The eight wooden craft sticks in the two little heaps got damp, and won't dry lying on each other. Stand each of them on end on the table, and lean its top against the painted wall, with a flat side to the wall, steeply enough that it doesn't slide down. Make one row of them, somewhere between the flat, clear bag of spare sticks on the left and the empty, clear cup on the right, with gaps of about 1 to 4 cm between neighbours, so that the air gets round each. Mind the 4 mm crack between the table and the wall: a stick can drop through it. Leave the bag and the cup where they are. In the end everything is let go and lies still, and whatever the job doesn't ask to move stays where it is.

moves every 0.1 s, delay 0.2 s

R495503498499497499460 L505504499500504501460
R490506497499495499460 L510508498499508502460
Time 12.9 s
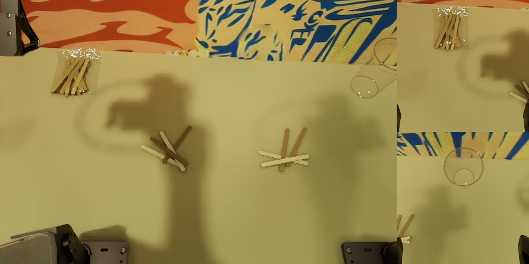C565 R609574319498588548600502500098 L433575317499588548600501501098

R483511494498491497460 L519513496500516505460
R477511492499487496467 L526514495501521507461
R471512490500484495479 L529515493502524508473
R469514489500482494495 L529516493502525508491
R467518489499481493500 L528518493501526509500
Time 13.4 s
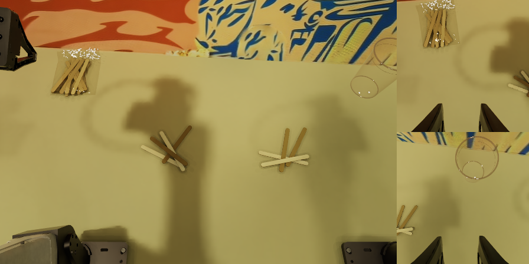C565 R602580316494590543599501512026 L441582316504589544598504483022

R468520489498481493500 L527519493501526509500
R469521489498481493500 L526520493501526509500
R470521489499481493500 L525520493501526509500
R470521489499480493500 L525520494501526509500
R470521489499480493500 L524520494502526509500
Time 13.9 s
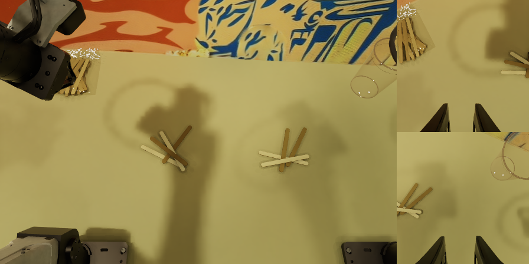C565 R586591311488593535591496542026 L454593313512591539585512448021

R471521490499480493500 L524520494502526509500
R472522490499481493500 L523520494502526509500
R473522491499481493500 L522521494502526509500
R473524491498480493500 L522522494502526509500
R474525492498480493500 L521522495501526509500
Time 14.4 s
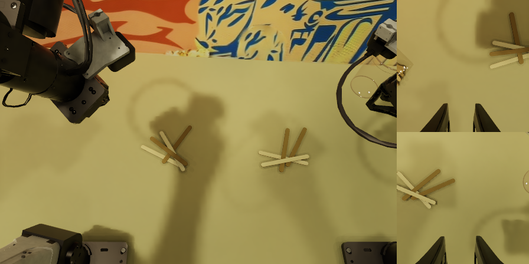C565 R574600307486595529577492563026 L463602311515593534564517425021

R475527492497480493500 L520523496501526509500
R476527492497480493500 L519525496500527509500
R476527492497479493500 L519526495499527509500
R477526493497479493500 L518525496500527509500
R479526493497479493500 L518525496500527509500
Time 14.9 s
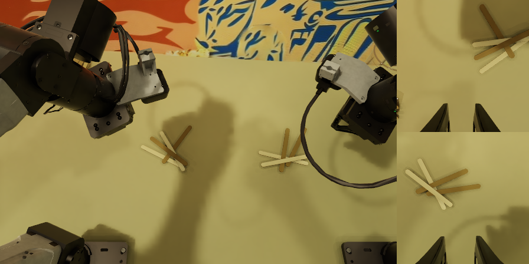C565 R563611303487597520556491582026 L472612308517595528534521408021

R480526494497479493500 L516524496500527509500
R481526493497478493500 L515524497500527509500
R483526494497478494500 L514524497500528508500
R485525494497477494500 L513524497500528508500
R486524494497477494500 L511523496500528508500
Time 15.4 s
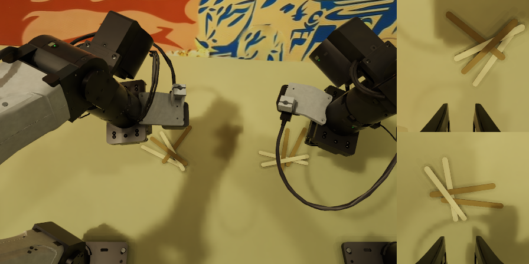C565 R555622300490599511532493594026 L479622307516597521500521402021

R486524494496477494500 L510523497500528508500
R491516495498483496500 L507515498500521506500
R493515496498484496500 L506514498500520506500
R493513497498484497500 L505513498500519506500
R493515497498485496500 L505514499500518505500
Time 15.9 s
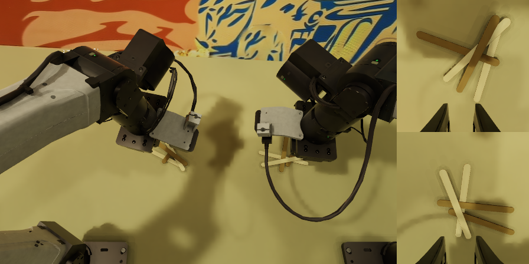C565 R551630299495600505507496600026 L482631306512598514468518407021

R494513497498486497500 L504513499500517505500
R494510498499487497500 L503512499500516504500
R495510498498487497500 L503511498500516504500
R495510499499488498500 L502511498500515504500
R495509500499488498500 L503510498500515504500
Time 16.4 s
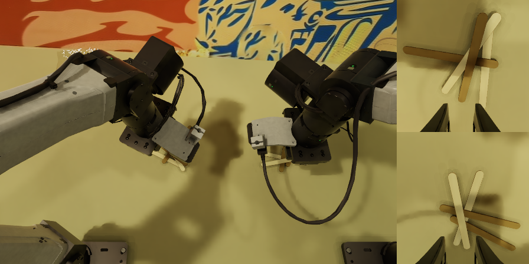C565 R550635298499600500493499600026 L483635306510599511452515413021

R496508500499489498500 L502510499500515504500
R497506499499491498500 L502508499500511503500
R496503500500494499500 L501505499500507502500
R495501500501496500500 L502503499501505501500
R496501500501497500500 L502502499501503501500
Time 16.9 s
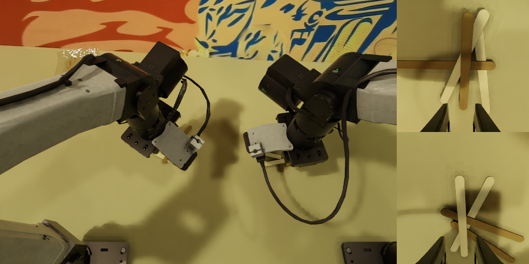C565 R550637298501600498483502599026 L483637306508599509441512420021

R496501500 L502502499500503501500
R496501500 L501502499
R497500500
hold
R499499502
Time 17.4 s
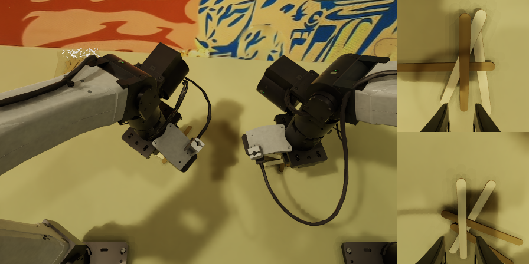C565 R549638297501600498481502598026 L483638306508599509439512422021

R499499502
R499499502
R499499501
R499499501
R499499501
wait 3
R497505500 L499506501
R496511500 L499512502
R497517497 L497517501
R500521494 L495518501
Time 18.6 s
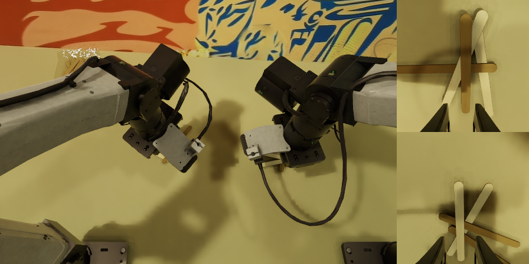C565 R547639299499600501480499598026 L484640306508599510438513422021

R505523491497501497500 L496517501
R508524491497502497500 L497516501
R508519491497502497500 L497512500
R508516491497502497500 L497509500
R508512492497502497500 L497505501
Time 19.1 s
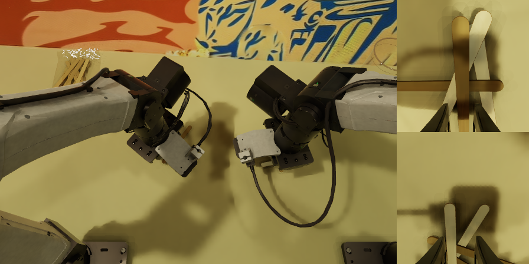C565 R545645299498600501479498598026 L484647306508599510437512423021

R508510492497502498500 L498503501
R508509492497502498500 L498502501
R508508493497502498500 L497501501
R508507493497502498500 L497501501
R508507493497502498500 L497501501
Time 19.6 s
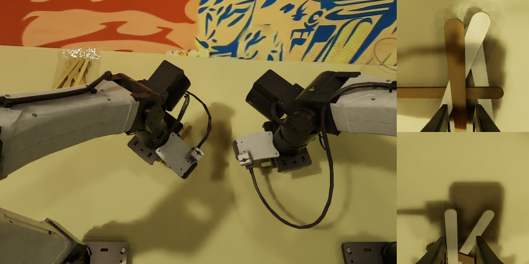C565 R545646299499600501479498598026 L484648306508599510437513423021

R508507493498502498500 L497502500
R506505495498502498500 L498501500
R504502497499501499495 L498501499499500501495
R502501499499501499495 L498501499499500501495
R502501499499500499492 L499501499499500501492
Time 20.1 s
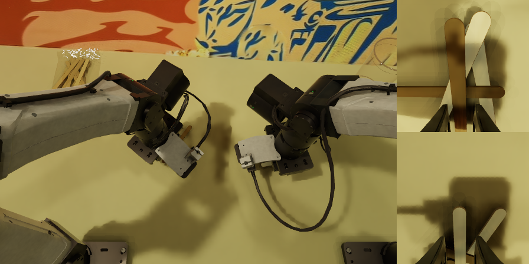C565 R547648297500600500480500598023 L483648306508599510437513423018

R501500500500500500492 L499501499499500501493
R501500500500500500492 L499501500499500501494
R501500500500500500493 L499501499499500501495
R501499500500500500495 L499501499499500501495
R501499500500500500495 L499501499499500501495
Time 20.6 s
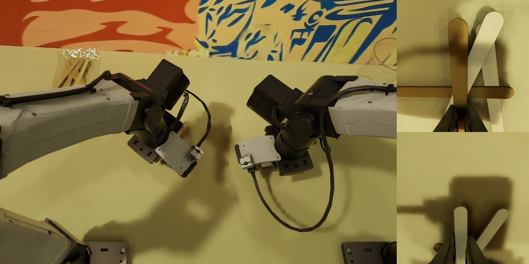C565 R547648297501600499480501598009 L484648307508599511437513423009

R500499500500500500495 L499501499499500501495
R500499500500500500495 L499501499499500500495
R496495504502500502506 L502496503501500499506
R492490508503500503500 L505492508503500498500
R492484508503500503500 L505485508503500498500
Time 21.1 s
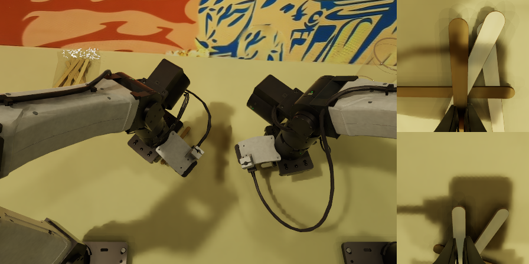C565 R547648297501600499480501598008 L484648307508599510437513423008

R491478509503500503500 L505479509503500498500
R490471510504500504500 L507473510504500498500
R488466512505500505500 L510467514506500496500
R488471512505500505500 L511470515507500495500
R488478511505500505500 L511475515508500495500
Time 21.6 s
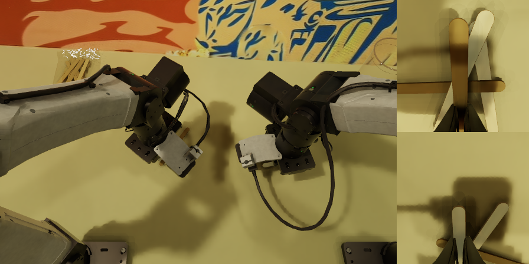C565 R547644297502600498480502598009 L482645305505600506437507422009

R490484509504500504500 L510478514508500495500
R492486508504500504500 L509479513508500495500
R491486509504500504500 L509479513508500495500
R491486509504500504500 L509479513508500495500
R492487507504500504500 L508483511506500496500
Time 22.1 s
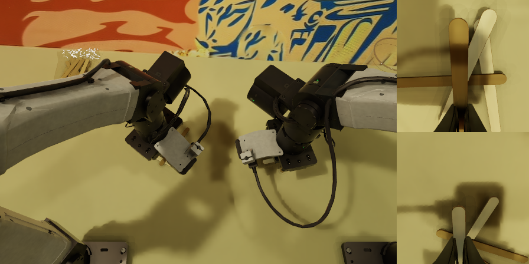C565 R546642298500600500480500598009 L483643307507599508437510423009

R496492504502500502500 L505490506504500498500
R499496502 L502497502
hold
hold
hold
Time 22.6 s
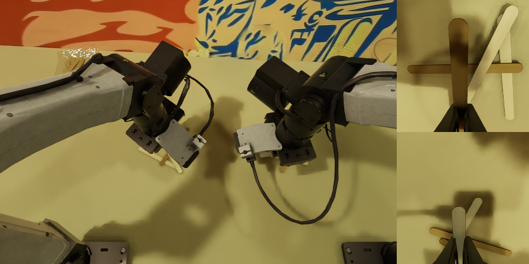C565 R544639300498600502480497598009 L485640309509599512438515423009

hold
R500500502502503502500 L501499501501497497500
R499499504504506504500 L501498503501493494500
R499497506506511508500 L501497506502487489500
R501497507507515510500 L501498506502483486500
R504499507507518510500 L500501504500480484500
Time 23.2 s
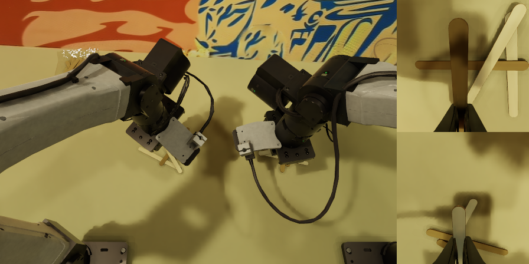C565 R542636302491599509486490599009 L485637313514597519445524420009

R505501509506519510500 L501503503499480483500
R504501511506520510500 L502503505498479482500
R503501513506520510500 L502503505498479482500
R502501515507521510500 L502503507498479481500
R502501517507521510500 L502504508498479481500
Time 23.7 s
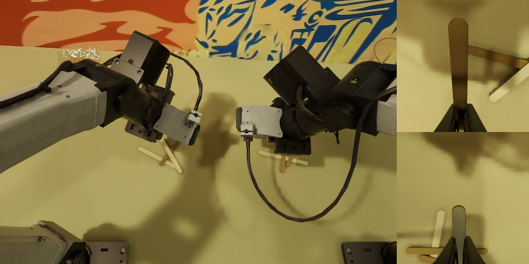C565 R540633308478595524508478597009 L486634319527591531471538413009

R502502519506522510500 L502504509498479481500
R502502520506522510500 L502505509498479481500
R502502521506522510500 L502505510498479481500
R502503522506522510500 L501505511497479481500
R502504523507522510500 L501506512497479481500
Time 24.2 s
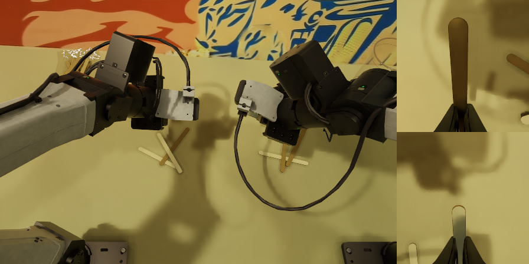C565 R535628320468584544539469587009 L487631328538579549508549413009

R502507524506522509500 L500508512497479481500
R503511524505522508500 L499512512496479482500
R502514524504522508500 L498516513495479482500
R501514525505522509500 L496519515495478483500
R500512526505522509500 L495520515494477483500
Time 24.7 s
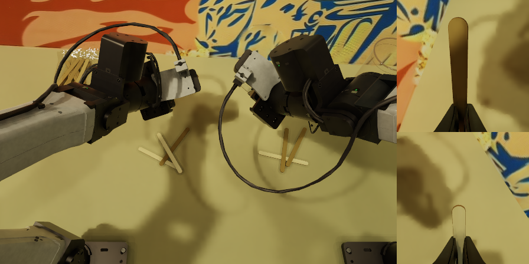C565 R531623332467570563564468569009 L490626338543563564542549423009

R500511526506522510500 L494521515495476484500
R498509527507522510500 L494521516495476484500
R495505528508522511500 L493522516495477484500
R493503528508521511500 L494522515496477484500
R492501527509521512500 L496522514497477484500
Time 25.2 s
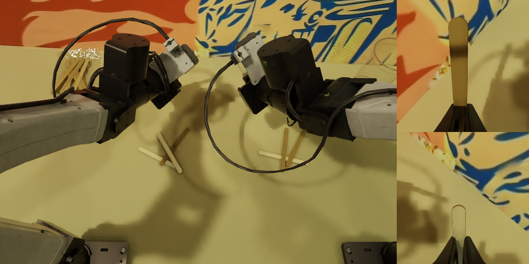C565 R529624342474559576583473549009 L489626347538552577569539439009

R493501526510521512500 L497522514497477484500
R495504524510521512500 L496523514497477484500
R496506523509521512500 L496519516499477483500
R498507521509521512500 L497515517500477483500
R498507519509520511500 L498512517501478484500
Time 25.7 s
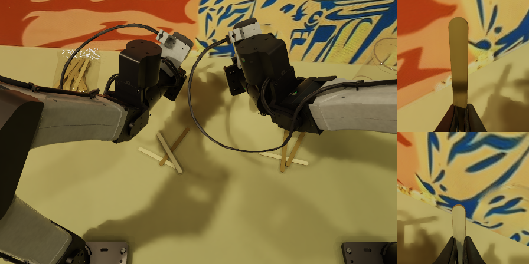C565 R525623354485544588596483524009 L489629354526543587590523462009

R499507512507516508500 L498510513501483488500
R500508509506514507500 L498510511501484489500
R500507508506513507500 L498510510501485490500
R499508507506512507500 L499511510501486490500
R499511506504509505500 L499512509500489493500
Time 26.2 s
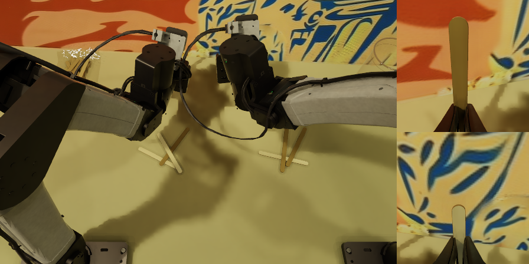C565 R524622361499533594600496503008 L489630361512536592599507485009

R499512505502507503500 L499512508500492495500
R499512506501505501500 L501512508500495497500
R499511505501504501500 L502512506500496498500
R500511502 L502512504
R501511501 L501510501
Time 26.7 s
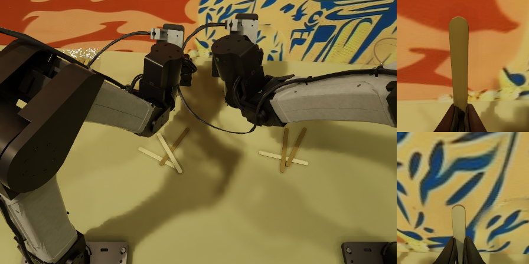C565 R524623364503530595600500497008 L488631364506534594600501493009

R501510500 L502510500
R501510500 L502509500
R501510500 L502510500
R501509500 L502509499
R500505500 L502505500
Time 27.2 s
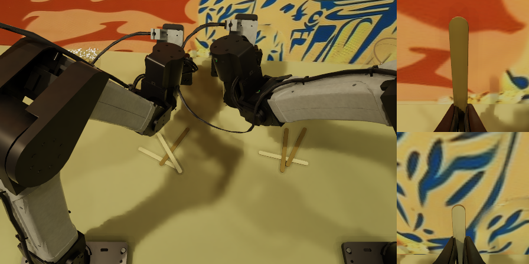C565 R524625364505530595600500495008 L488633364505535594600500494009

hold
hold
hold
hold
hold
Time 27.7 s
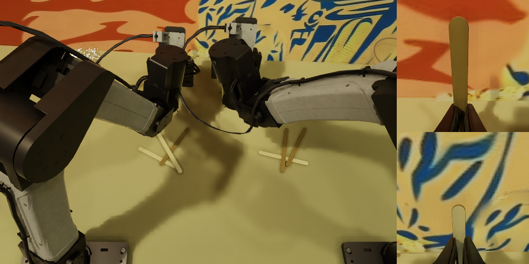C565 R524626364506530595600500494008 L489634364505535594600501495009

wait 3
R499502504 L500502504
R499504508 L500504508
R500505510 L500505509
R502506509 L498505508
R503506509 L497504507
R503507509499500500500 L498505506
R503508509 L498507506
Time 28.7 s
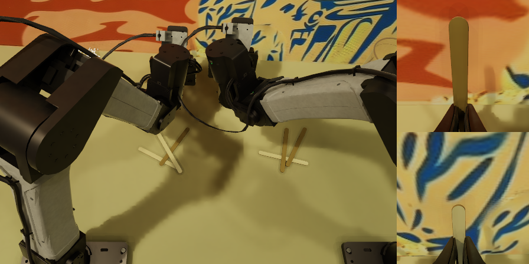C565 R523627366505529595600501494009 L490635367505535594600501495009

R504508509 L497507506
R505505508 L497505505
R506503507 L496502504
R506501506 L496500503
R506501506 L496500503
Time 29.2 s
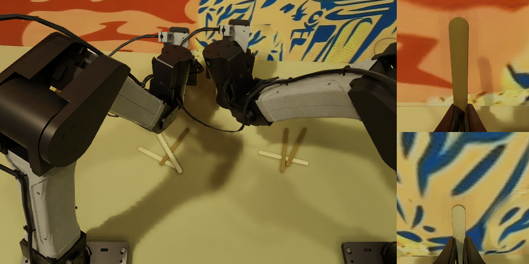C565 R522629367506530595600500494009 L491637368505535594600501495009

R506501506 L495500503
R506501506 L496501503
R505501504 L497500502
R503501502
hold
hold
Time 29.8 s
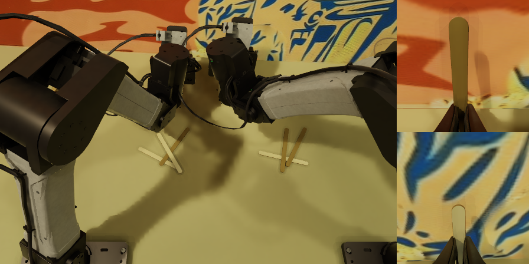C565 R523630369506530595600501494009 L489637368505535594600500495009

hold
hold
hold
R501500500500500500518 L499500500500500500519
R501500499500500500518 L499500500500500500519
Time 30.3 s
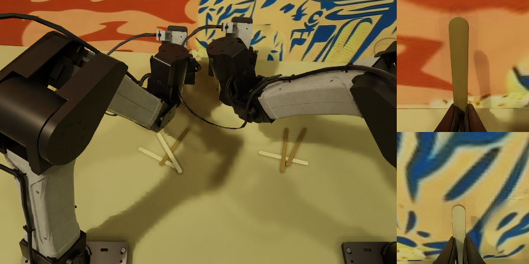C565 R523630369505530595600501494009 L489637368505535594600501494009

R501501499499500500510 L499500500500500500511
hold
hold
hold
R501499492498500500500 L499499491498499500500
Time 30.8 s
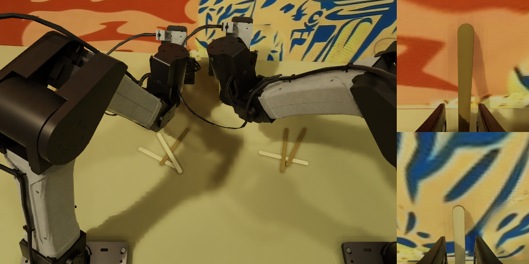C565 R523630369505530595600501495026 L489637369505535594600501494026

R502498484497500500500 L499497483497499499500
R504495475491501502500 L498496473490496497500
R507489468486503505500 L495491466485493495500
R506479464485503510500 L498482462484490492500
R504475462485504514500 L498480460485487490500
R506481461483504515500 L497482461485486489500
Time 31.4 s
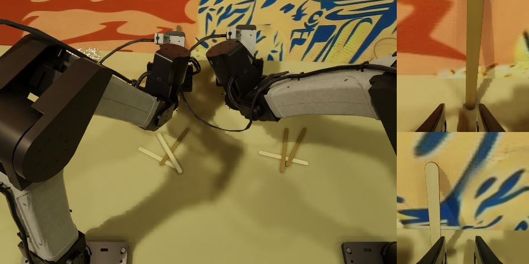C565 R530634360511549586599491492026 L487640359501554584600502497026

R508487460482504514500 L498481463485485489500
R509490461482504514500 L500478466487485488500
R512491462482504514500 L503477468488485488500
R507492474489503512500 L506480480494488489500
R511496473487504510500 L506485479492489489500
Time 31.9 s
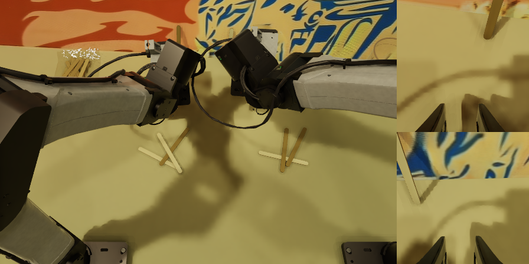C565 R537632344511573567599495489026 L483639341491578563599500514026

R519502469483504507500 L504489472488489490500
R516501475487504507500 L505488478491492491500
R515499475487504508500 L508487479491491490500
R519502469483503507500 L506489473487490491500
R523506465479503507500 L504493467484489490500
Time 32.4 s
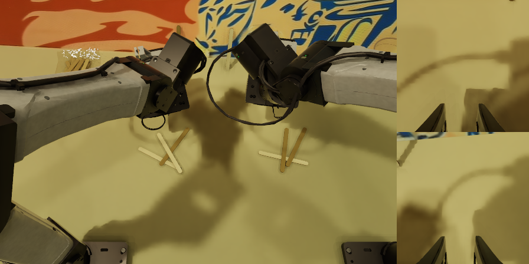C565 R543633334508586550599500485026 L482638331490588546596497526026

R521506466478504508500 L506493469484488489500
R511504475485502507500 L507493479490491491500
R508505477486502507500 L507494483490491491500
R508505477485502505500 L504497481488491493500
R510505478485502504500 L503499482488492494500
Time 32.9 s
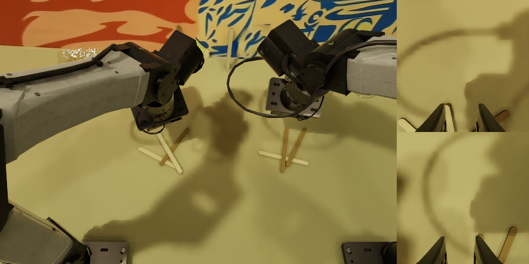C565 R551636324505596526598500481026 L482638320493597524593498537026

R506505482487501505500 L502502485488491494500
R503505486488500505500 L501505486488492495500
R502506487489500504500 L500506487488493496500
R501507489490500503500 L500505489489494497500
R499507491492499502500 L501505490492495498500
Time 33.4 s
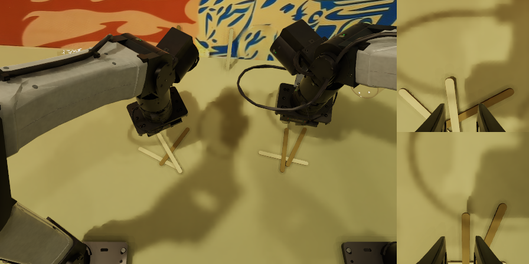C565 R555638318502600508597500477026 L483639314498600508589498545026

R499507492494499501500 L501506491494496499500
R499507493496499501500 L500506490495496500500
R500506494496499501500 L498507490495496500500
R501506494497499500500 L497506491496497501500
R502506494497499499500 L496505492497498501500
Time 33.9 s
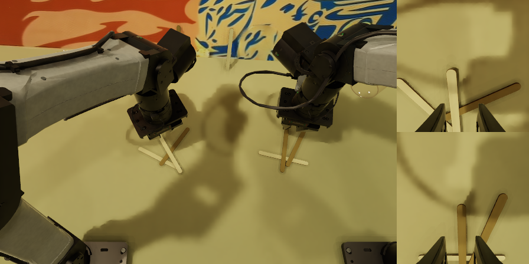C565 R555640315499600502597501477026 L484640312501600502587498548026

R502506494497500499500 L495505492497498502500
R502506494497500499500 L495505492497498502500
R502505494 L495505492497498502500
R502504495 L495505492497498502500
R502504496 L495505492497498502500
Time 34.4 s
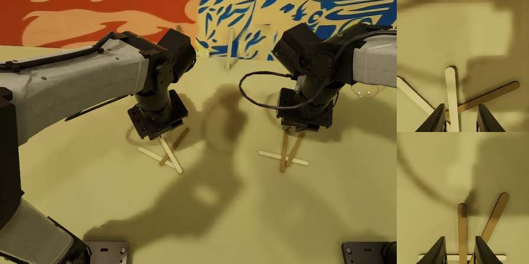C565 R555640315499600500597501477026 L484640312502600501587498549026

R501503497 L496505493497499502500
R501501498 L497503496
L498502497
L499501499
hold
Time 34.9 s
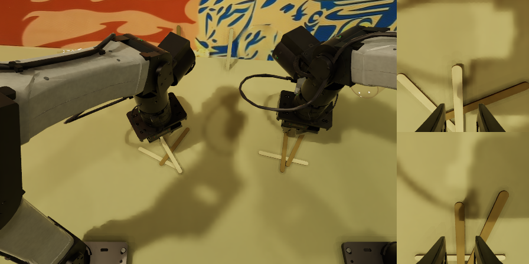C565 R555641314500600499597500477026 L483641310500600499587500550026

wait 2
R499508497 L499506498
R497516494 L498513497500499500500
R497520495 L498518497
R497518499 L500518501
R496513500 L500514502
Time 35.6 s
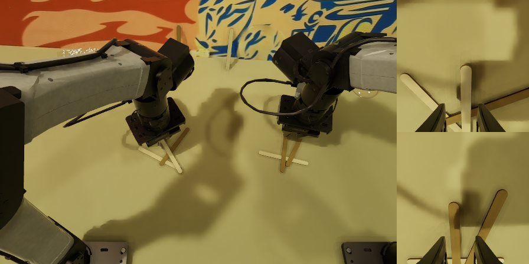C565 R556645313500600498597499477026 L482645308499600497586502550026

R496510500 L501510502
R495506501 L501505502
R495504501 L501503503
R495502501 L502502503
R495502501 L502502503
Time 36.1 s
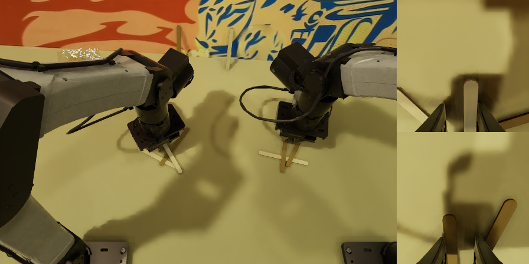C565 R557649312501600497597499477026 L481649308499600496586503551026

R495502501 L502502503
R495502501 L502502503
R495502501 L502502503
R496502501 L502501503
R496502501501500501495 L502502503502500499495
R496502501501500500495 L502502503502500499495
R497502500501500500492 L500501501501500500492
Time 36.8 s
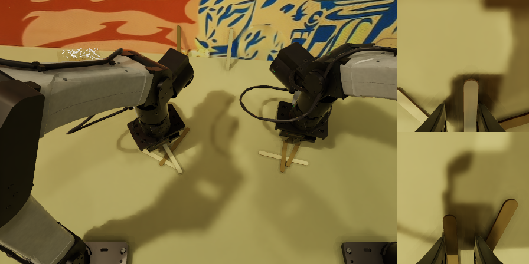C565 R556649312500600498597499476023 L482649308499600497586502551025

R498502500501500500492 L499501500501500500492
R499502499500499500492 L498501500501500501492
R499502499500499500494 L497501499500500502493
R499502498499499500495 L497501499500500502495
R499501498499499500495 L497501499500500502495
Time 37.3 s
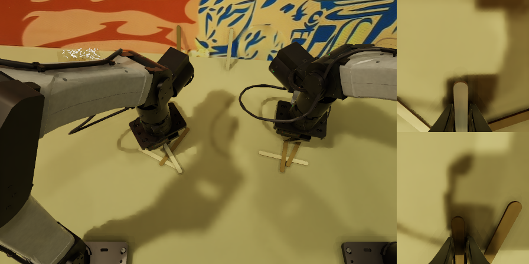C565 R556649313500600499597500476010 L483649309501600498586500551010

R498502498499499500495 L497501499500500502495
R498502498499499500495 L497501499500500502495
R498501498499499500495 L497501499500500502495
R498501498499499500506 L497501499500500502506
R495497503501499501500 L500496504502500501500
R492492508502499503500 L503492508503501500500
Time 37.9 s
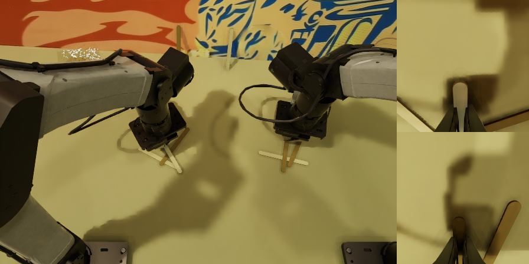C565 R556649313500600500597499476008 L483649309501600499586500551008

R492486508502499503500 L503486509503501500500
R492480508502500502500 L503479509503501500500
R492473509503500502500 L505472511504500499500
R493468511504500502500 L507467514505500498500
R494472512504500503500 L507470514506501497500
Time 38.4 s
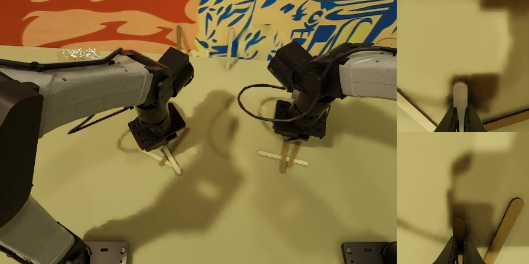C565 R555647313501600498597499476009 L482647308499600496586503551008

R494476513505500504500 L507475514507501497500
R494479511505500504500 L506479513507501497500
R495480510505500503500 L505480512506500498500
R496480511505500503500 L506480512506500498500
R496480511505500503500 L506481512506500497500
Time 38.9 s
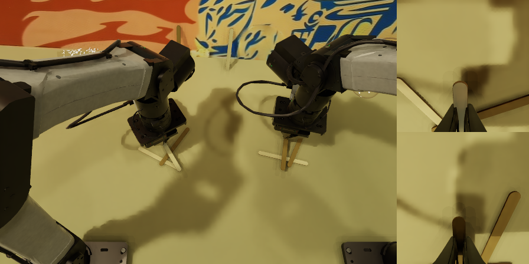C565 R554645313500600497597499476009 L482645309499600496586502551008

R496483510505500503500 L505484510506501498500
R498488506504500502500 L502491505503501499500
R500494503 L501497502
R502498501
hold
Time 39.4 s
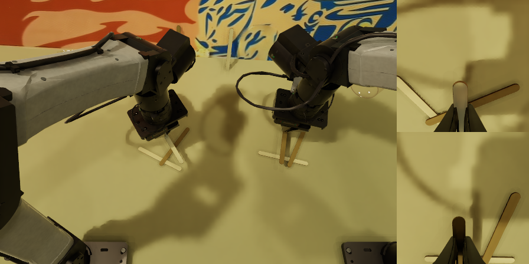C565 R553640315497600502597503477009 L484640312502600502586498551008

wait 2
R500498504504500499500 L500499503504502501500
R500496507508500498500 L500497506508503502500
R500493513515499497500 L501493513514506504500
R498492518520498496500 L502491518519508506500
R498494518521498493500 L502492520521510508500
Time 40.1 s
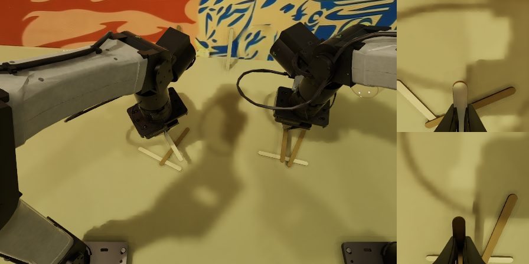C565 R552638319497599510597506477009 L484638316501600510586494550008

R500497518520499491500 L500494522521509510500
R499498522520500490500 L500494526521509511500
R498497524521500490500 L500494528521510512500
R496496528522500490500 L500494531521510512500
R495498529522500489500 L501496531521510513500
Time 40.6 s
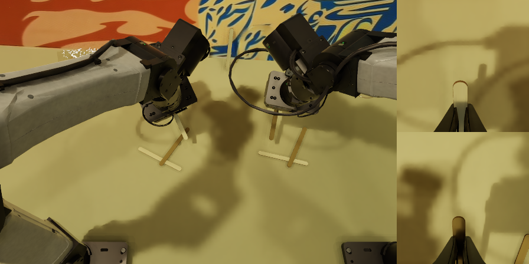C565 R547631331498591541598510482009 L488632329499591542592485537008

R495501529521500488500 L502498532520510514500
R495506530519500487500 L502503531519510515500
R500514518511500487500 L498512517510507514500
R499514519512500488500 L497517516509507515500
R493509525516499489500 L501515524513508514500
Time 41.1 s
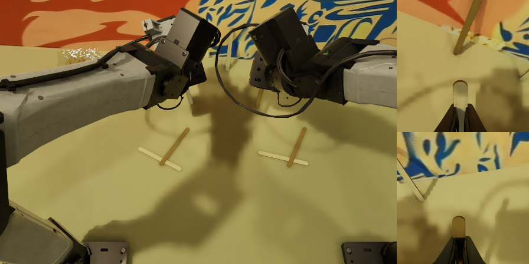C565 R541625345501574568598511486009 L492624346498571570596482521008

R491511529518499488500 L503515530516509514500
R493517527517499486500 L501520529515509516500
R499522514509500487500 L497524514507507515500
R501524511508500486500 L493527513506506516500
R499523512510500488500 L494523516509505513500
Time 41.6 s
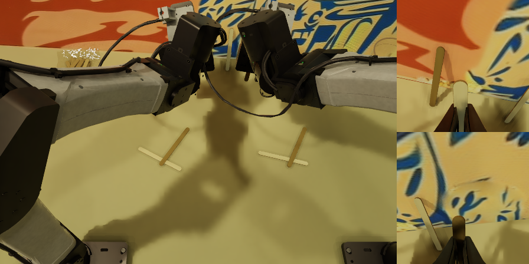C565 R535619360503549587599511491009 L498621360502548588599485506008

R500527510509500488500 L495524515508505513500
R503534506506500487500 L494530510505505514500
R504534504504500487500 L495529508504505512500
R505534503503500488500 L495528507504504511500
R506533501502500489500 L495528505502504510500
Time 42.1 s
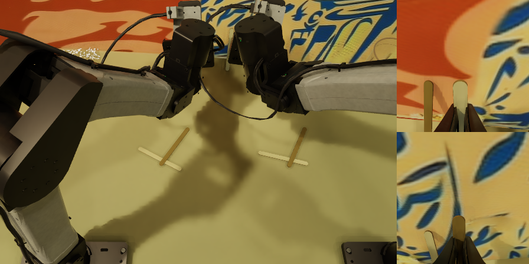C565 R532618367503531595599510493009 L499620368504531595600492499008

R507533498499501490500 L496528500499504508500
R508535498497501491500 L496527500498503507500
R508533500497501493500 L498526501498504505500
R507533502497501494500 L498527503497504505500
R506533502497501494500 L499527504497504504500
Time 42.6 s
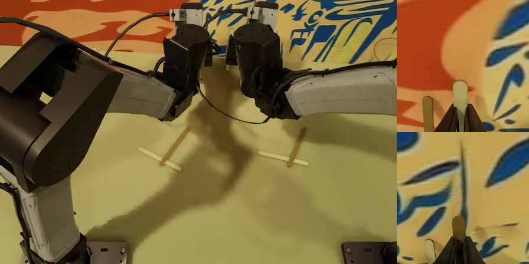C565 R531619369504525597600506495009 L498622371503525597600497497008

R506530501497501495500 L500522502498503503500
R507526500497502496500 L502517501498503502500
R507522500497502497500 L502514500498503502500
R507522500497502497500 L502513500498503501500
R507522500497502497500 L502513500498503501500
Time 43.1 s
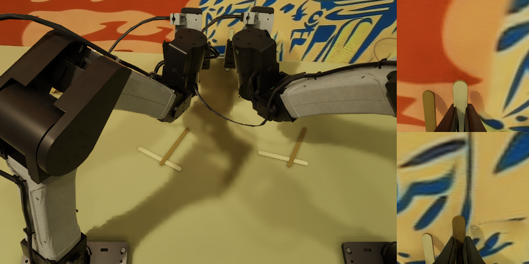C565 R531622369504525597600503495009 L497625372503526597600500497008

R507521500497502497500 L502513500498503501500
R506518500497502497500 L501511500
R505511499 L500508500
R503506499 L500504499
R502504499 L500503499
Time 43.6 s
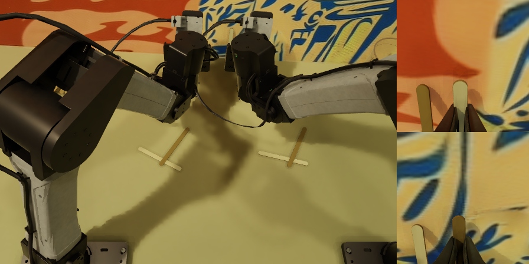C565 R532626370506527596600501494009 L498628372505527596600501495008

R501504499 L500503499
R501504499 L499503499
R501503499 L499502499
R501503499
R501502499
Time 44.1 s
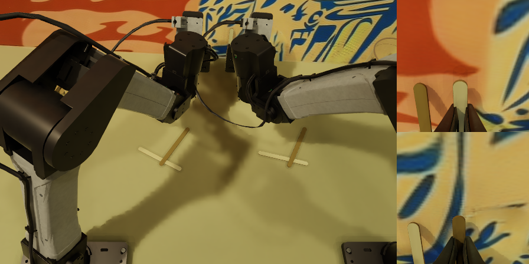C565 R533627370506527596600500493009 L498628372506527596600501494008

R501502499
hold
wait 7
R499500500500499500518 L500500500500500500519
R499500500500499501518 L500499500500500500519
R499500500500499501510 L500499500500500500511
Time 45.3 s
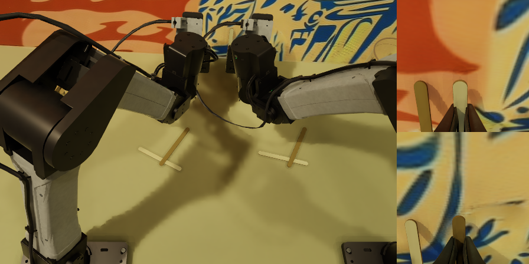C565 R533627369506527596600500493016 L498629372505528596600501494016

hold
R498499500
R498499500
R499497492499500501500 L500498492499500500500
R500496485498501501500 L499497485498501501500
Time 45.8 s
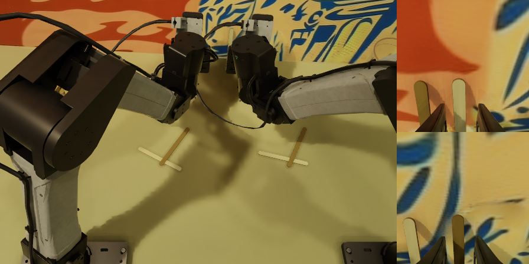C565 R533628369506528596600500494026 L498629372505528596600501494026

R502494477492503504500 L499494476492503502500
R503484473489505507500 L500485473488505503500
R501471469490507513500 L503474470487507501500
R500467467490508516500 L507473468487508500500
R502473466489509517500 L508480464486509500500
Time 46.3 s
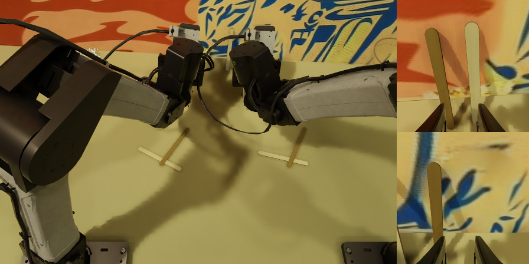C565 R539634360512547588599492491026 L493633363504546588599510490026

R502477466488509518500 L508485462484509500500
R501478467488509519500 L507489461484509500500
R501478467488510520500 L508488462484509500500
R501479468488510519500 L509487463484509500500
R502482469488510519500 L510486465485508500500
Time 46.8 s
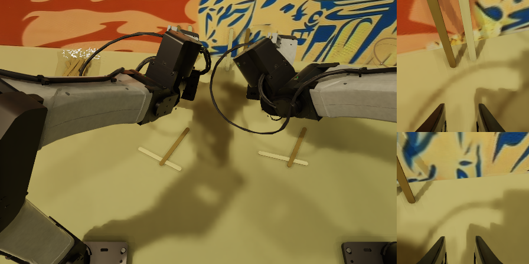C565 R548634341518573566598495479026 L490635343506575566596514475026

R496481483494507516500 L514479483494506496500
R499485482493507515500 L515478485494506496500
R506490476488507512500 L511482478490506499500
R512493471485508512500 L510486472486508500500
R513495470484509513500 L512486473486508499500
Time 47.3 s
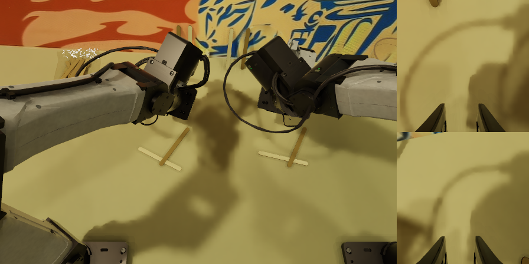C565 R551634330515585550596500471026 L489637330505588547593513466026

R512499469483509513500 L512487476486509499500
R512503469482509512500 L512489477486509500500
R505500479488506510500 L513490487492507499500
R503500481488505509500 L513495489491507499500
R503499482488505509500 L510500487489507501500
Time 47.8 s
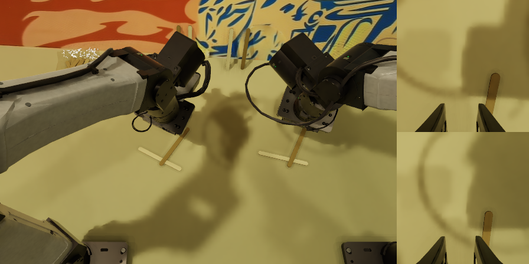C565 R559637318510597524592501460026 L488637317503597523590507456026

R504500483489505508500 L510500488489507501500
R502500485489505507500 L510500491490507501500
R501501486490504506500 L511499493491507501500
R500501489491504506500 L510499494492506500500
R499501492492503505500 L510498496494506500500
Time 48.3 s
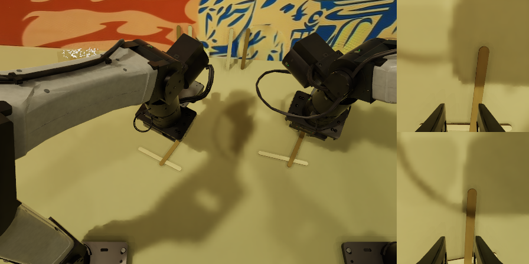C565 R561639312504600509590500455026 L487640312499600507587504451026

R499503492493503503500 L510498497496505499500
R499504493495502502500 L509498498498504499500
R499504494497501501500 L508499497498503499500
R500504494 L508499497499503499500
R501503495 L507499498
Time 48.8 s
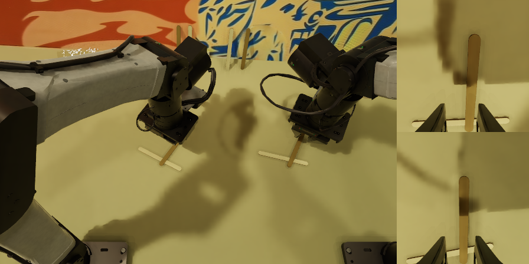C565 R561640310500600501588501453026 L488642310499600500585501447026

R501502496 L507498498
R500500498 L506498498
L506498498
L506498498
L506498499
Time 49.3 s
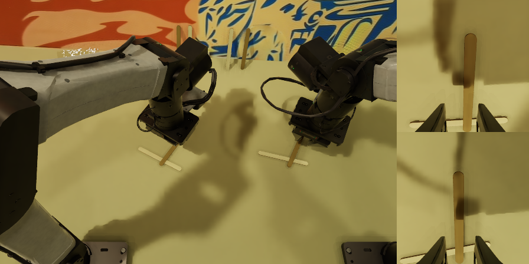C565 R562641308500600499588499453026 L488642309499600499585501447026

L505498500
L503498501
L503497502
L502497502
L502498502
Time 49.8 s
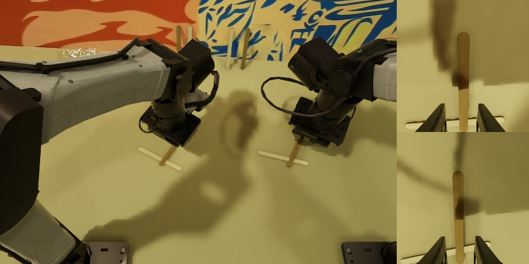C565 R562641308500600499588499452026 L489642309499600499584500445026

hold
hold
hold
hold
R500507500500501501500 L499507499
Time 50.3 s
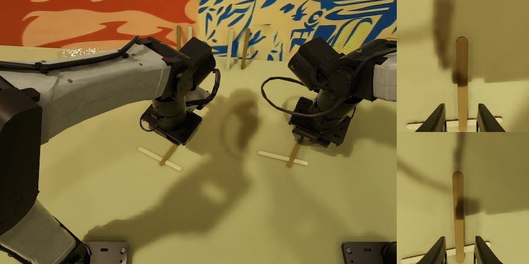C565 R562641308500600499588499452026 L490641309499600499584500445026

R500515501 L500515498
R501520499 L499520497
R502521498 L496524494
R502516498 L494521492497500502500
R501512499 L494517492497500502500
R501508499 L495513494
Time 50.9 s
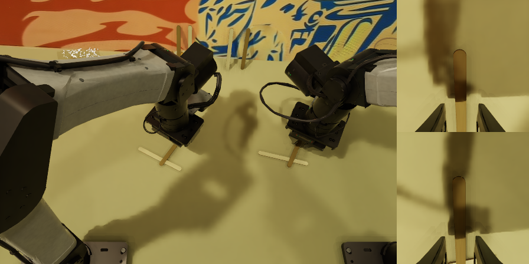C565 R561647308500600499588500452026 L491647310500600500583500445026

R501507499 L495511494
R501505499 L495509494
R501504499 L494508493
R501503499 L495508494
R501503499 L495508494
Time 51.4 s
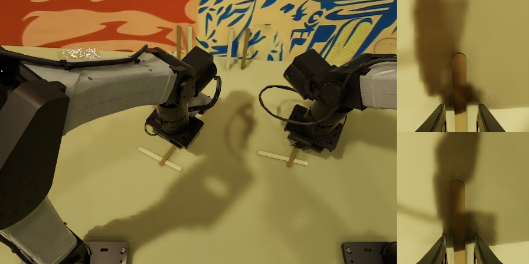C565 R561649308500600499588500452026 L491648310500600499583500445026

R501503500 L496505495
R501503500 L497503497
R501502500500500500495 L498502498500499500495
R501502500500500500495 L498502498500499500495
R501502500500500500492 L497502498500500501492
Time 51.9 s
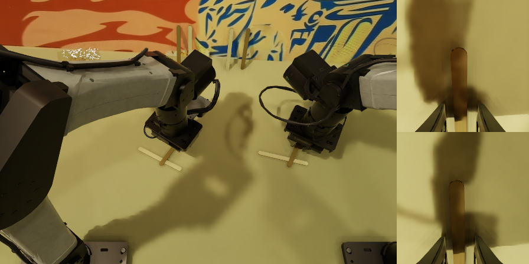C565 R561649308500600499588500452024 L490649309499600498583500445025

R501502500499500500492 L497502498500500501492
R500501500499500500492 L497502498500499501492
R500501500499500500493 L497502497499499501493
R500501500500500500495 L497502497499500501494
R500501500500500500495 L497502497499500501495
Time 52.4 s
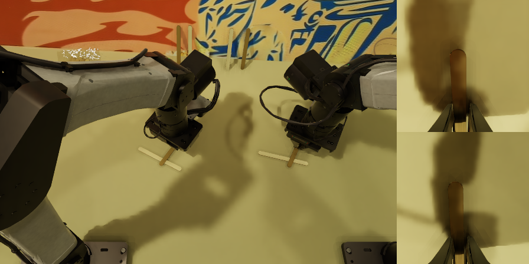C565 R562649308500600499587500451010 L490649309500600499583500445011

R500501499499500500495 L497502497499499501495
R500501499499500500495 L497502498499499501495
R500501499500500500506 L497502498499500501495
R497497504501500501500 L500498502501500500506
R494492509503500502500 L504493507503500499500
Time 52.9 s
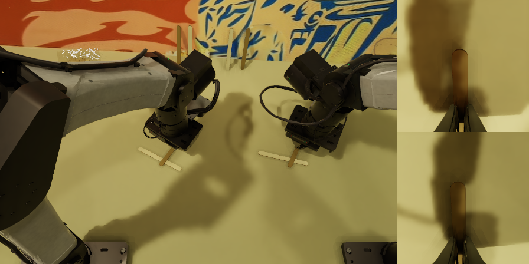C565 R562649308500600499587500451008 L490649309500600499583500445008

R494486509503500502500 L504487507
R494480510503500502500 L504481507
R493472511503500502500 L506473509503499498500
R492467512504500502500 L507466511504500497500
R493472513505500503500 L510469514506500496500
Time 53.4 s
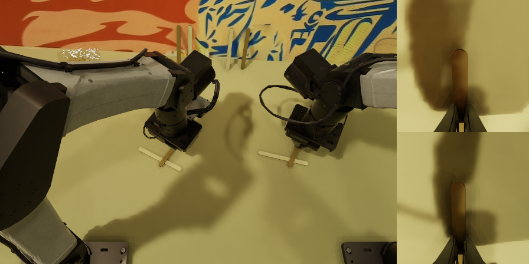C565 R561647308500600497587498451008 L489648308498600496583500445009

R493477512506500503500 L509474514506499496500
R494480510506500503500 L508479512506499496500
R494480510506500503500 L507481511506500496500
R494480510506500503500 L507481511505500496500
R494480510506500503500 L507481511505500497500
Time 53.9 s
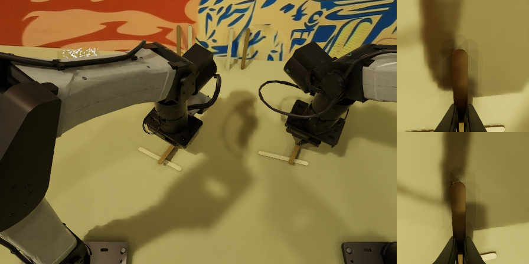C565 R561645309500600497587499451009 L490645308498600497583500445009

R495484509505500502500 L506484510505500497500
R498491505 L503491506503500498500
R500497501 L501496502
hold
hold
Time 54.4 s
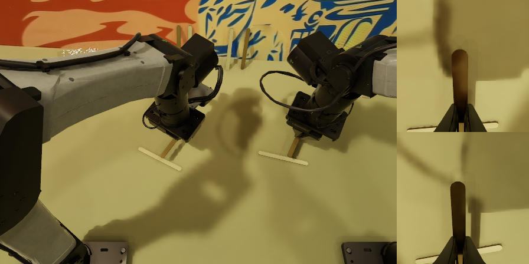C565 R560640311497600502587503451009 L492641311502600501583499445009

hold
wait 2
R501498504504499498500 L500499503504498499500
R500496507508497497500 L500498507508497498500
R499494514514496495500 L501495513514494495500
R497493518519494493500 L499495515518492495500
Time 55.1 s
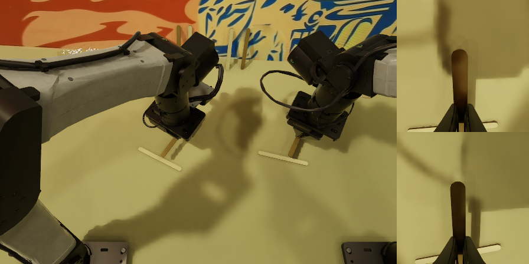C565 R560639312499600504587503451009 L493639313504600505583499445009

R496495521521493491500 L497496518519490496500
R498498521520493489500 L497497521519489497500
R499501523520493487500 L498498525519488497500
R499502524520492486500 L499498527519488497500
R498503527520492485500 L499499529520488497500
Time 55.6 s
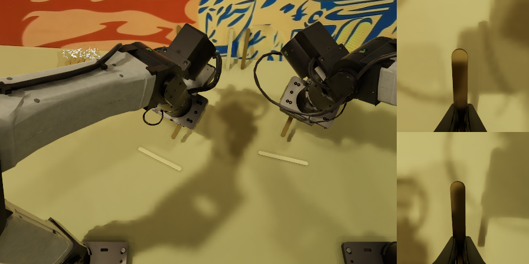C565 R555633325501593536590515459009 L497634325515593535589503454009

R497506527519492484500 L499500530520488497500
R497511528518493483500 L499502531519488497500
R497516528516493481500 L499505532518488498500
R497519528516493480500 L498512532517487499500
R496520528516493480500 L497520531515487499500
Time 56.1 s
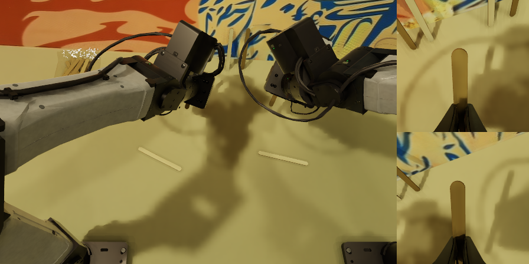C565 R549627342504575566594521472009 L502626342520572566594504467009

R497522526516493480500 L496523530515487499500
R498525523515493479500 L496524529515488499500
R503528509506495481500 L492526515508490502500
R504531507505495480500 L491528512507491502500
R501527510508495484500 L493523514509491500500
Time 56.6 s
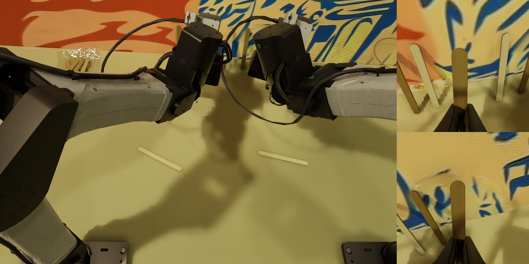C565 R544625357507550586597517483009 L506626358516549586598503480009

R501530509506495484500 L494525513508491501500
R505535505503496483500 L492529510506492502500
R506533504503497484500 L493524510507493502500
R506532503503497485500 L494520509506493502500
R507533501501497486500 L494520507504494502500
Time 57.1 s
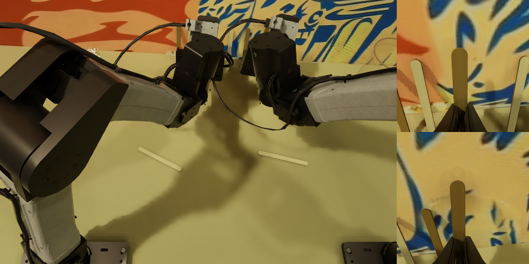C565 R540624365505530595599512491009 L506628366511532594599499489009

R509533498498498488500 L495516505503495502500
R510533498496499489500 L496513505502496502500
R509531500496499491500 L497513506502497502500
R508531501497499492500 L497514508501497502500
R507530503497499493500 L497516508501497502500
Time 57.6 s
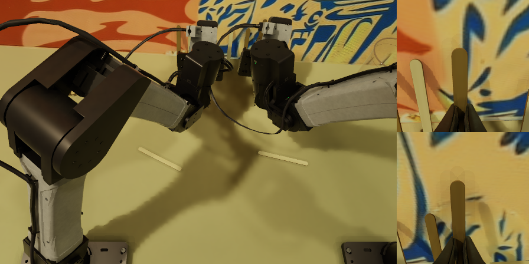C565 R540626367505525597600507493009 L506629368508527596600499492009

R506528501496499493500 L496514505500497502500
R505524499496499494500 L495513502500497502500
R503519499497499496500 L495511501499498502500
R503519499497499497500 L495512501
R503519499497499497500 L496512501
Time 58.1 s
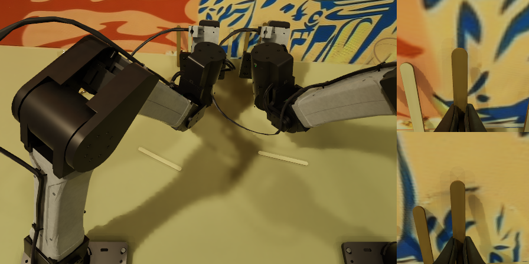C565 R541629367506525597600503493009 L507630369508526596600499492009

R503519499497499497500 L496512500
R503517498497499497500 L496510500
R501511498498499498500 L497506500
R501507498 L497503500
R501505498 L498502500
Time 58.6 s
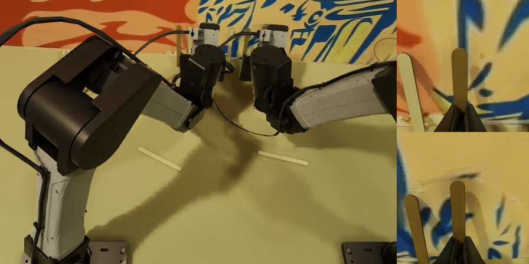C565 R541632368506527596600501493009 L506633369507527596600501493009

R501505498 L498501500
R502504498 L499502500
R502503498
R501502499
hold
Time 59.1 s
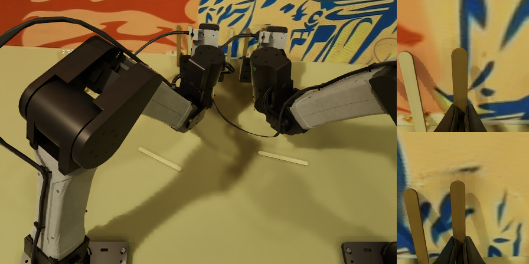C565 R542633367506527596600501494009 L506633369506527596600501493009

hold
hold
R500500500500500500518 L499500500500499500519
R500500500500500500518 L499500500500499500519
R500500500500500500510 L499500500500500500511
hold
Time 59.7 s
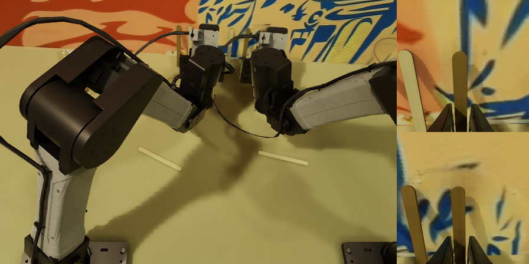C565 R542634367506528596600500494026 L506633369506527596600501494026

hold
hold
R500499493499499499500 L499499493499499499500
R499497485498498498500 L499498486
R499495479494494496500 L496497478494495496500
R497486478492490494500 L494494474490492493500
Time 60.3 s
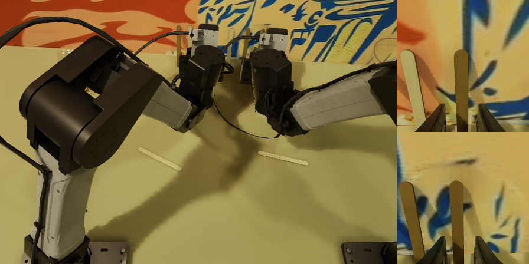C565 R544638364507532595600497494026 L504636368504529596600502495026

R492475476492485495500 L496482470490489488500
R490471475491483495500 L497473469491486484500
R490477472489482494500 L494476467491484483500
R490480471489481494500 L493478467491483483500
R491482469489481494500 L493479467492483482500
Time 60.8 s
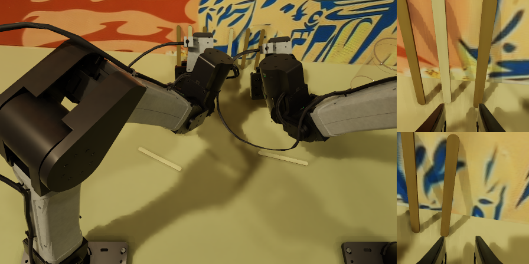C565 R545637355499548588598485510026 L500637357493549587600500508026

R492483468489481494500 L494476469493483481500
R493484468489481494500 L496474471494482480500
R493484467489480494500 L497475471494482480500
R494486466488480493500 L498477470494483480500
R494487466488481493500 L498481469492484480500
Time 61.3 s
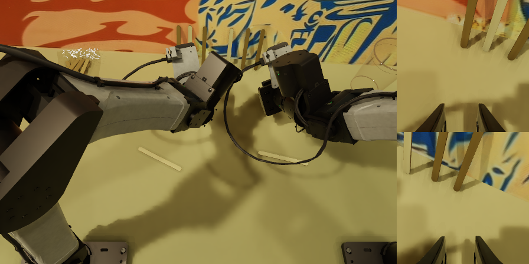C565 R546636341489567573591477535026 L493637342480567571595496530026

R493487468489481494500 L499484468491484480500
R492484470490481495500 L500486468491484480500
R490482472490480496500 L500488468490484480500
R488480474491480496500 L499489467489484480500
R485478477492480497500 L499491468489484481500
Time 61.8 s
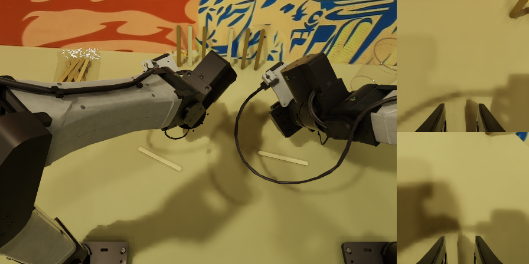C565 R551640325488586550577476559026 L486636327476582553585491551026

R485478477492480497500 L498493468488484482500
R485480478491480497500 L496496468487484483500
R486482479491480497500 L493498469486483484500
R485484481491480497500 L493501469485483485500
R486488481490480497500 L493504467484484486500
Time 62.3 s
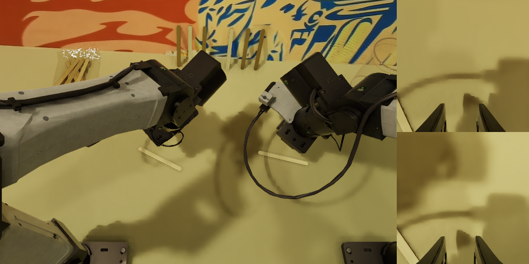C565 R553639312492596527558483579026 L483636315483593531570489570026

R486490489493484499500 L496503474488489489500
R487494489493485498500 L497504475488489489500
R488494489492485497500 L496504476488489490500
R488494490493487498500 L495504476488490491500
R487494493494487499500 L497503478489491492500
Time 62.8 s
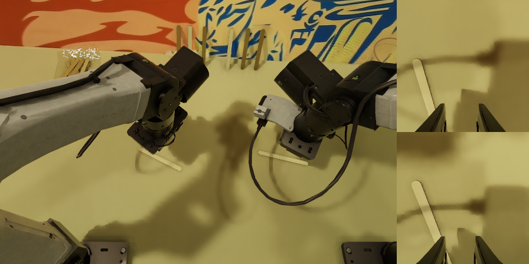C565 R553640306497599512544491589026 L481638308490598516559493581026

R488494493494487499500 L498502480489492492500
R488494493494488498500 L498502481490492493500
R488493496496490500500 L498502483492494494500
R488494497498493501500 L499503483494495496500
R488495497499494502500 L498504483495496497500
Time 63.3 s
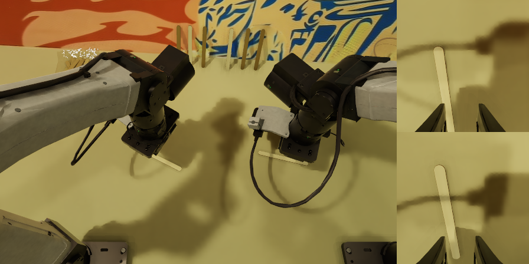C565 R553642302502600501532498595026 L480640304497600504550498586026

R489496495499495502500 L498505484495497497500
R489496495499496502500 L498503486496497497500
R491495496500496502500 L499500489497498498500
R492495497500497502500 L499499491498498498500
R493494497500497501500 L499498492
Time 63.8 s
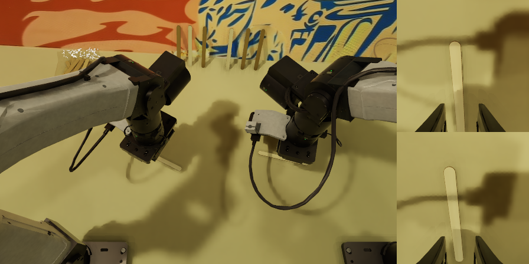C565 R552643301502600500529499596026 L479642301498600499549502587026

R493494496 L499498492
R492494497 L499498492
R493494499 L500498495
R495494501 L500498497
R496495502 L500499498
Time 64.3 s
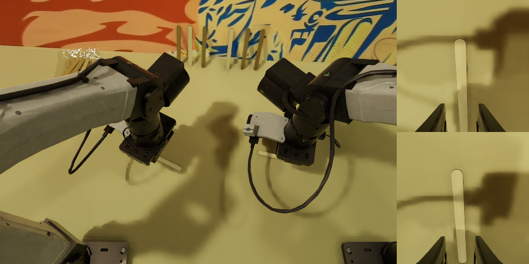C565 R551642300502600500527500596026 L479642300499600499548501588026

R497496502
R498498501
R499498501
hold
hold
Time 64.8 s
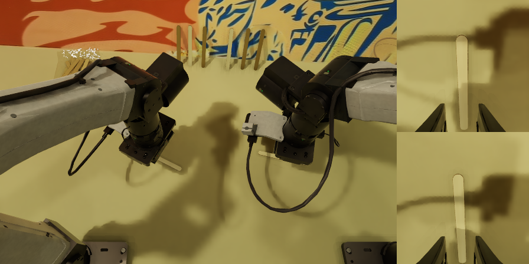C565 R550641301501600500527500596026 L479641300500600499547501588026

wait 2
R500507499500499501500 L499508500500499500500
R500515499500498501500 L499516500
R502521497 L500520500
R506526493497499498500 L501520501
R509525490496500496500 L500518500
R509523490496500496500 L500516499
R509519491496500496500 L500513500
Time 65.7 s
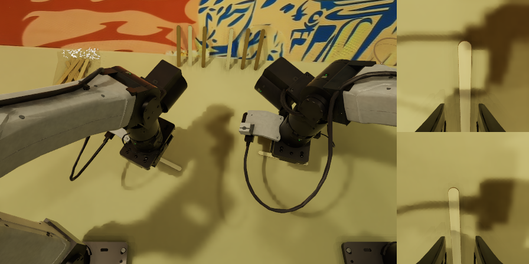C565 R548644302498600502525498597026 L479646299500600499547500589026

R508517492497500497500 L500511500
R508516492497500497500 L500509500
R508515491497500497500 L500508500
R509514491496500497500 L501507501
R508514491496500497500 L501507501
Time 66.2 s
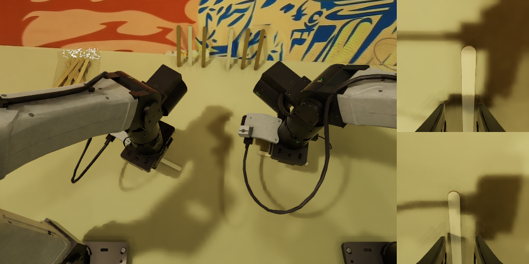C565 R548646302498600502525498597026 L479648299500600499546501589026

R508514491497500497500 L501507501
R507511493497500497500 L501505501
R504506496498500498495 L500502501500499500495
R502502499500500499495 L500502501500499500495
R501501499500500499492 L500502500500500501492
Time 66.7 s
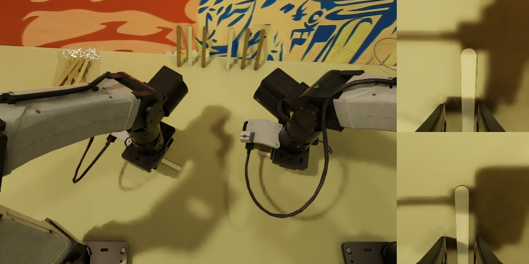C565 R550649300501600500525500597024 L479649299500600499546501589025

R501501499500500499492 L500502499499500501492
R501501499499500500492 L499502499499500501492
R501501499499500500494 L499502499499500501493
R501501499499500500495 L499502498499500501494
R501501499499500500495 L499502498499500501495
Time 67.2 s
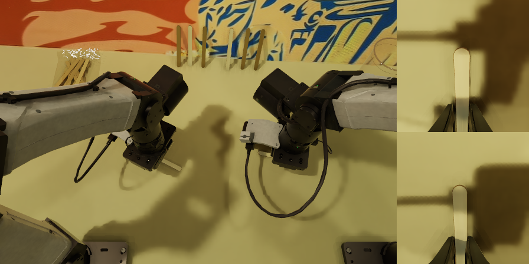C565 R550649301501600500525500597010 L479649300500600500546500589011

R501501499499500500495 L499502498499500501495
R501501499499500500495 L499502498499500501495
R501501499499500500495 L499502498499500501495
R497496503501500501506 L502497503501500500506
R493491507503500503500 L505492508503500499500
R493485508503500503500 L505486508503500499500
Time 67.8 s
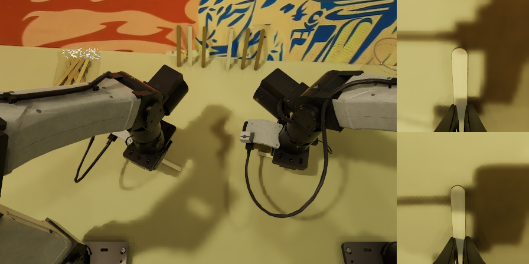C565 R550649300501600500525500597009 L479649300500600500545500589008

R493479508502500502500 L506480508503501499500
R491472510503500503500 L506473510503501498500
R488466514505501505500 L508469512505501497500
R487471514506501505500 L508473512506501497500
R488475514507501505500 L507478511506501496500
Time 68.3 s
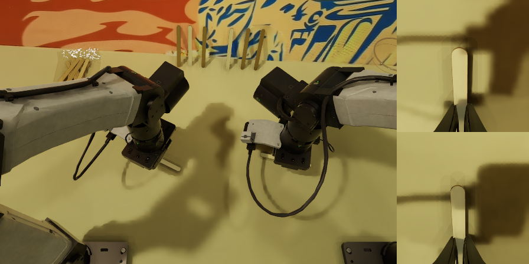C565 R550646299503600497525503597009 L479646300498600496545504589009

R489479513507500505500 L507482510506501496500
R490480512507500505500 L506483509506501497500
R490480513507500505500 L506483509506501497500
R490480512507500505500 L506483509506501497500
R492483510506500504500 L505486509505500497500
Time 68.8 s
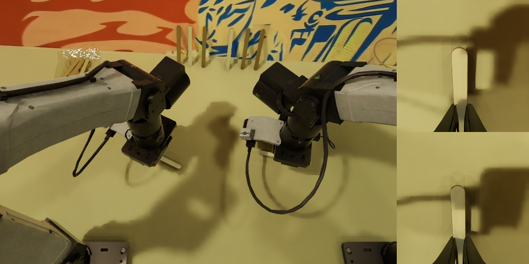C565 R550644300502600498525502597009 L480644300499600497545503589009

R496490506503500502500 L503492505503500498500
R499497503 L501498501
hold
hold
hold
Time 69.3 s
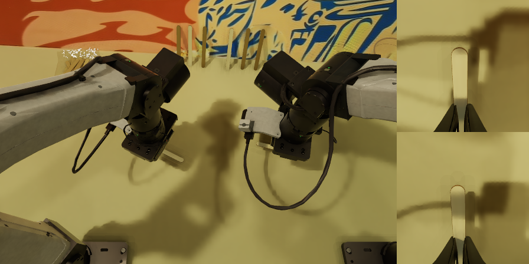C565 R547640303498600502525498597009 L481640303502600502545498589009

R500499503503503502500 L500499502503503502500
R500498505505506504500 L500497505506505504500
R502496509509511507500 L501495511510508507500
R505497511511516508500 L503494515514512509500
R511499513511519508500 L507492523517514511500
R512501516511521508500 L508490528519515512500
R515501520511522508500 L510490532520515513500
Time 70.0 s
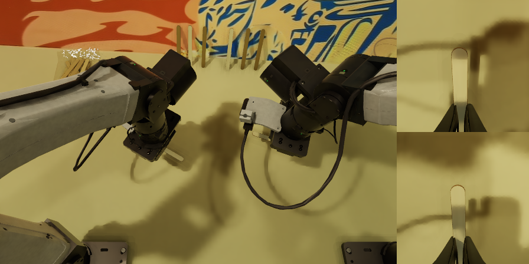C565 R544636307486598517534489593009 L482639305496599512554492584009

R516502523511522508500 L511492533519515514500
R516502526511522508500 L512494535518515515500
R517503527511522508500 L512497536517514516500
R517503528511522509500 L514497537518515516500
R518504528511522509500 L515497538518515516500
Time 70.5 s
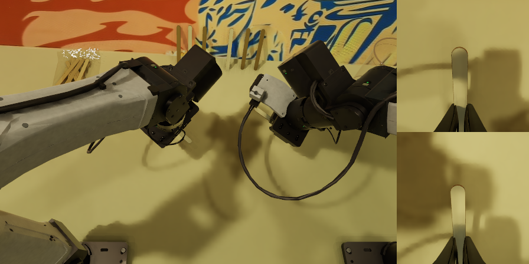C565 R543632319476589540557479579009 L489634318490592538570479569009

R518504529511522509500 L516497539517515517500
R519505530511523509500 L517498539517515518500
R520508531510523509500 L517498539517515518500
R521513531509523508500 L517499537517515519500
R521519530507523507500 L517500537516515520500
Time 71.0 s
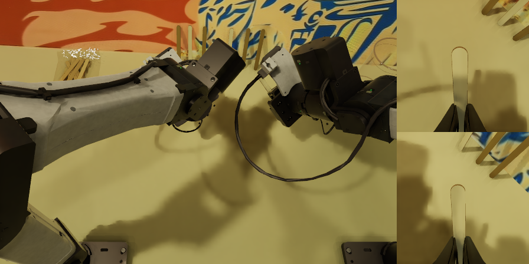C565 R543626334473571565578477558009 L498631335489578562583473548009

R522522528507522507500 L517502536516515520500
R522521528508523508500 L517504535515514520500
R523522528508523508500 L515506533515514521500
R523523527507523509500 L514508532514514521500
R524524526507523509500 L511510530514513522500
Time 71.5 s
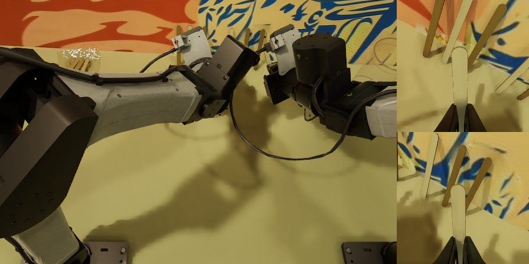C565 R544625349479553582592483535009 L507628351494557582593474525009

R522522516504518505500 L504514518507509519500
R521519515504517505500 L501517516506508519500
R519513518507517507500 L501514518508508516500
R517514517506516506500 L500517517507507515500
R517515516505516506500 L498523513505507516500
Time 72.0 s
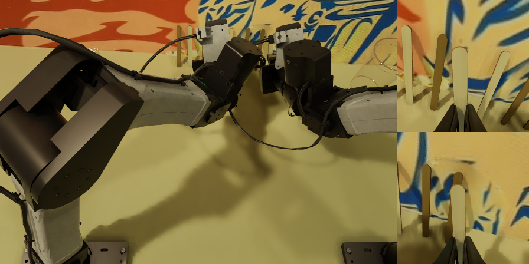C565 R546628358489540591598491515009 L514626361501538592598483506009

R515510516506515506500 L498524511505507515500
R514509515506514506500 L498525509503507514500
R513510511505512505500 L497528505500507513500
R512511509503510503500 L497529504498505511500
R512511509501508502500 L498528504498504508500
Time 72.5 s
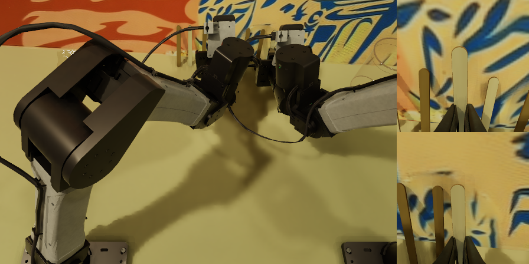C565 R548630363500531595600499501009 L515626367504527596600494498009

R511511510501507502500 L498527505498503507500
R510510510501506502500 L499525505498503505500
R510511507501505501500 L499521504498502504500
R511510505500505500500 L500517503498502503500
R512509504500505500500 L500514503499502502500
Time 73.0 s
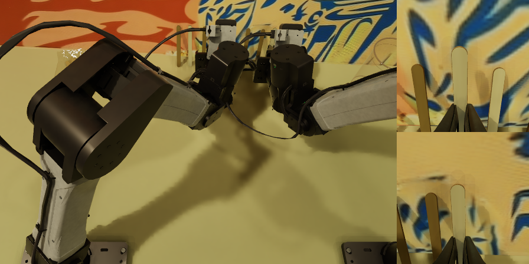C565 R547631366501529596600501498009 L515630368505527596600499496009

R512509503499504500500 L500514503
R512510503499504500500 L499514503
R512510503499504500500 L499515502498501502500
R510508502499503500500 L499513501
R506505501 L500506501
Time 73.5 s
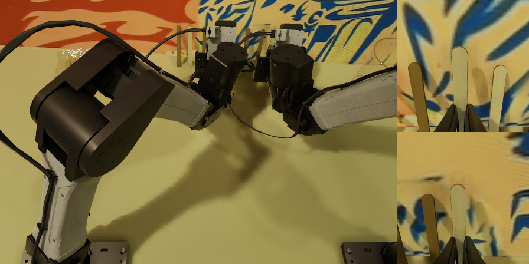C565 R549632366503529596600501496009 L515632368505528596600500495009

R502502500
R501502499
hold
hold
hold
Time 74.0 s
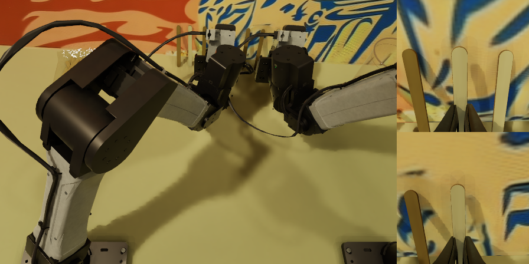C565 R550633367505530595600501494009 L515633369506529596600501494009

R500501499500500500518 L500500500500500500519
R500501499500500500518 L500500500500500500519
R500502499500500499510 L500500500500500500511
R501502499
R501502499
hold
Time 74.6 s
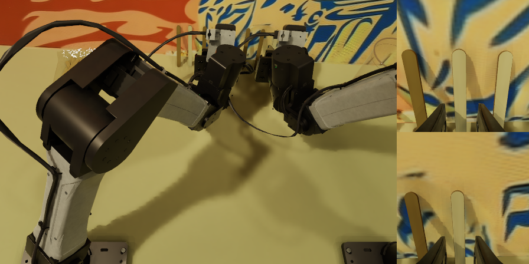C565 R550633367505529596600501494026 L515633369506529596600501494026

R500499491 L500498492
R499497482 L499496483
R499492469 L498491469
R495481461 L494487458
R492473471503499503500 L498478465
R493470471503500503500 L499470466503498497500
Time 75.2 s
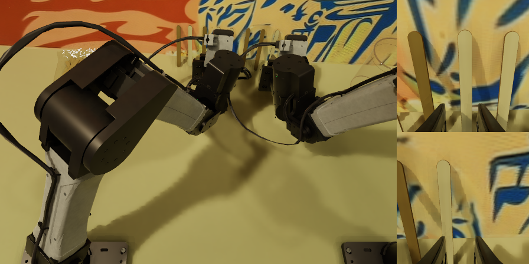C565 R552635359507532594600498494026 L513636363506531595600503493026

R497475468502501502500 L495472464502497498500
R495475464 L493475461501497499500
R496478475502500503500 L494480471501497498500
R497477475502500503500 L492479471501497498500
R498475470 L491479466500497499500
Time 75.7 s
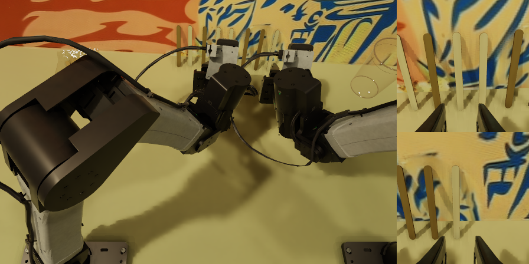C565 R550627349506530595600499494026 L515627352507529595600502492026

R496474469502500502500 L492477465
R497474475503501503500 L494475470502497498500
R499483484502501503500 L492484480502497498500
R500490490 L491492486501497499500
R500494493 L491497489
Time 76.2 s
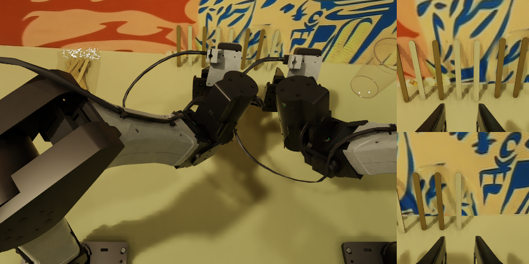C565 R549620340506530595600499493026 L514620343507529596600501492026

R499495493 L492497490
R499495493 L493496490
R499495493 L493496490
R498495495 L495496493
R499497497 L497497495
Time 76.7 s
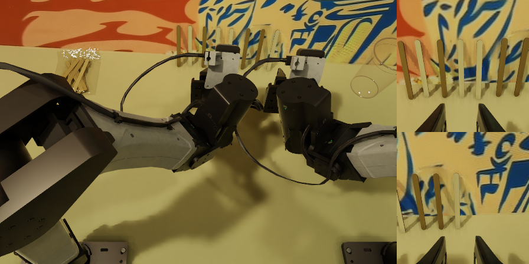C565 R550619339507530595600500493026 L513620342506529596600501494026

L498500497
hold
hold
hold
hold
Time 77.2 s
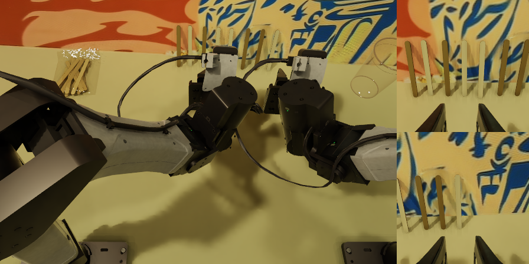C565 R550619338506529595600501493026 L512619341505528596600501495026

hold
hold
hold
hold
hold
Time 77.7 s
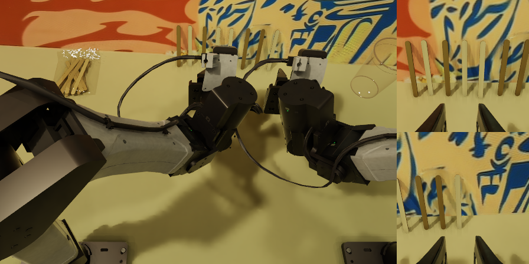C565 R550619338506529595600501493026 L512619341505528596600501495026

hold
hold
hold
hold
hold
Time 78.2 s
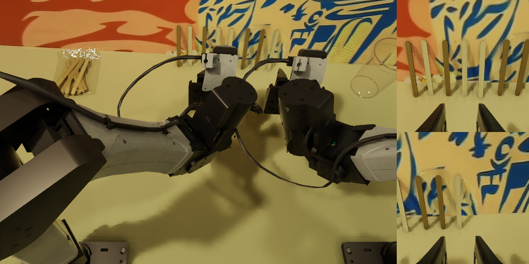C565 R550619338506529595600501493026 L512619341505528596600501495026

done
